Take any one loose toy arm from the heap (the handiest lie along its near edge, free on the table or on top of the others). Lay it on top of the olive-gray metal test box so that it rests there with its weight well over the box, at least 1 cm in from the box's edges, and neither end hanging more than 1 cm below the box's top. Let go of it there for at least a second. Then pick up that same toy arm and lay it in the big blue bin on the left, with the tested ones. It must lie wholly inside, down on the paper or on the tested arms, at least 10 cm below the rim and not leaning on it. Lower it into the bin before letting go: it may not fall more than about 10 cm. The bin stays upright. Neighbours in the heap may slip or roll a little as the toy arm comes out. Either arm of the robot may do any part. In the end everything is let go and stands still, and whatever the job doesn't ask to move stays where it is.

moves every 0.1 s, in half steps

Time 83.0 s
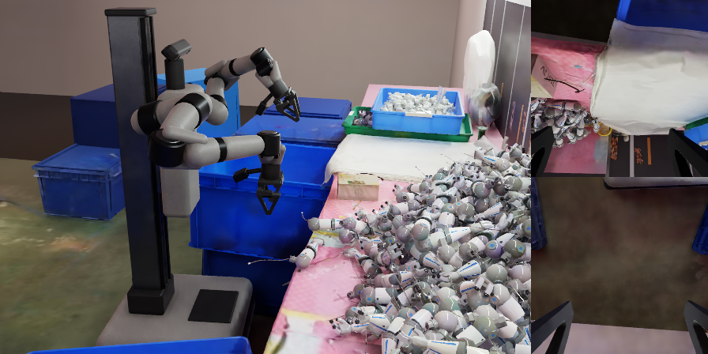C520 R504661628498600502511498599089e440596572 L528613713557582492510503599089e452593785

R511472489499500494469
R522446476497500490469
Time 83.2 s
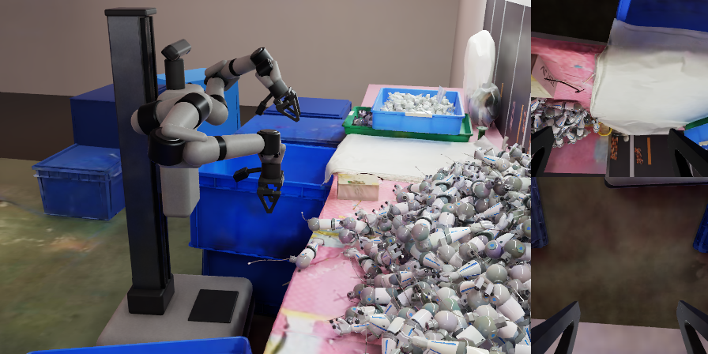C520 R505658627500600502512498599068e440593572 L528613713557582492510503599089e452593785

R538420458494500485481
R547416447494500483500
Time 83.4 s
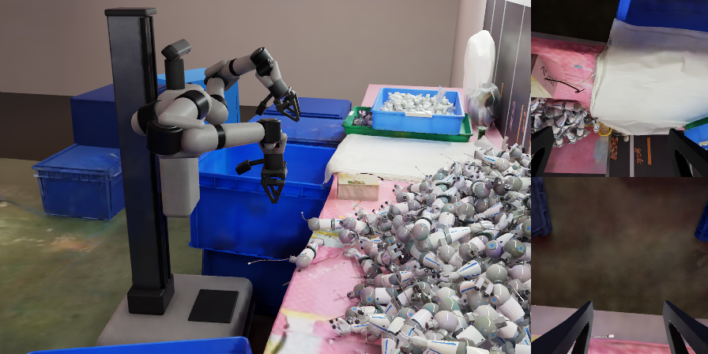C520 R509650623506600500511499599056e439587572 L528613713557582492510503599089e452593785

R559428429494500481500
R565440425494500479500e496466504
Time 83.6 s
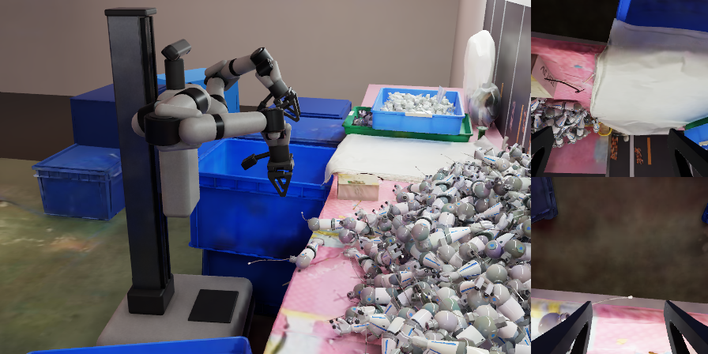C520 R515643616513599498511500599057e438583572 L528613713557582492510503599089e452593785

R570464418494500481500e506494503
R573476414494500481500
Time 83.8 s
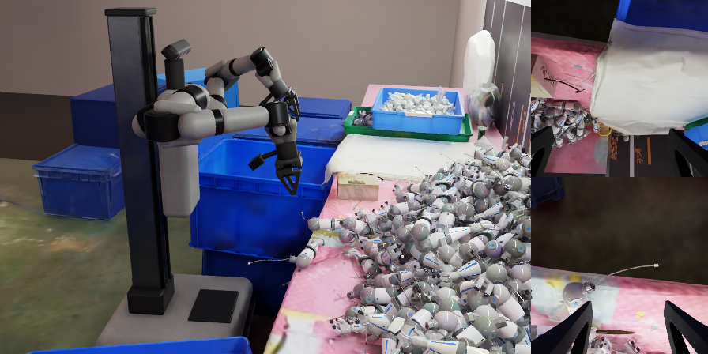C520 R523639606520598495512503599057e439582572 L528613713557582492510503599089e452593785

R576494418496500482500
R576502422496500482500
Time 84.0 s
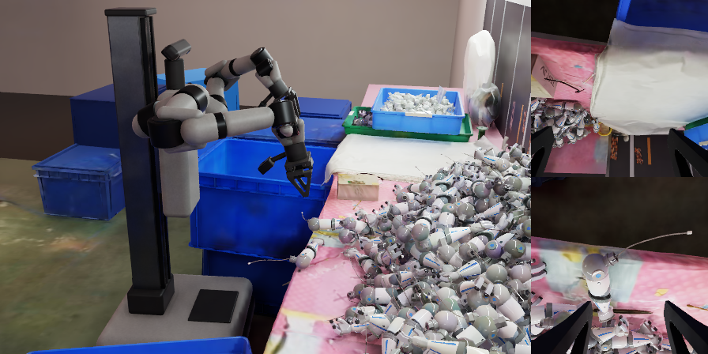C520 R531637597527596492512504599057e441587572 L528613713557582492510503599089e452593785

R565512433499500486500
R554512444499498488500
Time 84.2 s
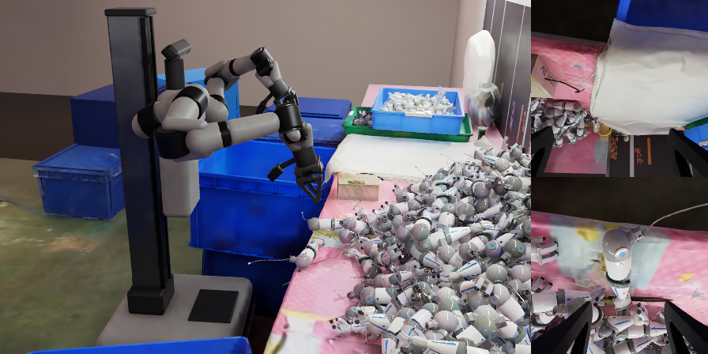C520 R537638590532594491513505599057e445592573 L528613713557582492510503599089e452593785

R529508473501498494500
R510506495
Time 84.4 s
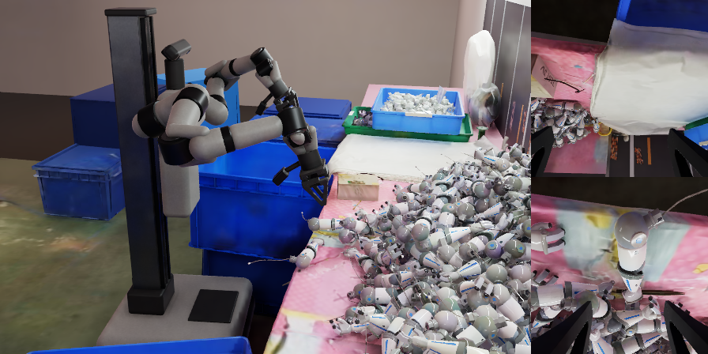C520 R540638587533594491514505599057e446595573 L528613713557582492510503599089e452593785

R501504506
R498504504
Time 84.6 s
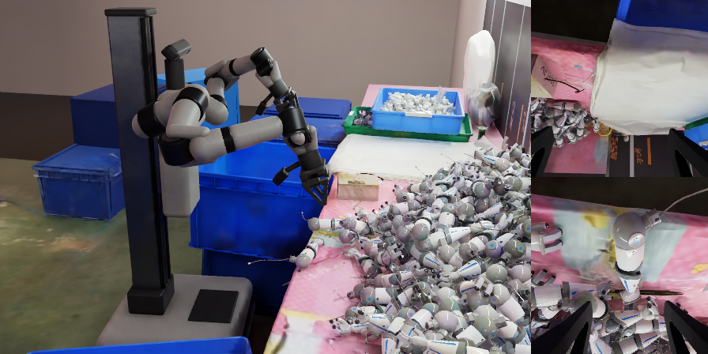C520 R540638587534594491513504599057e447595573 L528613713557582492510503599089e452593785

R498504504
R498504502
hold
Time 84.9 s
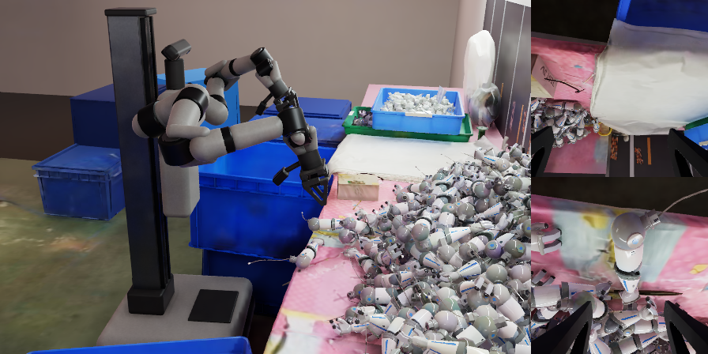C520 R540638588533594492513504599057e447596573 L528613713557582492510503599089e452593785

hold
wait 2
R508526499
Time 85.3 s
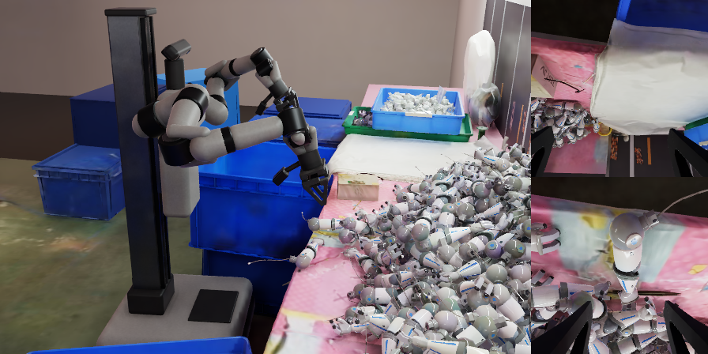C520 R540639588534594492512504599057e447597574 L528613713557582492510503599089e452593785

R516552498500498500500
R518568500
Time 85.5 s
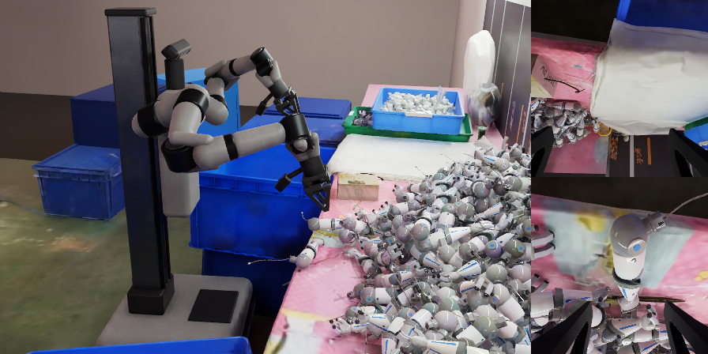C520 R542645587534594492512505599057e449601574 L528613713557582492510503599089e452593785

R516564502500498502500
R516546500
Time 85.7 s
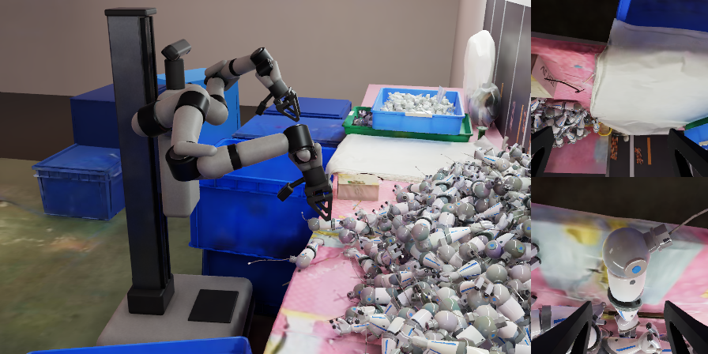C520 R543651588533594492511505599057e451607576 L528613713557582492510503599089e452593785

R516536498e509518507
R514534497e504508504
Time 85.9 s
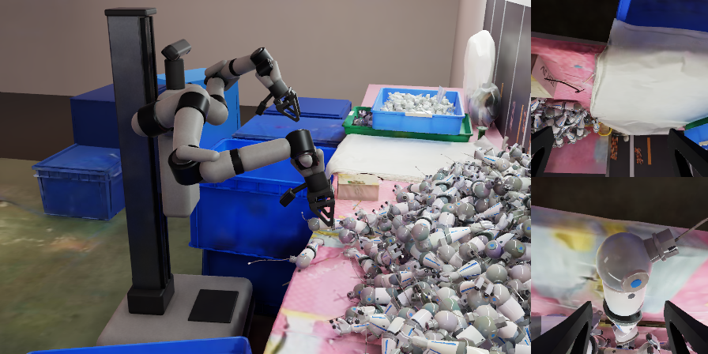C520 R544655588533594493510504599057e452609577 L528613713557582492510503599089e452593785

R514534495
R512514495500502498460
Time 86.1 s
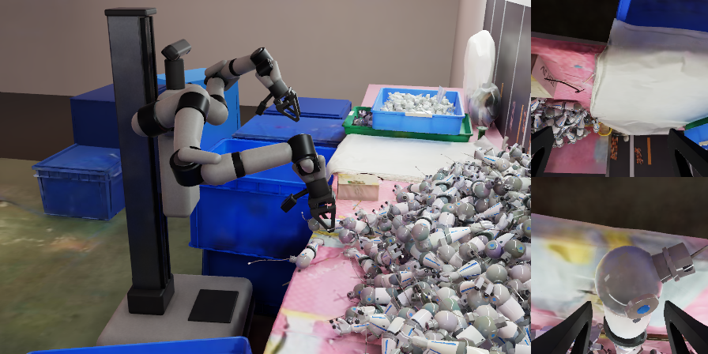C520 R545658587533594492510505599051e452610577 L528613713557582492510503599089e452593785

R506502501502500498460
R502498498500500498460
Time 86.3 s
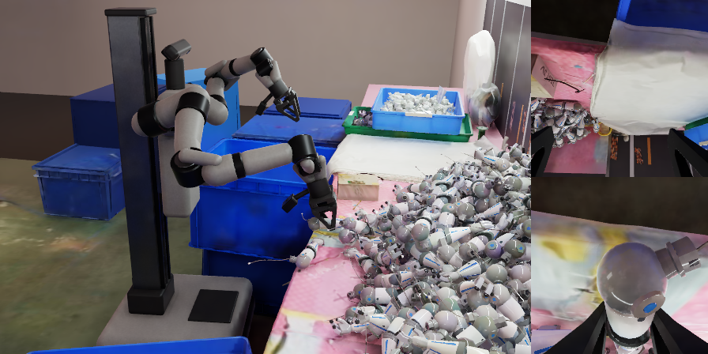C520 R546658587533594493510504599033e453611578 L528613713557582492510503599089e452593785

R500500496498500498468
R500500498498500500468
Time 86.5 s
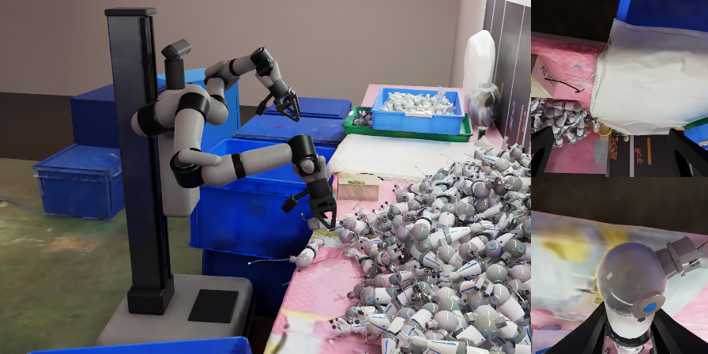C520 R546658587534594493510504599033e452611578 L528613713557582492510503599089e452593785

R500500498500500500468
R502498498
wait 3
R496472498
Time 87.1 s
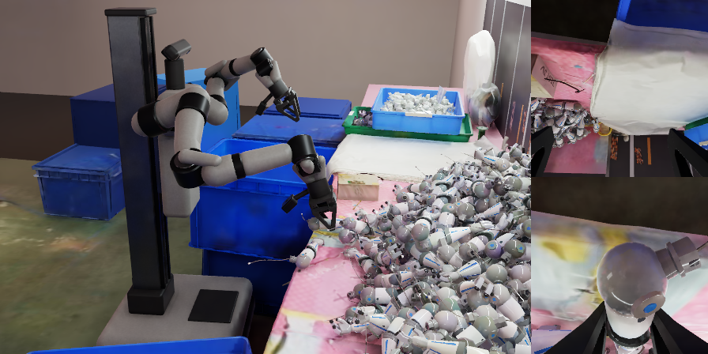C520 R545658588533594493510503599033e452610577 L528613713557582492510503599089e452593785

R492444501
R495416513
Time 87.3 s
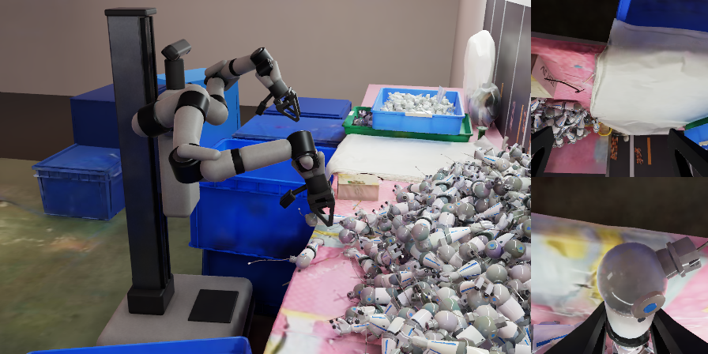C520 R544653589532595495509502600033e452606576 L528613713557582492510503599089e452593785

R502404518498504496490e493406489
R510416555498504496490e502418498
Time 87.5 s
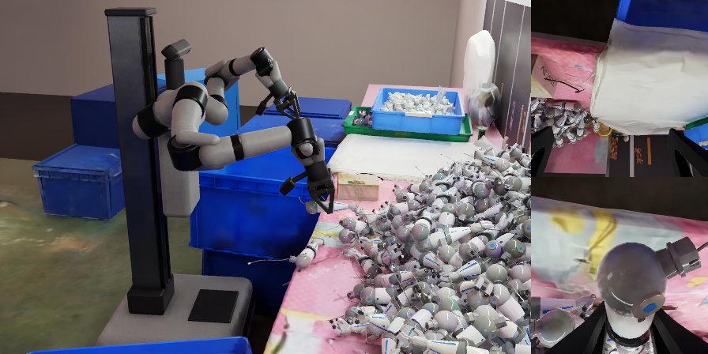C520 R544645592532594494511503599033e452598576 L528613713557582492510503599089e452593785

R516428575498506496490
R522440598500506496490
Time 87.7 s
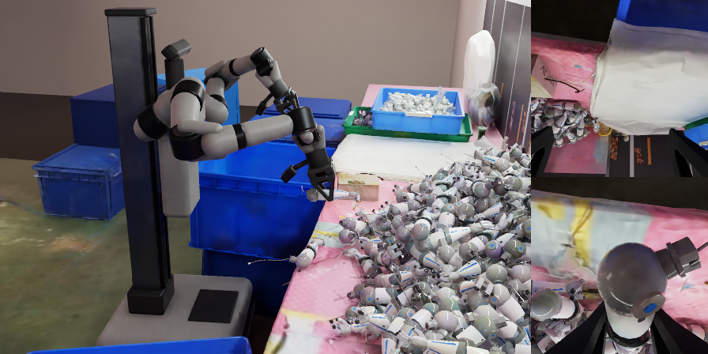C520 R546639599532594492513504599033e453592576 L528613713557582492510503599089e452593785

R525452606500506498490
R528460612
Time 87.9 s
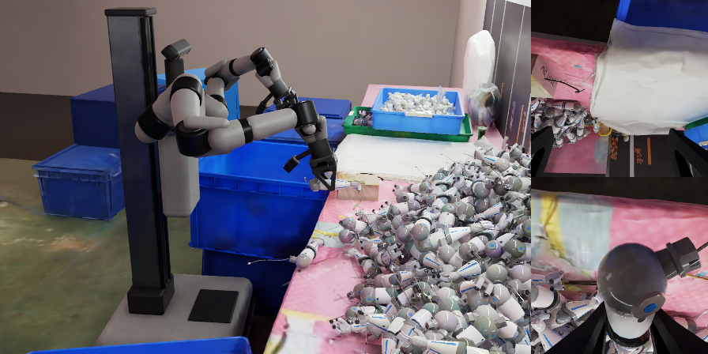C520 R548636609532594490516505599033e457591579 L528613713557582492510503599089e452593785

R532462613502504498490
R534470615504504498490
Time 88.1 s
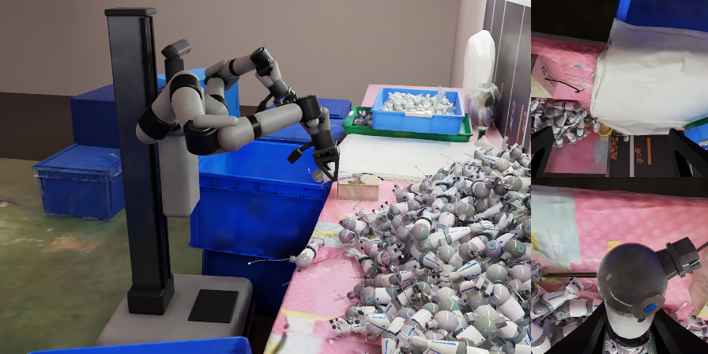C520 R551633620533594490517505598033e462591582 L528613713557582492510503599089e452593785

R534476615502504498490e555482543
R536484613502506500490e558476550
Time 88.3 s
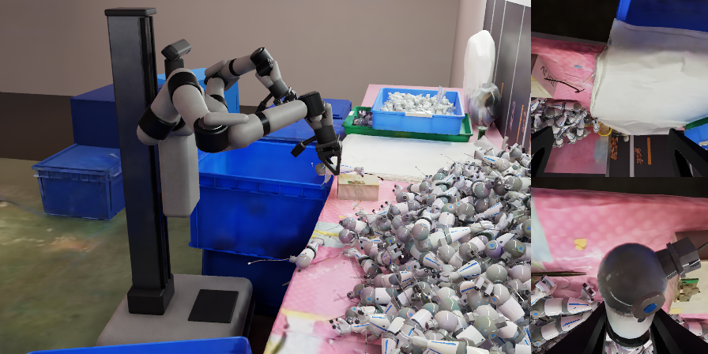C520 R554633631531595490519504598033e468590586 L528613713557582492510503599089e452593785

R541478608500506496490
R545482606500506496490
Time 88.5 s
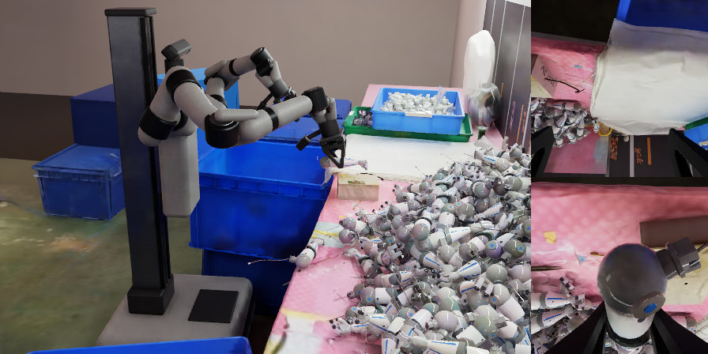C520 R558631641532594490521503598033e474590592 L528613713557582492510503599089e452593785

R541496608500504498490
R536504595500504500490e549478567
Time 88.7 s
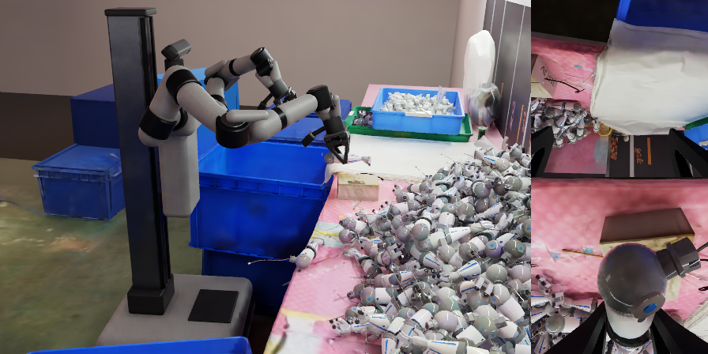C520 R562633651531594489523504597033e480590598 L528613713557582492510503599089e452593785

R531500583e539464562
R523484546
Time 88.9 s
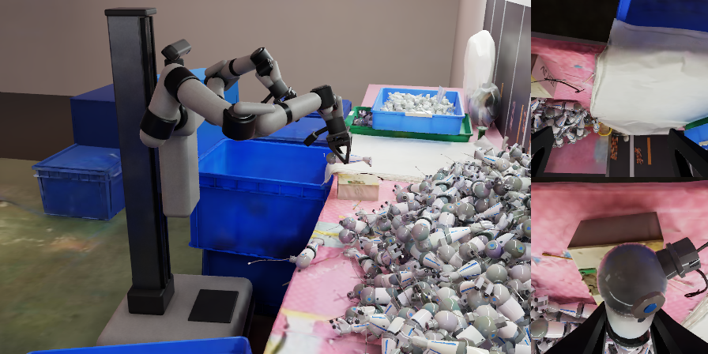C520 R565634657531594488523505597033e483588604 L528613713557582492510503599089e452593785

R510482519
R500494502
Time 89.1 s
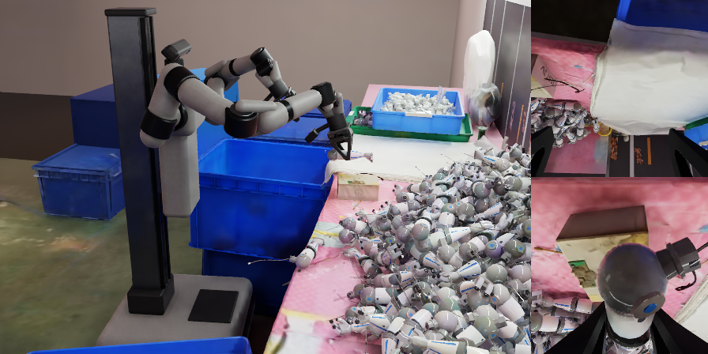C520 R565632659532594488523505597033e484587605 L528613713557582492510503599089e452593785

hold
hold
hold
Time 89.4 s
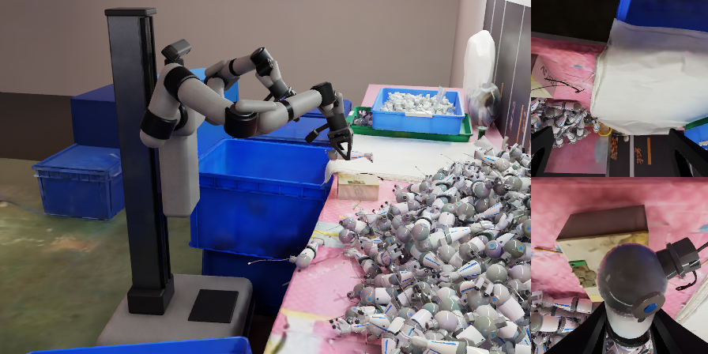C520 R565632659532594488523505597033e484587605 L528613713557582492510503599089e452593785

hold
hold
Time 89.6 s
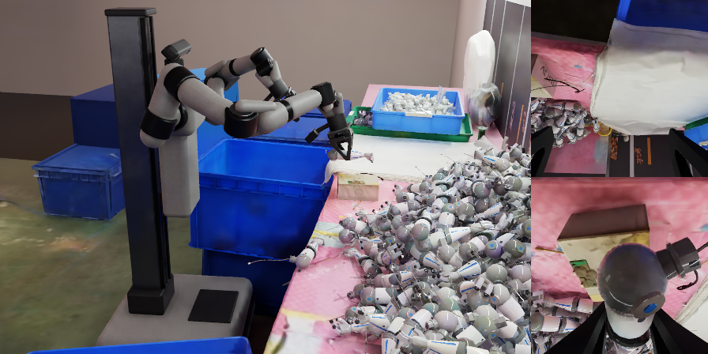C520 R565632659532594488524505597033e484587605 L528613713557582492510503599089e452593785

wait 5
R510518495
R519536490
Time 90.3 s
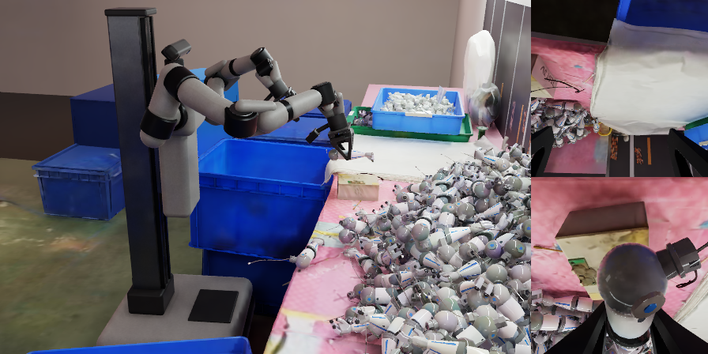C520 R567633658533594488524504597033e484587605 L528613713557582492510503599089e452593785

R523548486
R517552492e507500513
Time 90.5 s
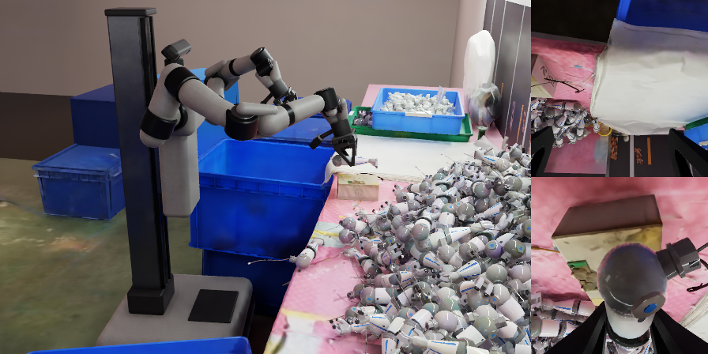C520 R569638656532594488525504597033e484588606 L528613713557582492510503599089e452593785

R512540499e503490512
R506526497
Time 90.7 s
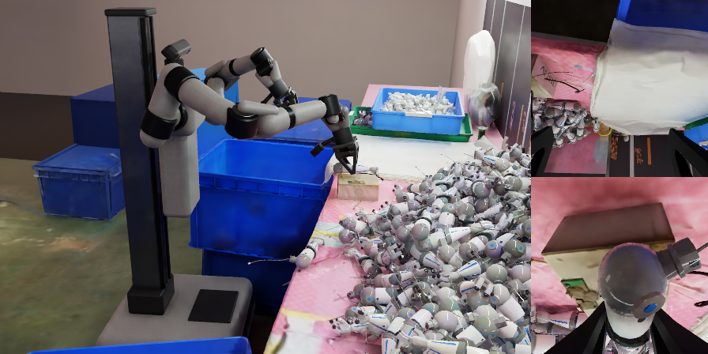C520 R570642655531594488525504597033e485588607 L528613713557582492510503599089e452593785

R504516504
R502522504
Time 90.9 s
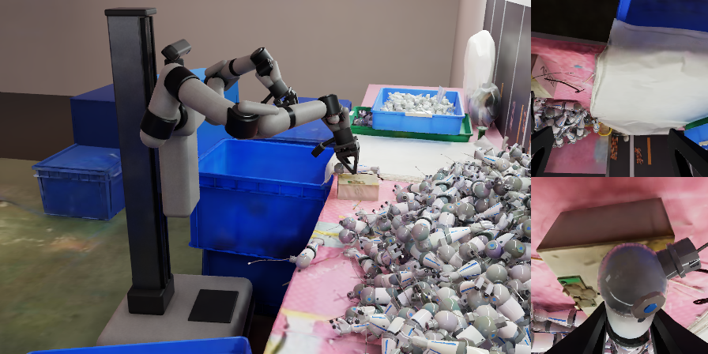C520 R571642655533594488524504597033e485588607 L528613713557582492510503599089e452593785

R500518504
R496514504
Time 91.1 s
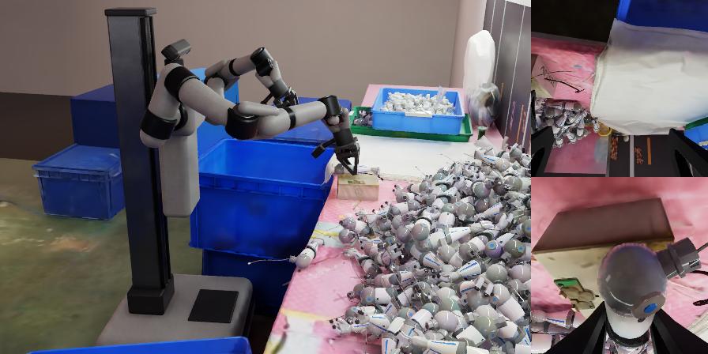C520 R571643656533594488524504597033e485588607 L528613713557582492510503599089e452593785

R498508502
R500508502
R498508502
R498506502
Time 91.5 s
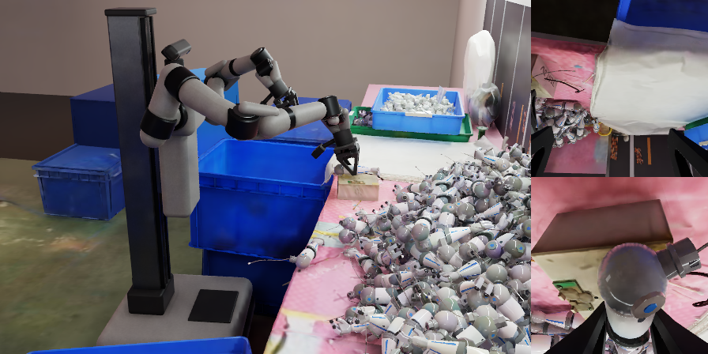C520 R571644656533594488524504597033e485589607 L528613713557582492510503599089e452593785

R498506502
R500504500
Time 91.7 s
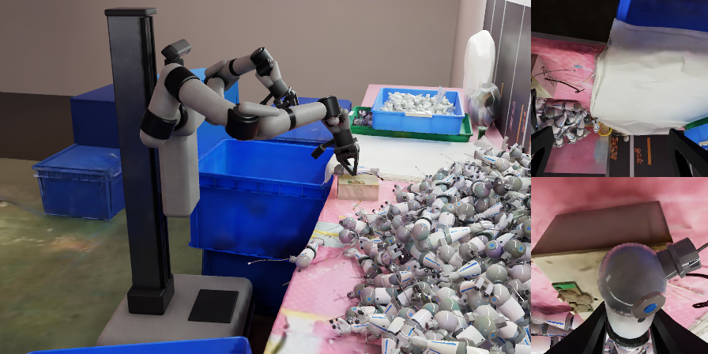C520 R570644656533594488524504597033e485589607 L528613713557582492510503599089e452593785

hold
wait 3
R500500500500502500522
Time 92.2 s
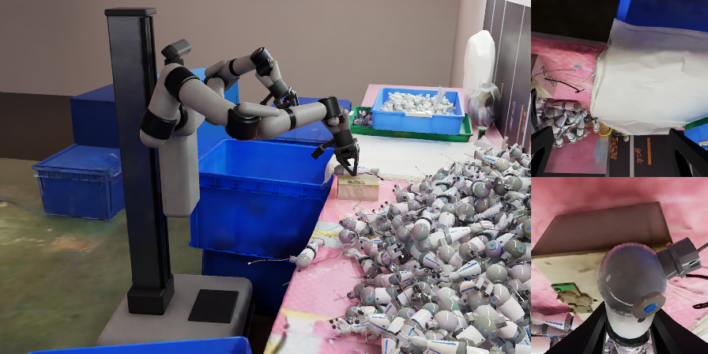C520 R571644656533594488524504597033e485589607 L528613713557582492510503599089e452593785

R500500500500502500522
R500500500500502500521
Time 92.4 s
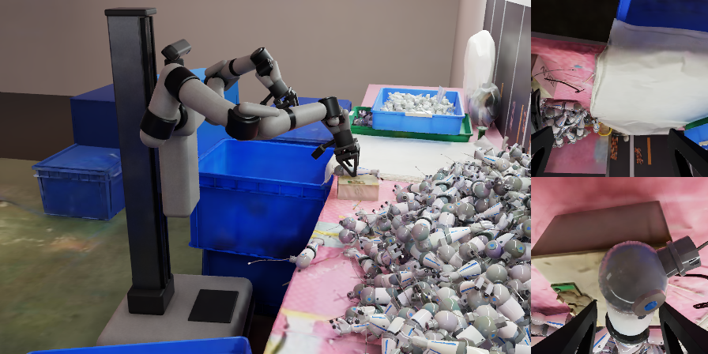C520 R571644656533594488524504597051e485589607 L528613713557582492510503599089e452593785

R498500502500500500505
hold
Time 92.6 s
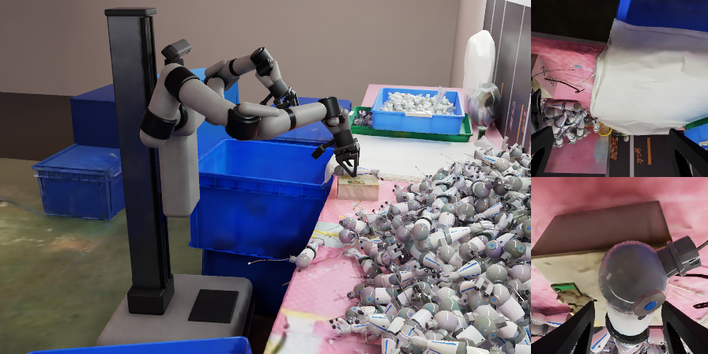C520 R571644656533594488525504597053e485589607 L528613713557582492510503599089e452593785

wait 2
R490474503
R481448506
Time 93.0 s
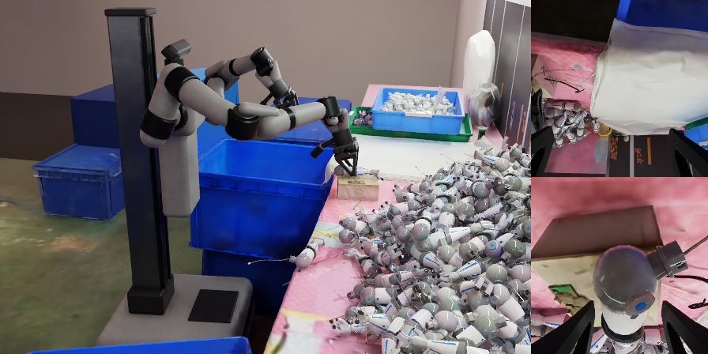C520 R569643658532594489524503597053e484588607 L528613713557582492510503599089e452593785

R469426495
R465414477500504498500
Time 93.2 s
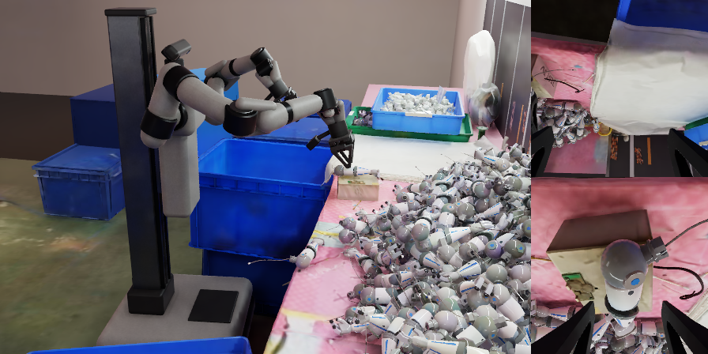C520 R565636658532594490523503597053e482584604 L528613713557582492510503599089e452593785

R454434444500514500500e447430453
R445456419500520500500e430430443
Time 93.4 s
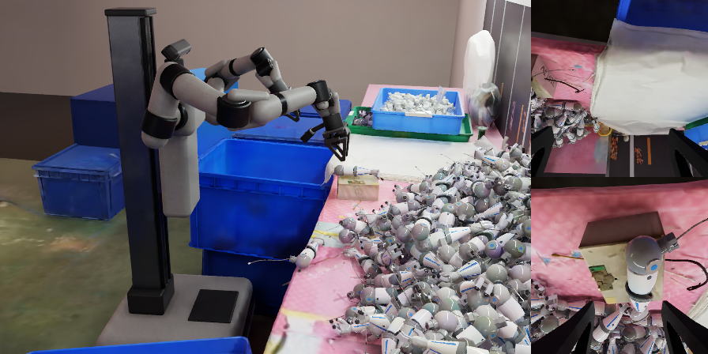C520 R560630653531594488528504596053e477578600 L528613713557582492510503599089e452593785

R443468401502522500500
R443472399504522498500
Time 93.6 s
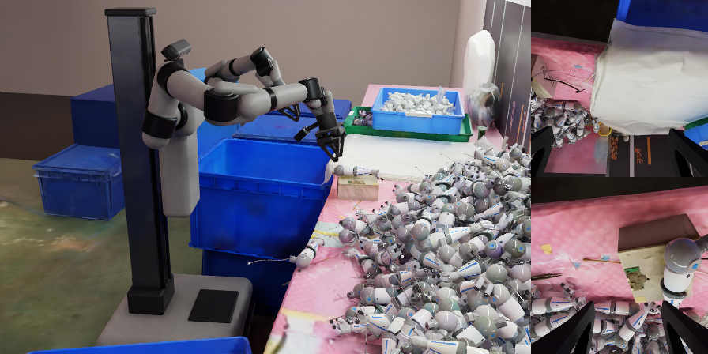C520 R554628643530595486535502594053e470573594 L528613713557582492510503599089e452593785

R441480400502522500500
R439482402502522500500
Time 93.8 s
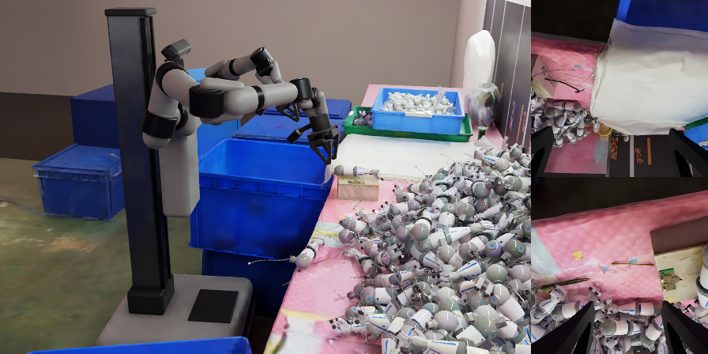C520 R548627634528595485541502591053e461570588 L528613713557582492510503599089e452593785

R442478404502522500500
R442478406502520500500
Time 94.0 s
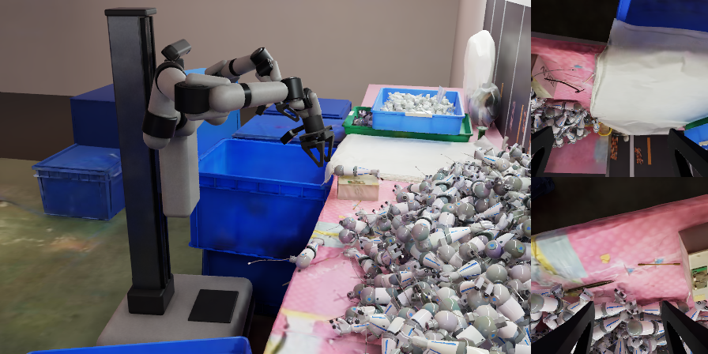C520 R542626625527595484547502588053e453567585 L528613713557582492510503599089e452593785

R449480415504518500500
R454482426504516500500
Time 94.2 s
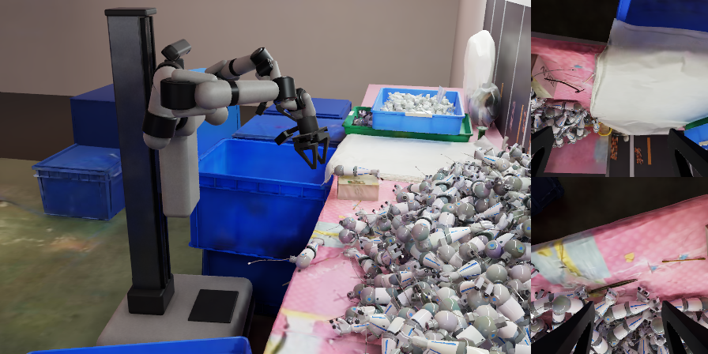C520 R537624617526595483553501585053e446564583 L528613713557582492510503599089e452593785

R474486461502510500500
R489492489
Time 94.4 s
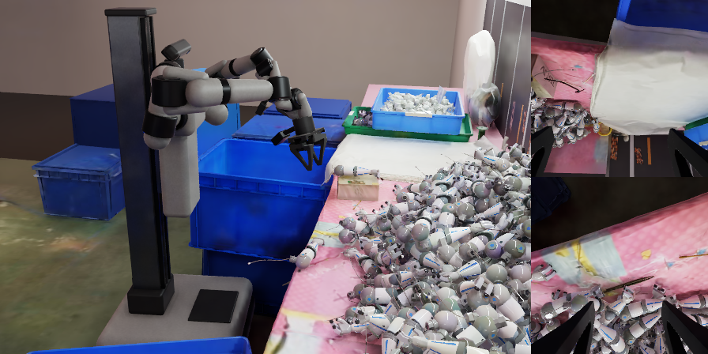C520 R535624613525595482556501583053e442563582 L528613713557582492510503599089e452593785

R498494504
R498496504
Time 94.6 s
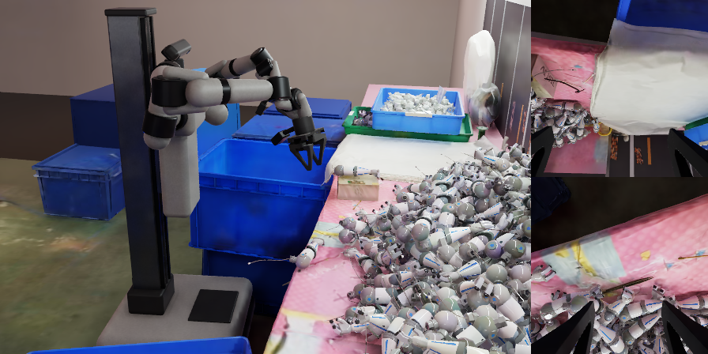C520 R535624613525595482556501583053e442563582 L528613713557582492510503599089e452593785

R500494502
R498494502
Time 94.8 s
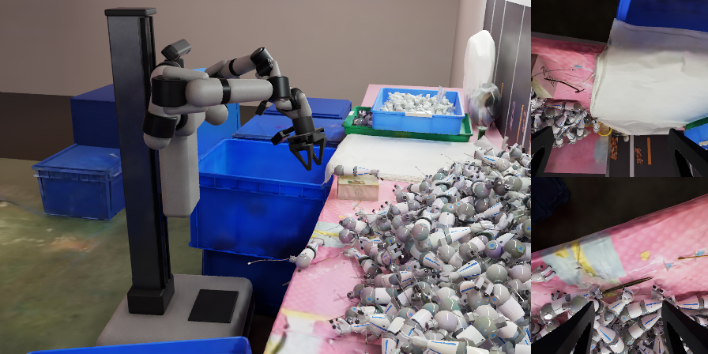C520 R535623613525595482556501583053e442563582 L528613713557582492510503599089e452593785

R500496502
hold
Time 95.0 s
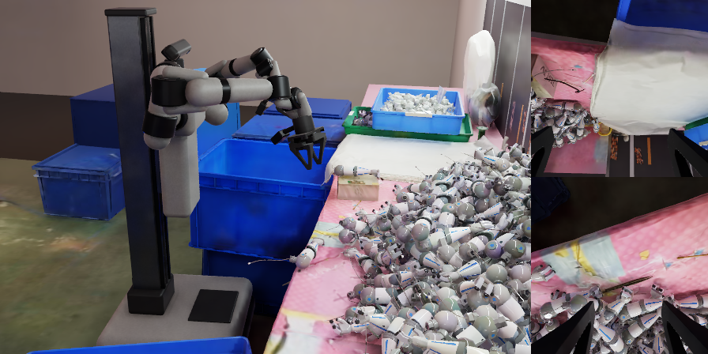C520 R535623613525595483556500583053e442563583 L528613713557582492510503599089e452593785

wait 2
L502500504e498502500
L507498513e496506502
L515496527498500498500e492512505
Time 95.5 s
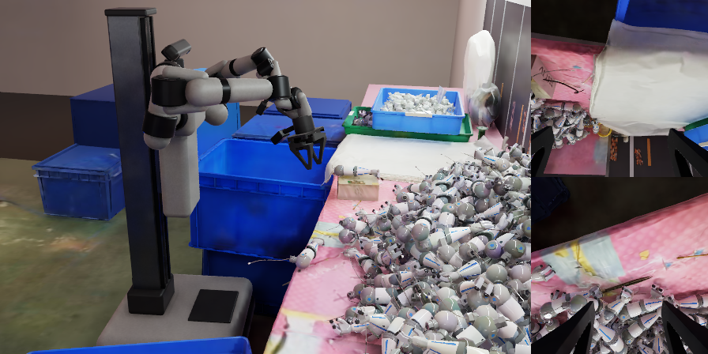C520 R535623613525595483556500583053e442563583 L529613714557582492510502599089e452593785

L520496536496498496500e491518509
L520498540492500499500e491526509
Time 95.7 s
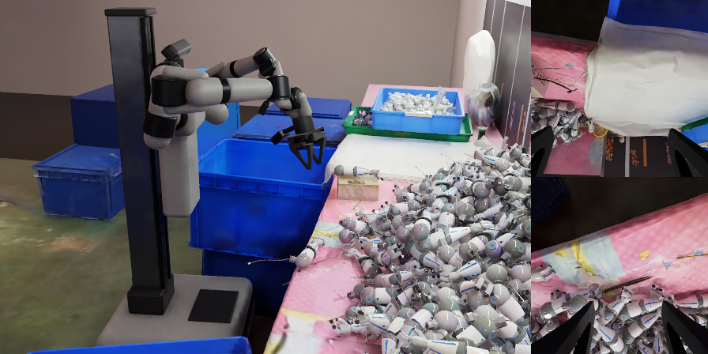C520 R535623613525595483556500583053e442563583 L531613719557582491509504599089e451596786

L520490534492504497500e495532509
L517494526489508495500e501538506
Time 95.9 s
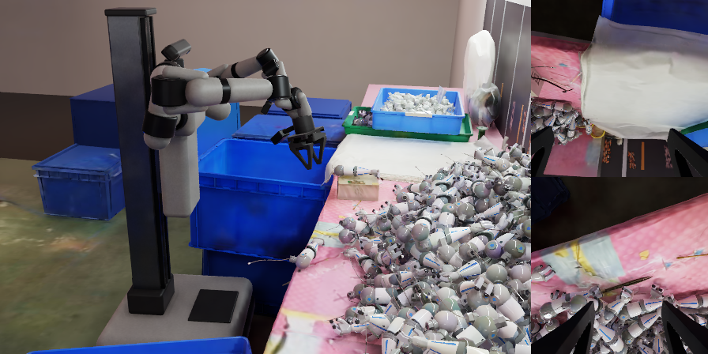C520 R535623613525595483556500583053e442563583 L533614723556582488511507599089e451599786

L513486511489514491500e506542501
L510492497487518495500e514542497
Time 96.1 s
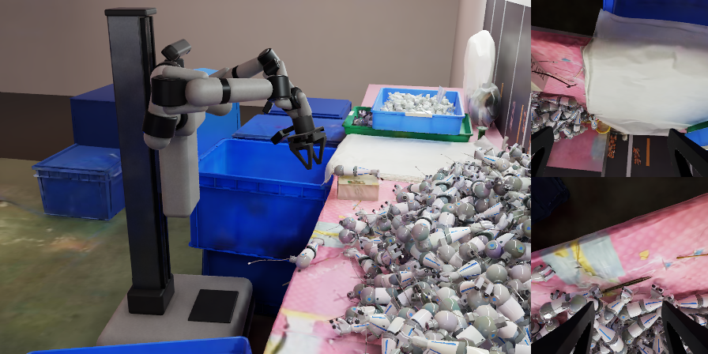C520 R535623613525595483556500583053e442563583 L534614724557581483516510598089e452603786

L506500483488522497500e521542492
L503494470487524495500e525538489
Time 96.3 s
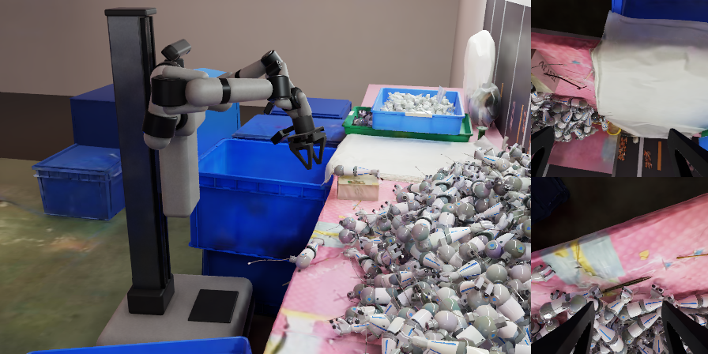C520 R535623613525595483556500583053e442563583 L535615722555580475523514596089e454607786

L500494464489524495500e527532487
L498494462493522495500e525526487
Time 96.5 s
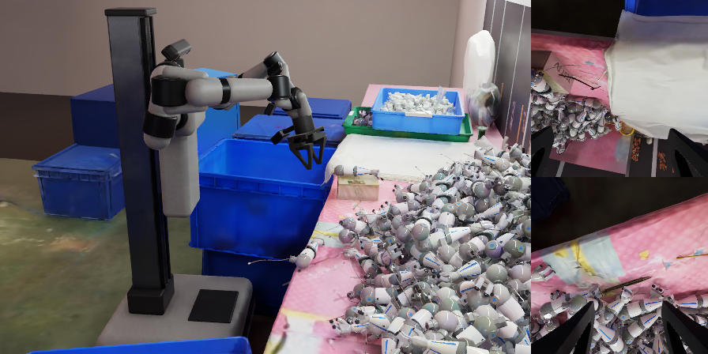C520 R535623613525595483556500583053e442563583 L535615719554578468530517594089e456610785

L497494468496518496500e521518490
L496494476496512496500e513512493
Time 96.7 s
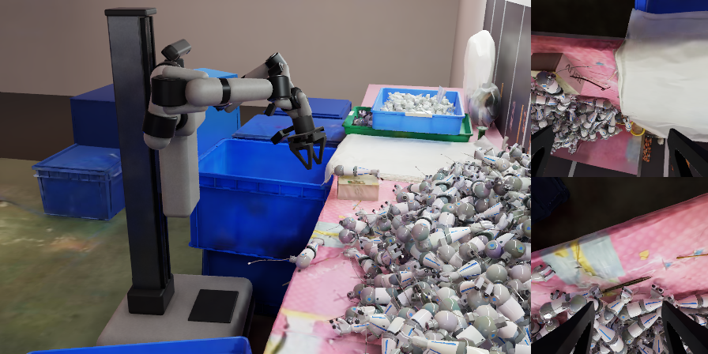C520 R535623613525595483556500583053e442563583 L535615716553577465535518592089e458611784

L499496488498506498500e506506497
L498500496
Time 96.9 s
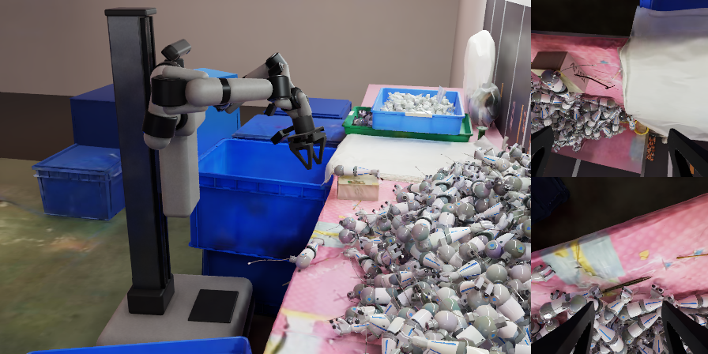C520 R535623613525595483556500583053e442563583 L535615715552577463537519591089e459612783

hold
hold
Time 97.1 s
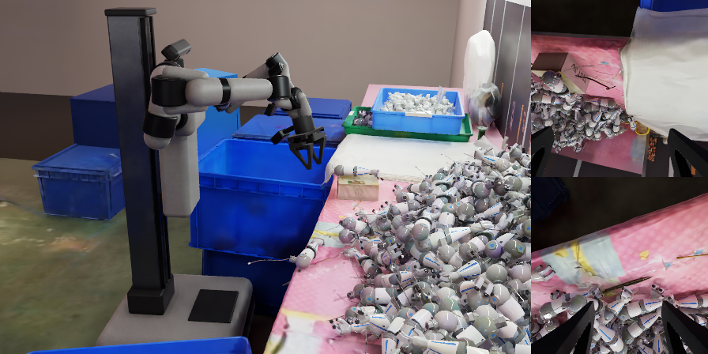C520 R535623613525595483556500583053e442563583 L535615715552577463537518591089e459612783

hold
L515506468504498500468
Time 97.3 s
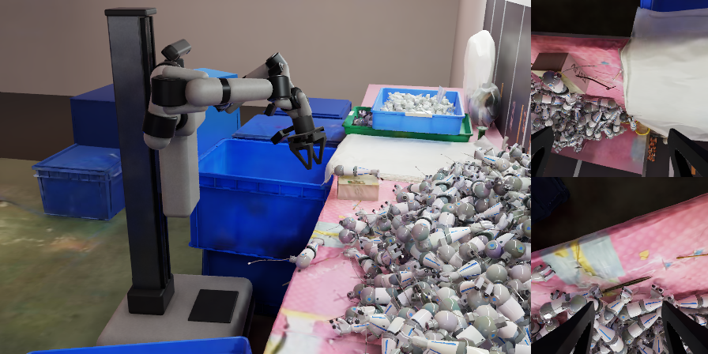C520 R535623613525595483556500583053e442563583 L535616714552577464537518591082e460611783

L530514439506496501468
L541514413508494501482
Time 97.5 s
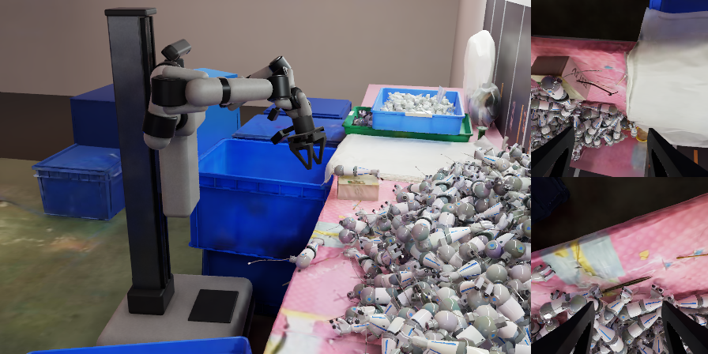C520 R535623613525595483556500583053e442563583 L538619707550580466535517592056e464607782

L551506406510492501500
L556502398512492499500e597490432
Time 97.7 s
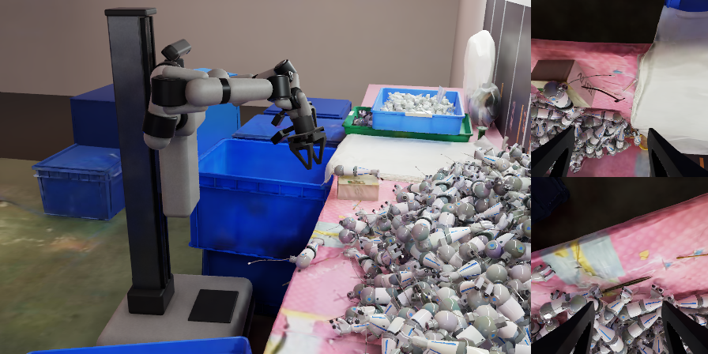C520 R535623613525595483556500583053e442563583 L542622698549582471532514594057e472603778

L563500395512492497500e604508413
L556500386508494499500
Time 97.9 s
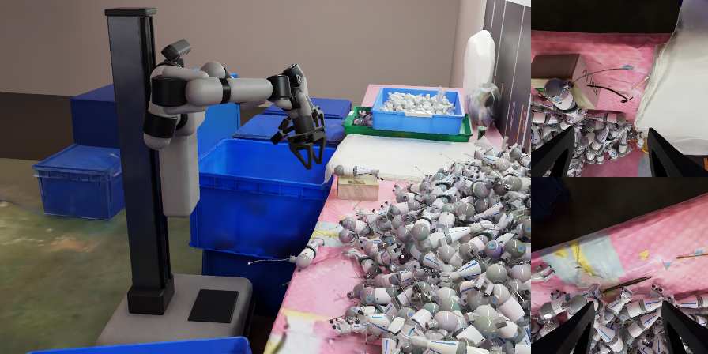C520 R535623613525595483556500583053e442563583 L548624687549584476530510595057e482605769

L555504394510492501500
L555510392508492501500
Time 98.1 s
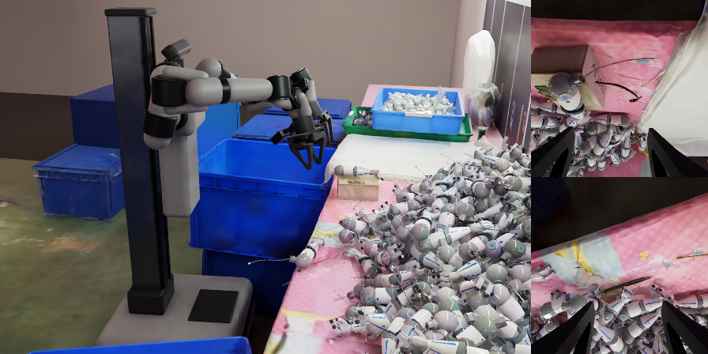C520 R535623613525595483556500583053e442563583 L554626677549585481527507596057e490605759

L553514390508494501500e564470397
L544514403508494503500e549456408
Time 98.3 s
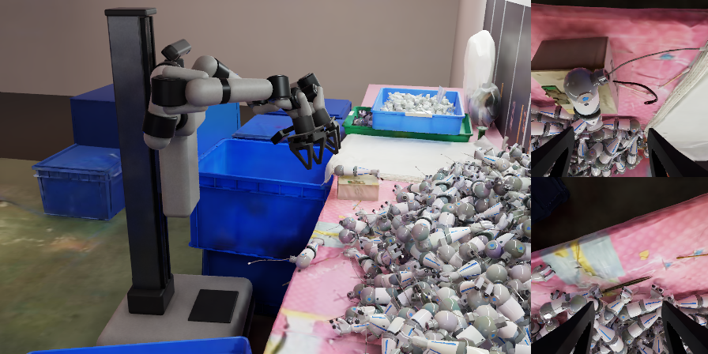C520 R535623613525595483556500583053e442563583 L559630667547587485524503597057e496603749

L541502415506496501500
L527494449
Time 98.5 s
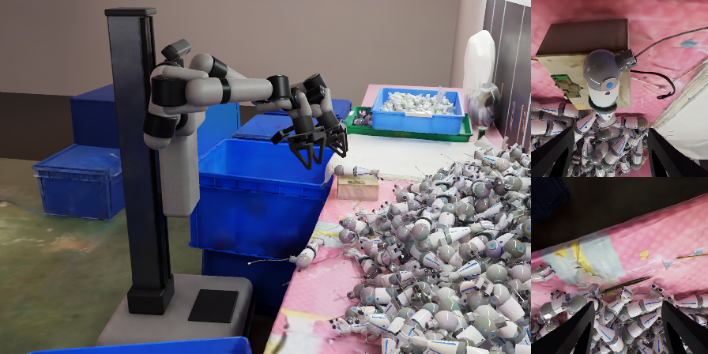C520 R535623613525595483556500583053e442563583 L563629660548587487523502597057e499600742

L504500477e506488481
Le500490502
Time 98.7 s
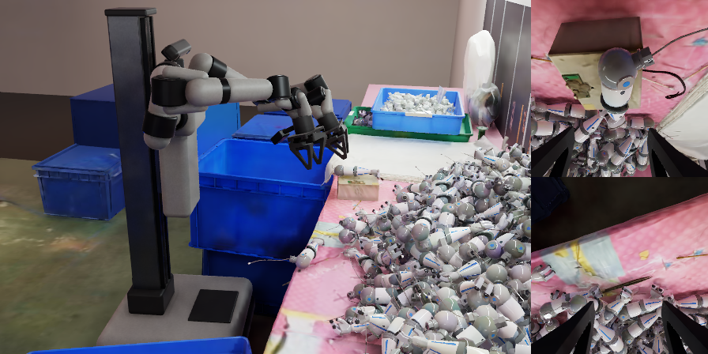C520 R535623613525595483556500583053e442563583 L563629658547587487523502597057e500600740

hold
hold
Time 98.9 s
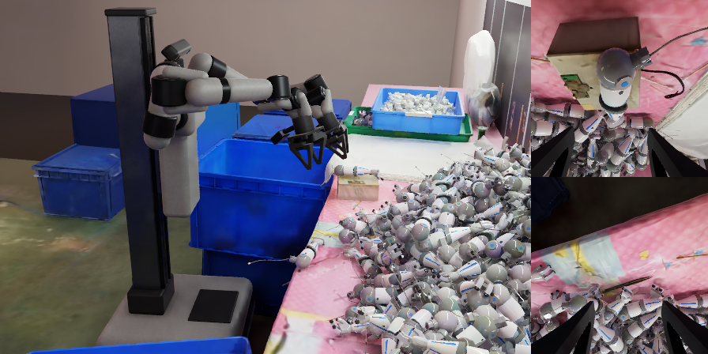C520 R535623613525595483556500583053e442563583 L563629658547587488523501597057e500599740

hold
hold
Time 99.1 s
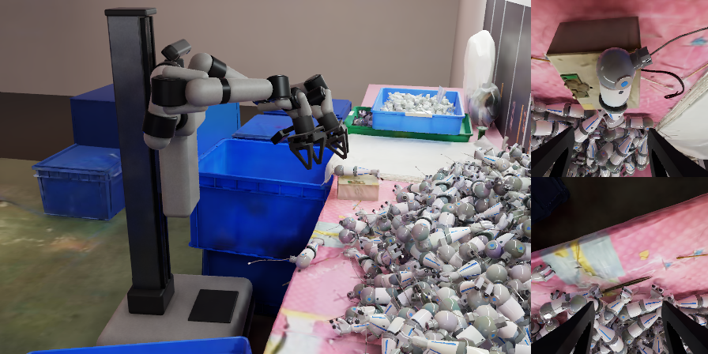C520 R535623613525595483556500583053e442563583 L563629658547587487523501597057e500599740

hold
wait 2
L510522499
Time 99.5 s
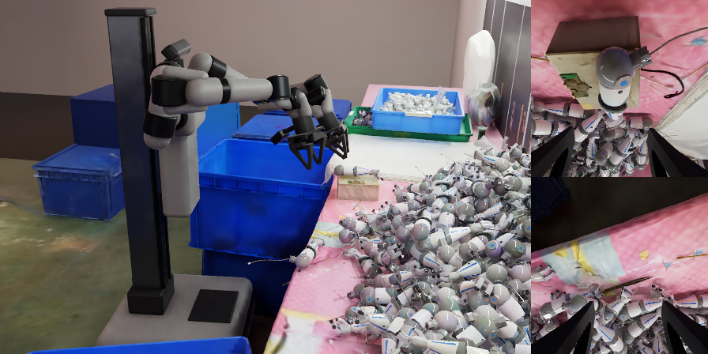C520 R535623613525595483556500583053e442563583 L563629659548587487523502597057e500599740

L522544496500498500500
L524552496
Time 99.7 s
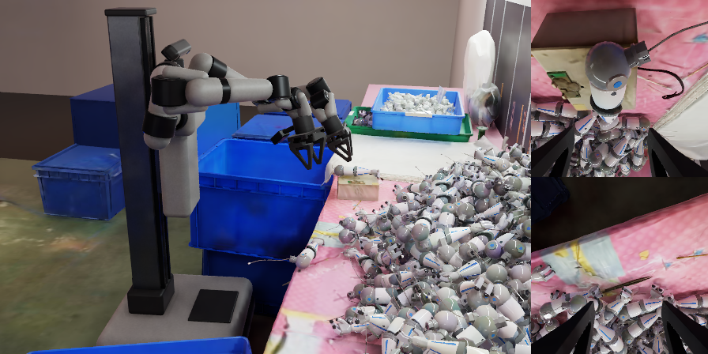C520 R535623613525595483556500583053e442563583 L567633659549587488521502598057e500601739

L515550490e503506486
L513538491e503498488
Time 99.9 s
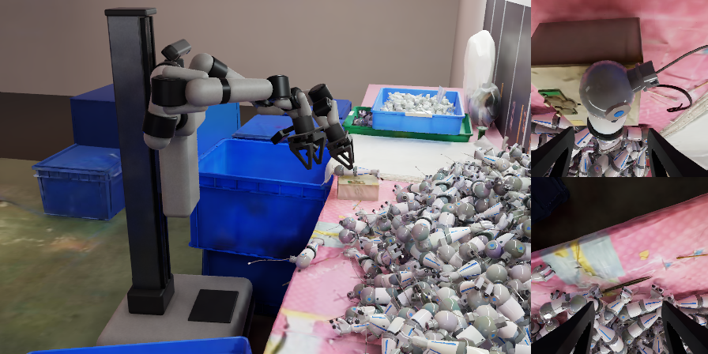C520 R535623613525595483556500583053e442563583 L568639658547587488521502598057e500602738

L515530494
L515522490
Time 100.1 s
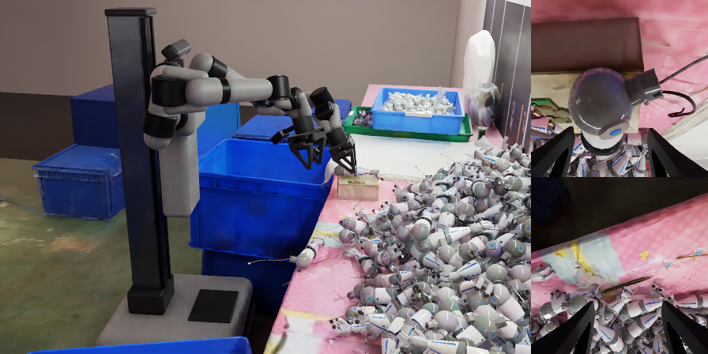C520 R535623613525595483556500583053e442563583 L570641658548587488521501598057e500602737

L513528491
L505520493500502500460
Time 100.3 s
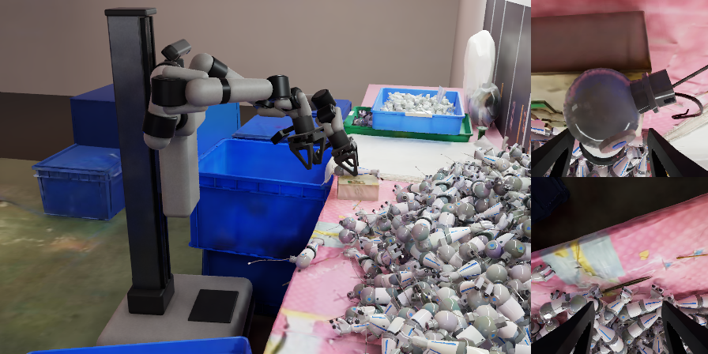C520 R535623613525595483556500583053e442563583 L572643658548587488521502598050e500603736

L500510496502502500460
L498500496502502500460
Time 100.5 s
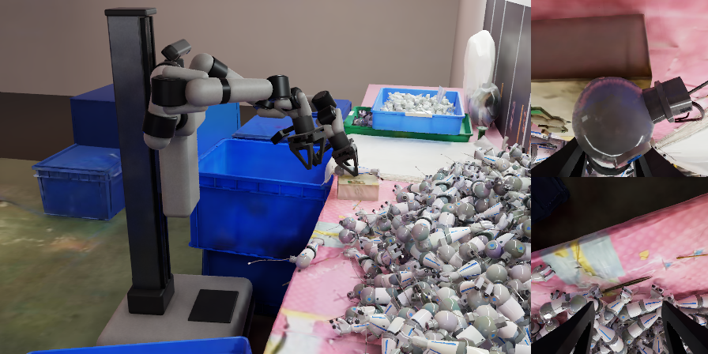C520 R535623613525595483556500583053e442563583 L572644657548587488521502598033e500603735

L498500496500502500468
L496502498500500500468
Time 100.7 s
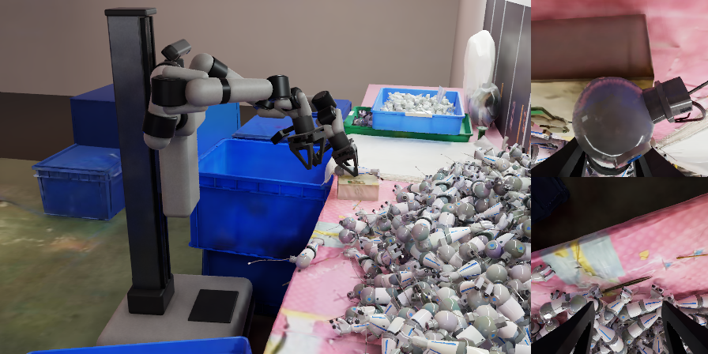C520 R535623613525595483556500583053e442563583 L572644657548587488521502598032e500603735

L498502498500500500468
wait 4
L490472501
L485444506
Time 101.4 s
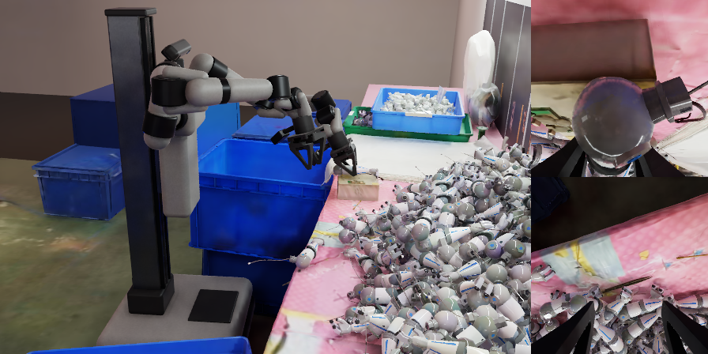C520 R535623613525595483556500583053e442563583 L569642657547587488522502598032e500603736

L473432531500498500490
L472432559502494498490
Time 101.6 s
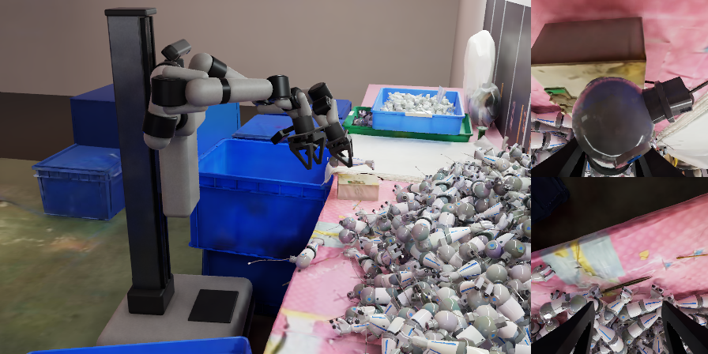C520 R535623613525595483556500583053e442563583 L566635659547587487522502597032e499600740

L465464592502488500490
L463490610502484500490
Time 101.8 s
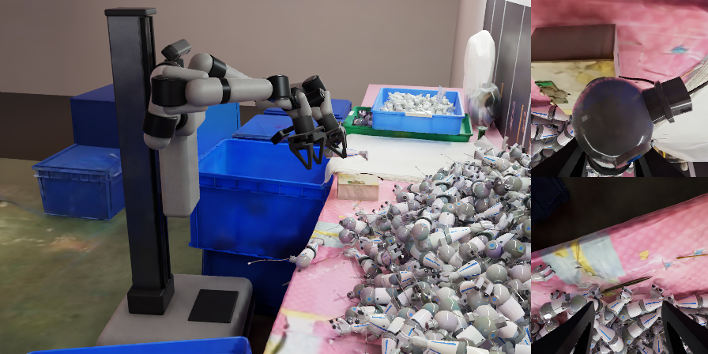C520 R535623613525595483556500583053e442563583 L562631667549587489519502598032e496597749

L460502619502484500490e441464605
L458510619502484502490e432458600
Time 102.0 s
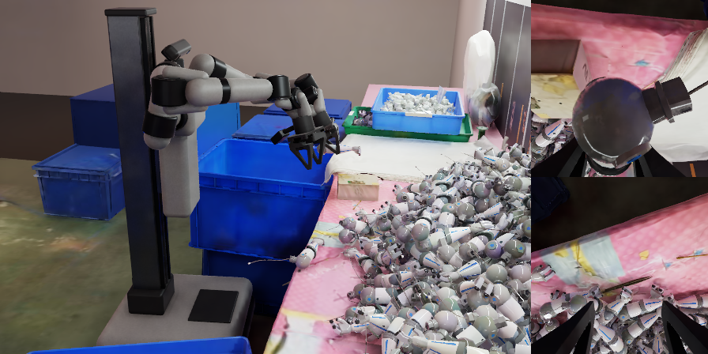C520 R535623613525595483556500583053e442563583 L558632679549587492514501599032e490594759

L456506615500484502490
L454504613500486502490
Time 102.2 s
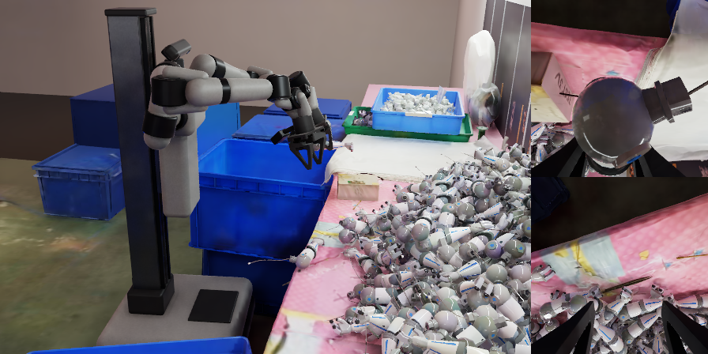C520 R535623613525595483556500583053e442563583 L553632689549587494510501600032e483590767

L454506613500486502490
L456506615500484502490
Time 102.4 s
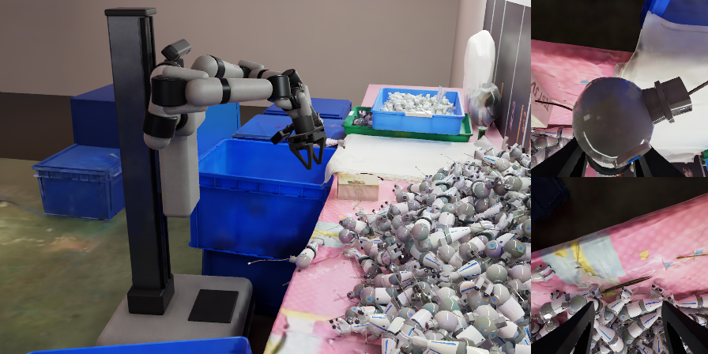C520 R535623613525595483556500583053e442563583 L548633700549587496506501600032e474585774

L456504613500484502490
L456504615500484502490
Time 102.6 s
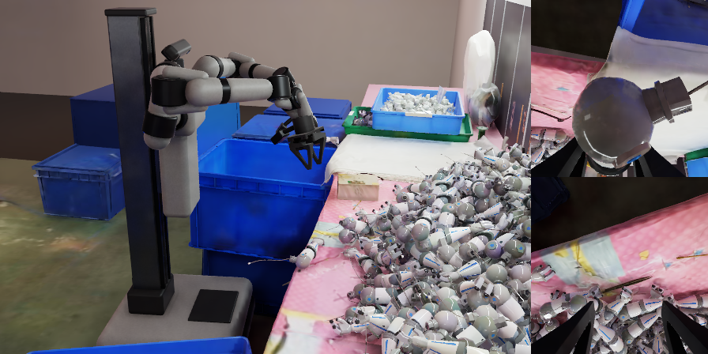C520 R535623613525595483556500583053e442563583 L544633710549587498501501600032e465578779

L454502615500484502490
L454500613500484500490
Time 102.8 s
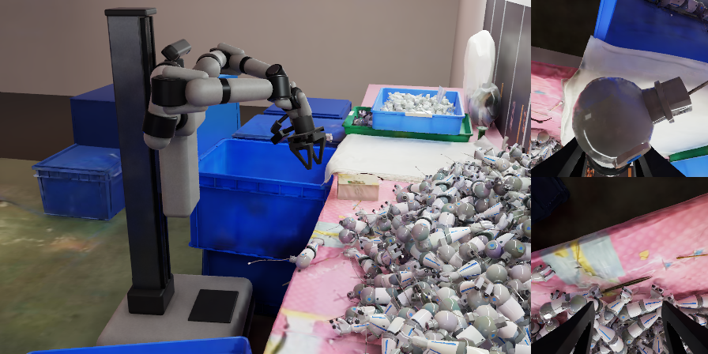C520 R535623613525595483556500583053e442563583 L539633721549587500497502600032e454570781

L454502613502484500490
L452504616502486502490
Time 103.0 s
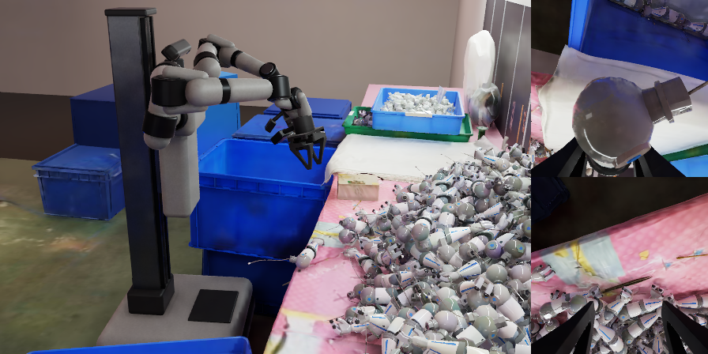C520 R535623613525595483556500583053e442563583 L534635731548588502492502600032e445562780

L454502615502484500490
L454500613502484500490
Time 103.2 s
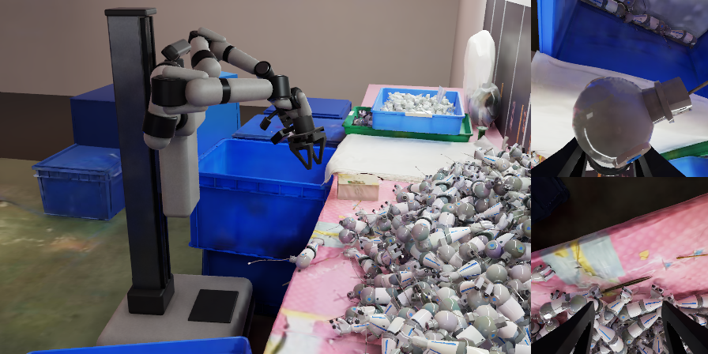C520 R535623613525595483556500583053e442563583 L529635743547588505488501599032e436555777

L453510607502486500490e427470475
L455518607502486500490e438484480
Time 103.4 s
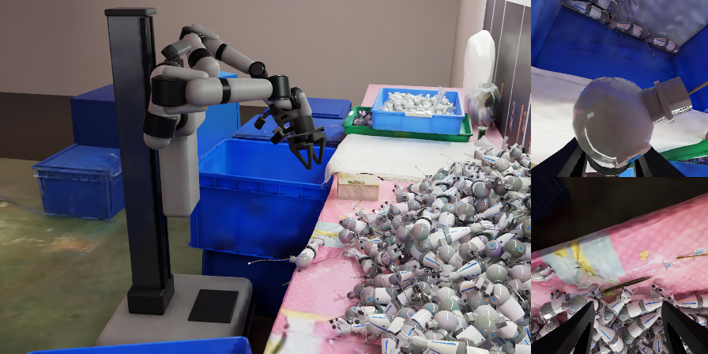C520 R535623613525595483556500583053e442563583 L524638753546589507483501599032e430552775

L463526604502484498490
L464532600500484496490
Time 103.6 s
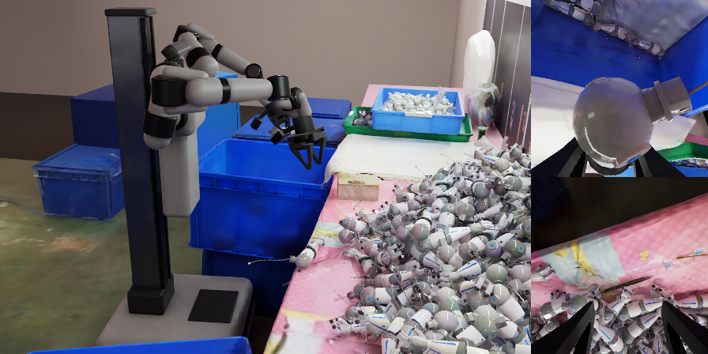C520 R535623613525595483556500583053e442563583 L520641762547588509479501598032e426551773

L462554596500484500490
L461568591500484502490
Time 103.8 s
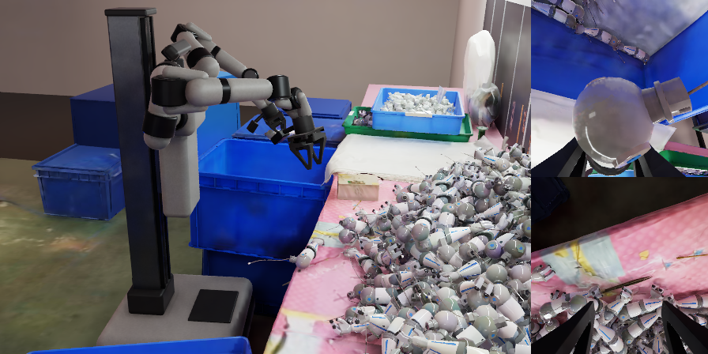C520 R535623613525595483556500583053e442563583 L517646772546588512474501596032e425551773

L466580578500484500490
L467588570500486500490
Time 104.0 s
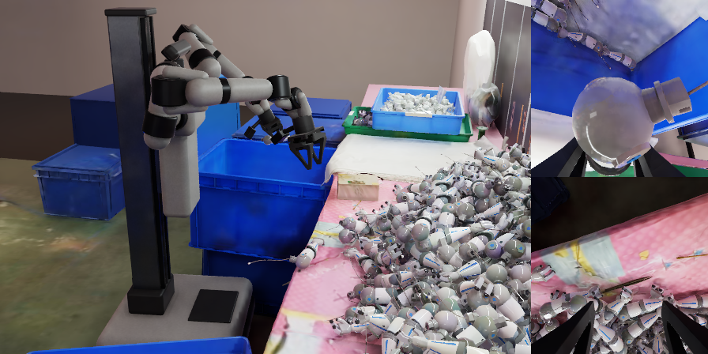C520 R535623613525595483556500583053e442563583 L513655780545588515468500595032e428552773

L470594561500488502490
L475598553498488502490
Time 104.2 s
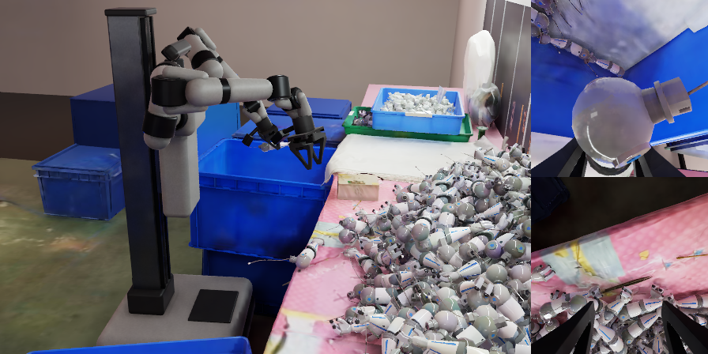C520 R535623613525595483556500583053e442563583 L511664786545588517464500593032e432555775

L479590544498488502490
L482580536498490502490
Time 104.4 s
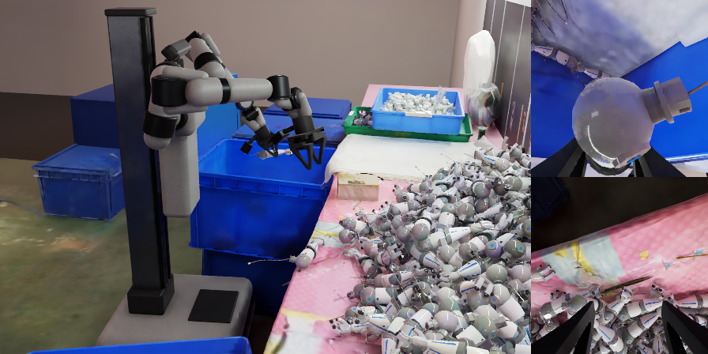C520 R535623613525595483556500583053e442563583 L509672790543588519460500592032e436559777

L490544519
L497516506
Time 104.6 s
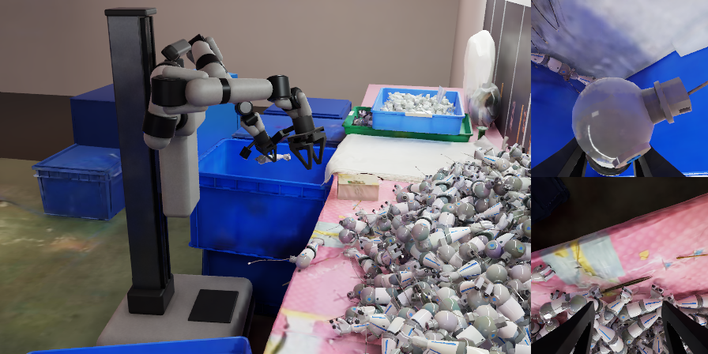C520 R535623613525595483556500583053e442563583 L507677792542589519459500591032e438561778

L500500500
L502496502
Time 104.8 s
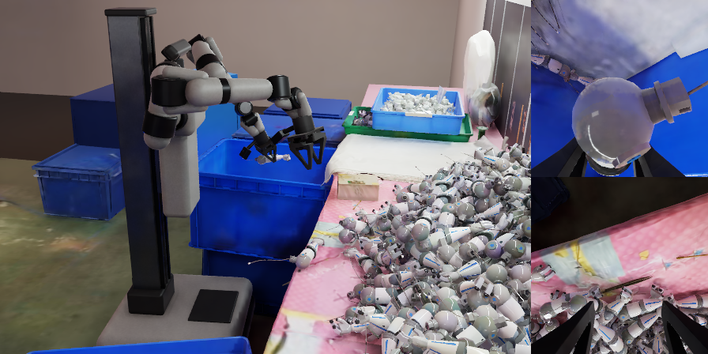C520 R535623613525595483556500583053e442563583 L507677791542589519459500591032e438561779

L502496502
L502496502
L502498502
hold
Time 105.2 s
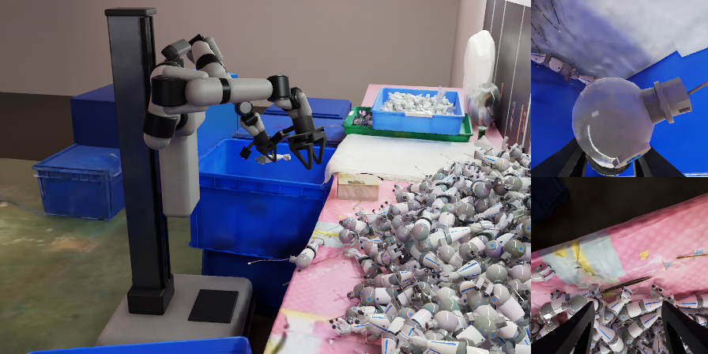C520 R535623613525595483556500583053e442563583 L507677791542589518459500591032e438562779

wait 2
L500528500
L500558500
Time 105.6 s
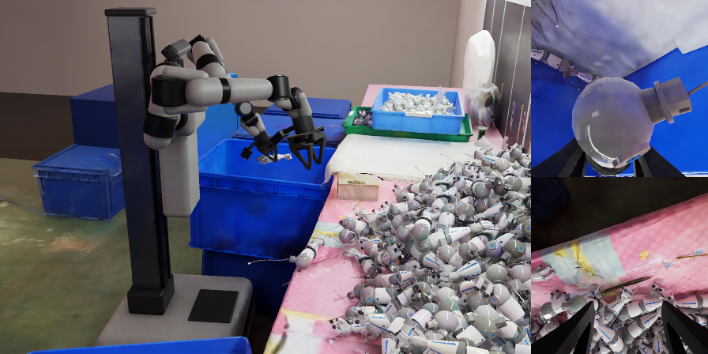C520 R535623613525595483556500583053e442563583 L509679792544588519459500591032e439563779

L496592496
L491610493
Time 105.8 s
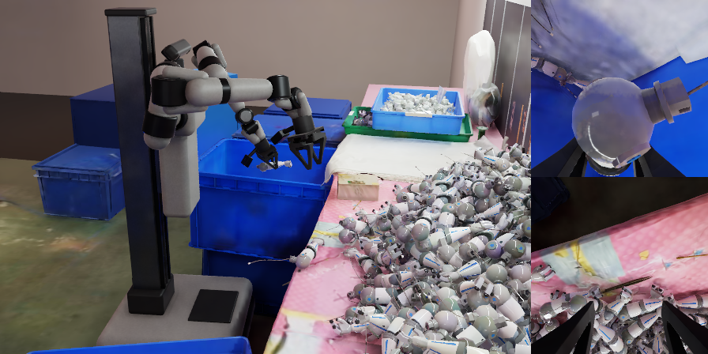C520 R535623613525595483556500583053e442563583 L509688793544588520458500591032e444569781

L491614493
L493614491
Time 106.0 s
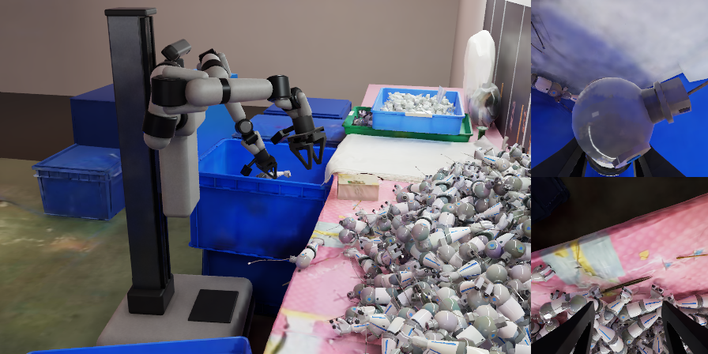C520 R535623613525595483556500583053e442563583 L507699793543588520458500591032e448578783

L497612490
L503610492
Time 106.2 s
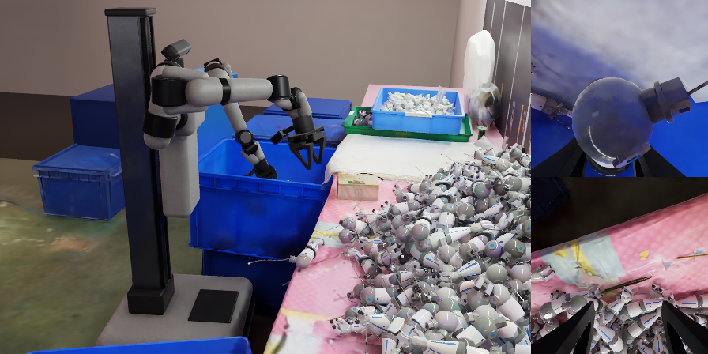C520 R535623613525595483556500583053e442563583 L507709793542588520458500591032e452586783

L501604492
L499600492
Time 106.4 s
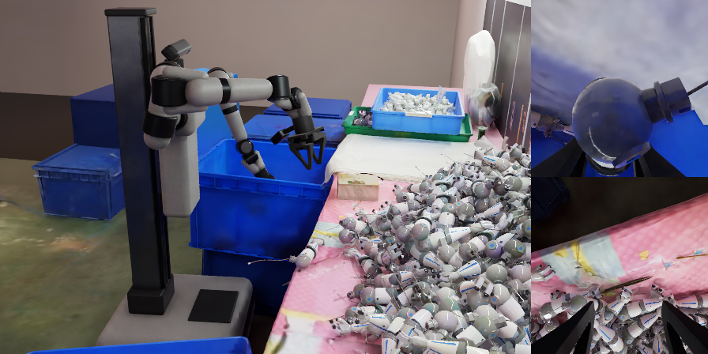C520 R535623613525595483556500583053e442563583 L508719793542588519458500591032e455595783

L499578492
L499560492
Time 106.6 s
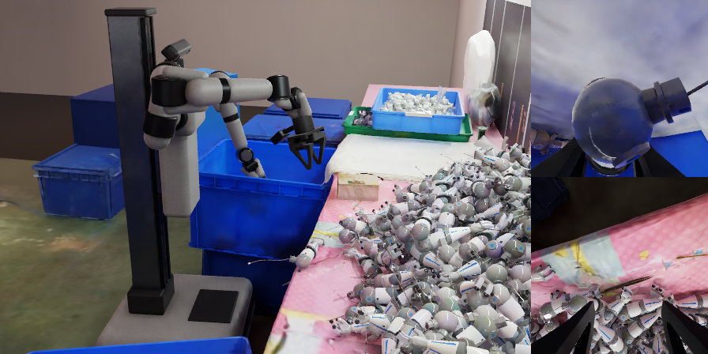C520 R535623613525595483556500583053e442563583 L507727792542589519459500591032e456602782

L501548494
L502542500
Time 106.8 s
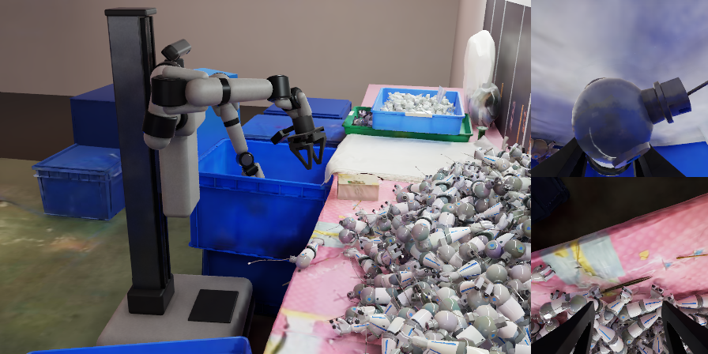C520 R535623613525595483556500583053e442563583 L507731792542589519459500591032e457606782

L500542498
L499542494
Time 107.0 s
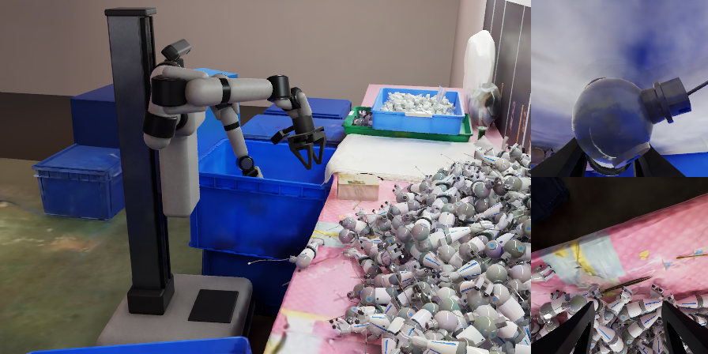C520 R535623613525595483556500583053e442563583 L507735792542589519459500591032e457610781

L502526496e492530499
L502512496e490514503
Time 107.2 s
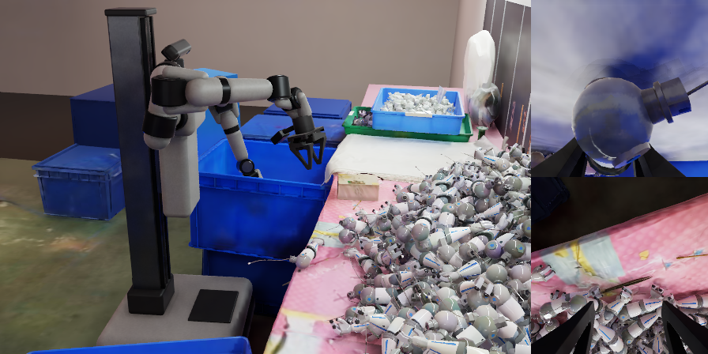C520 R535623613525595483556500583053e442563583 L509737791544588518459502591032e457613781

L492506499
L488504503
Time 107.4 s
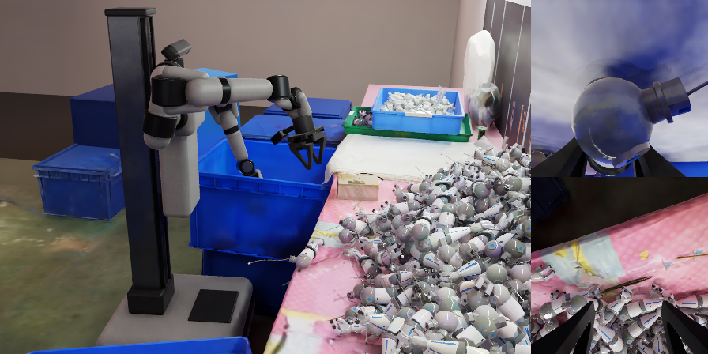C520 R535623613525595483556500583053e442563583 L509737791544588518459502591032e456613781

L494502501
L496502500
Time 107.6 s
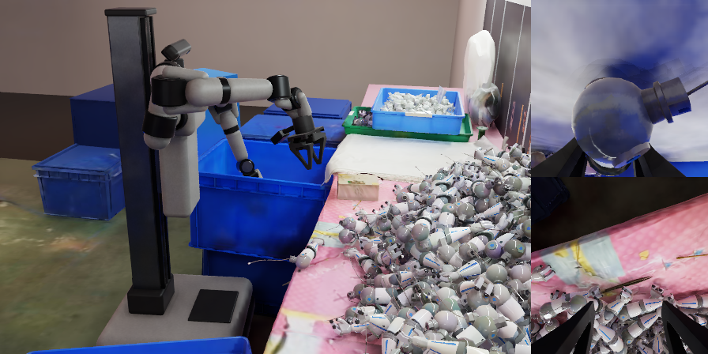C520 R535623613525595483556500583053e442563583 L508737791543588518459502591032e456613781

L496502500
L496502500
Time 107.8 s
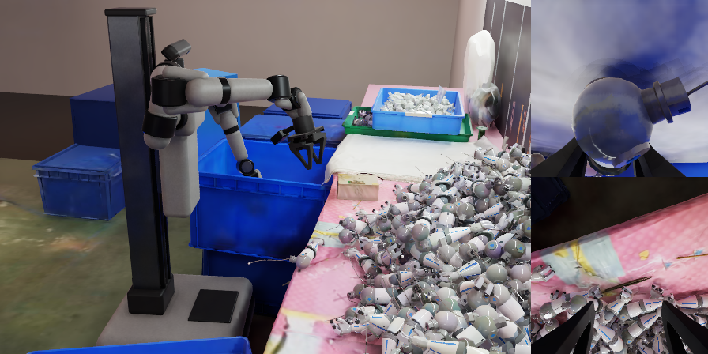C520 R535623613525595483556500583053e442563583 L508737791543588518459501591032e456613781

hold
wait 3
L500500500500500500528
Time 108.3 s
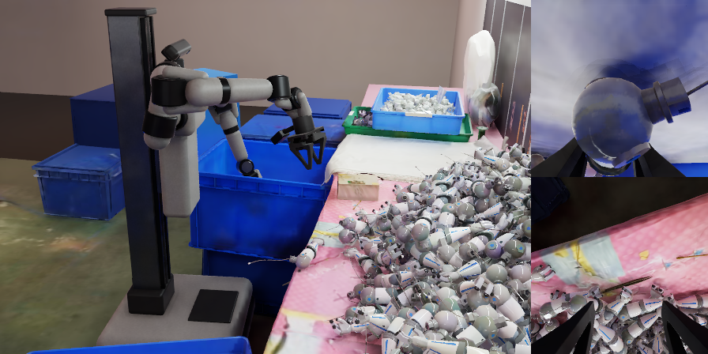C520 R535623613525595483556500583053e442563583 L508737791543588518459501591033e456613781

L500500500500500500528
L500500500500500500525
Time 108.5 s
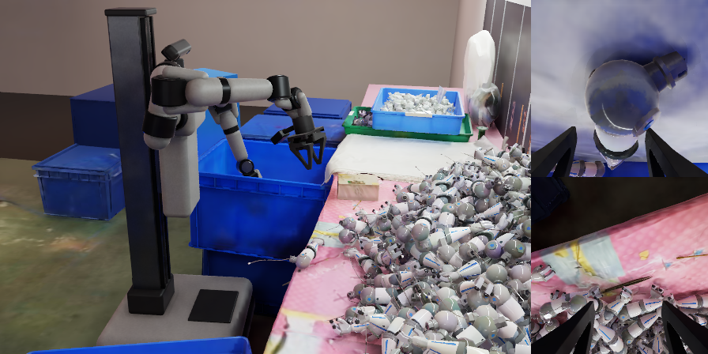C520 R535623613525595483556500583053e442563583 L508737791543588518459501591056e456613781

L500500500500500500506
hold
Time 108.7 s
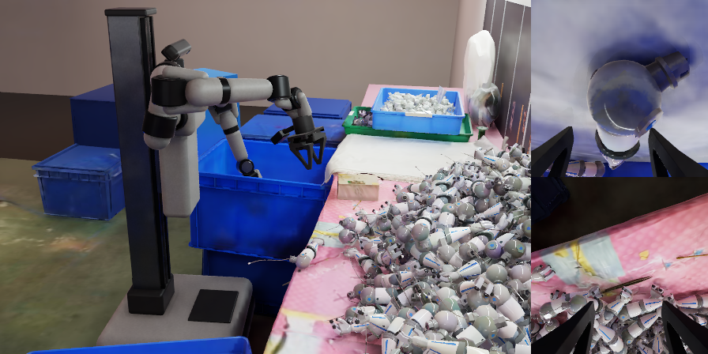C520 R535623613525595483556500583053e442563583 L508737791543588518459501591058e456613781

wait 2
L496474498
L492446497
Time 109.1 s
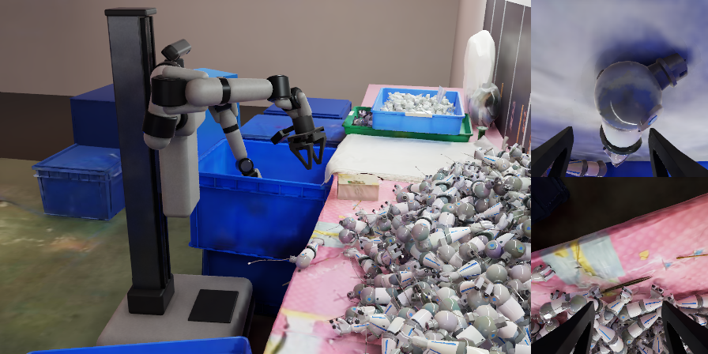C520 R535623613525595483556500583053e442563583 L506735790542589517460501592058e455610782

L492422501
L503406510
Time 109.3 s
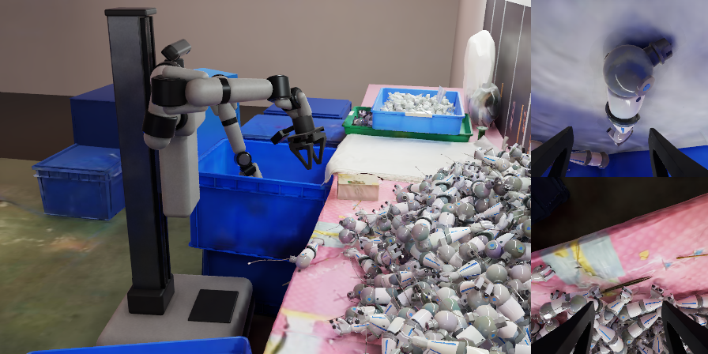C520 R535623613525595483556500583053e442563583 L505727789542589517460501592058e455602783

L505396510
L503394508
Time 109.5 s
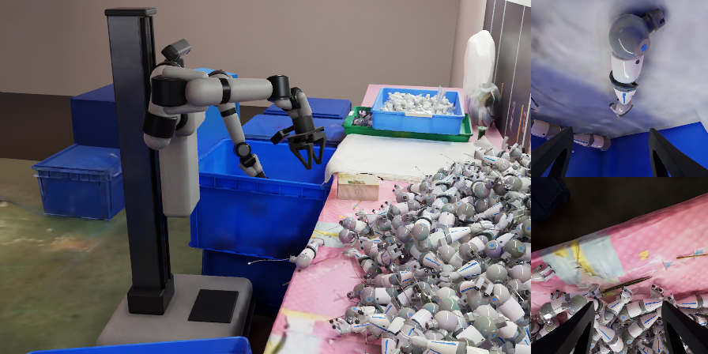C520 R535623613525595483556500583053e442563583 L505717789542589517460501592058e453593784

L507390507
L507390507
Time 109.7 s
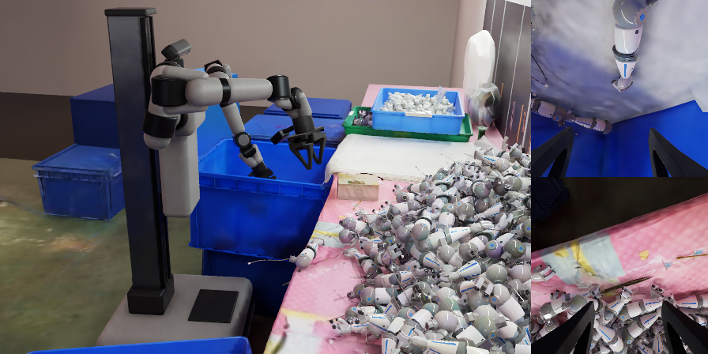C520 R535623613525595483556500583053e442563583 L506707788542589517460501592058e450583784

L507390505
L505390506
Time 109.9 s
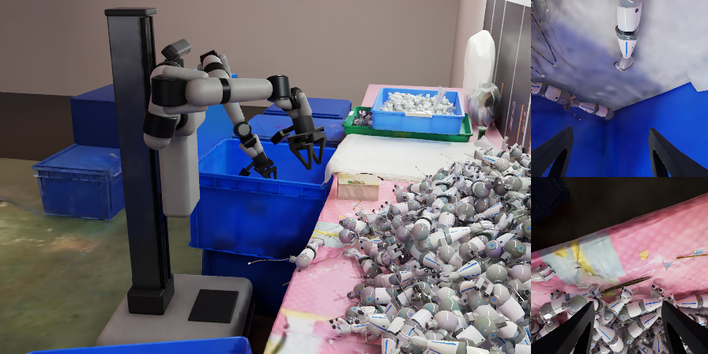C520 R535623613525595483556500583053e442563583 L506696788542589517460501592058e447574782

L505390506
L503390506
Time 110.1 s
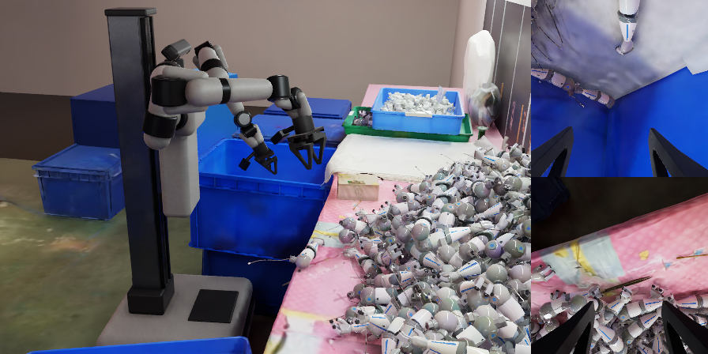C520 R535623613525595483556500583053e442563583 L507685788542589517460501592058e443566780

L502390504
L504390502e456424462
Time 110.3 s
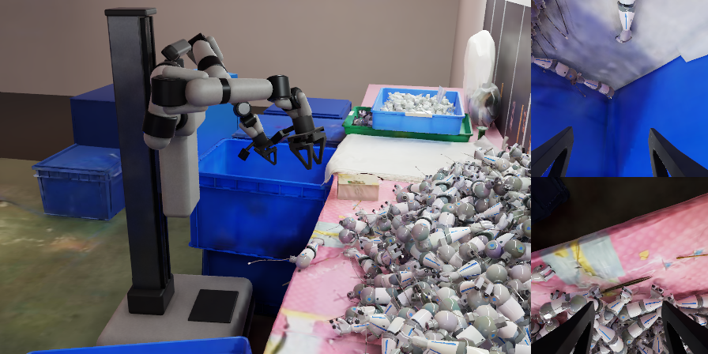C520 R535623613525595483556500583053e442563583 L506675788542589518460500592058e438559777

L506402503e462438466
L505416506
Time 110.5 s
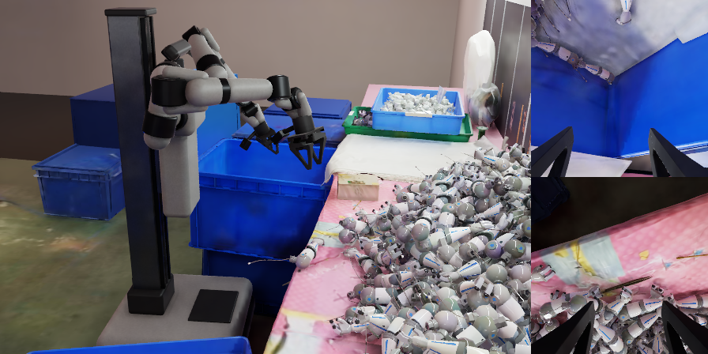C520 R535623613525595483556500583053e442563583 L507665788542589520460499591058e434553774

L496458500
L508480495
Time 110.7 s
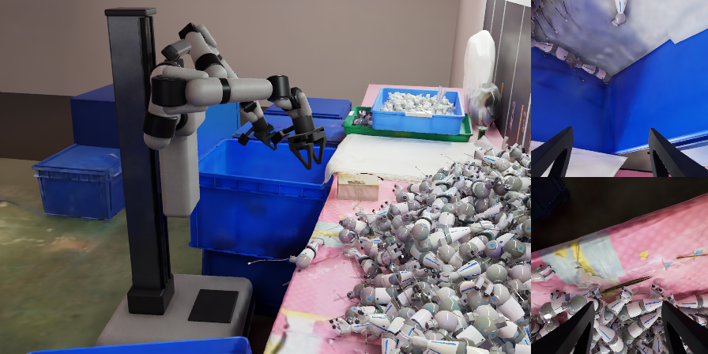C520 R535623613525595483556500583053e442563583 L506662789541589520459498591058e432551772

L508494495
L506498495
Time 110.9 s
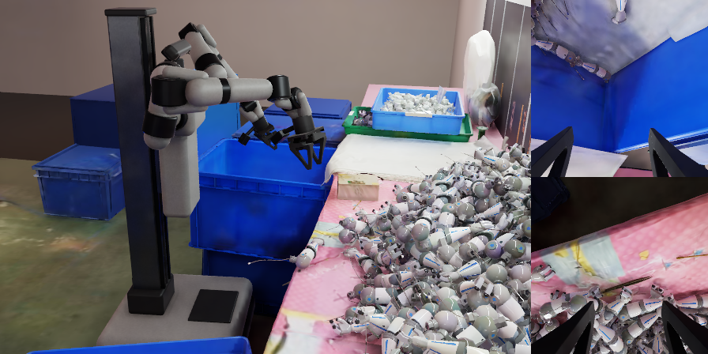C520 R535623613525595483556500583053e442563583 L506662789542589520459499591058e432550772

L506498495
L504498498
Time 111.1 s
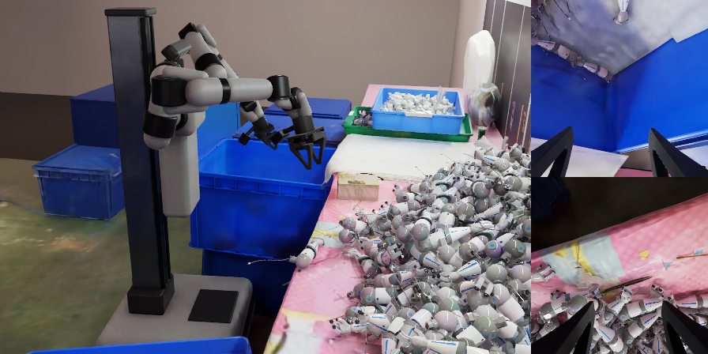C520 R535623613525595483556500583053e442563583 L506662789542589519459499591058e432550772

L504498498
hold
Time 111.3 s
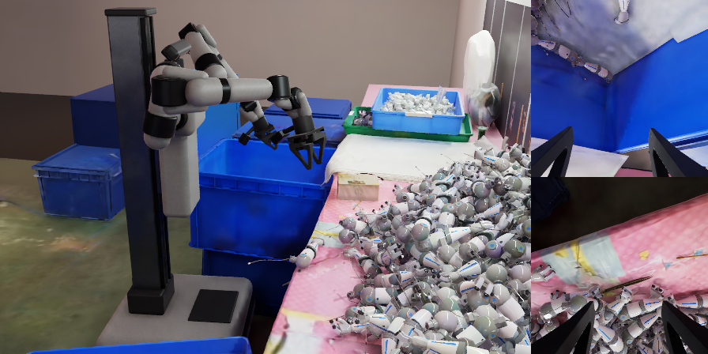C520 R535623613525595483556500583053e442563583 L507662789542589519459500591058e432550772

hold
hold
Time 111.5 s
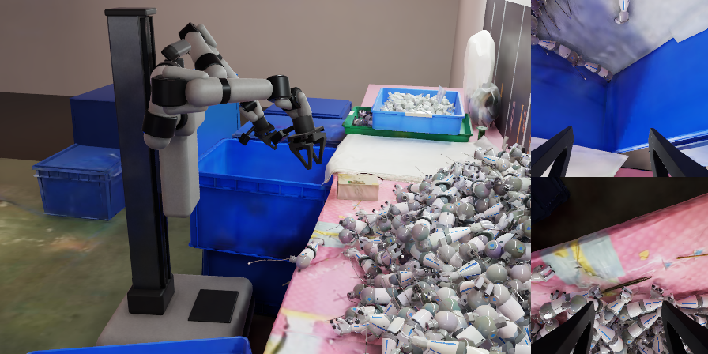C520 R535623613525595483556500583053e442563583 L507662789542589519459500591058e432550772

hold
hold
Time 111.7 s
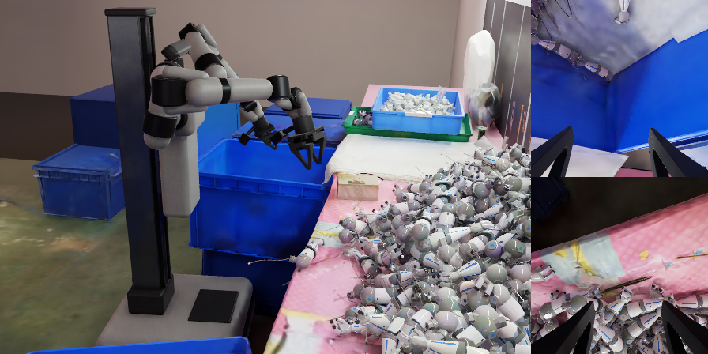C520 R535623613525595483556500583053e442563583 L507662788542589519459500591058e432551772

hold
hold
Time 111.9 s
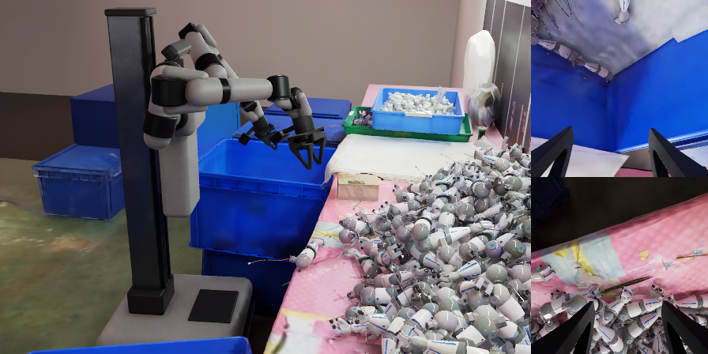C520 R535623613525595483556500583053e442563583 L507662788542589519459500591058e432551772

hold
hold
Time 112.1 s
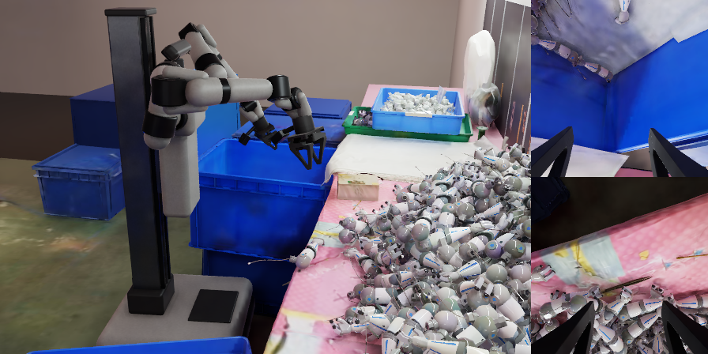C520 R535623613525595483556500583053e442563583 L507662788542589519459500591058e432551772

hold
hold
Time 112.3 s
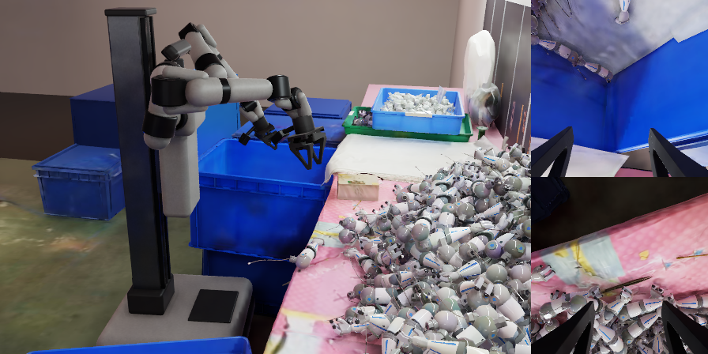C520 R535623613525595483556500583053e442563583 L507662788542589519459500591058e432551772

done
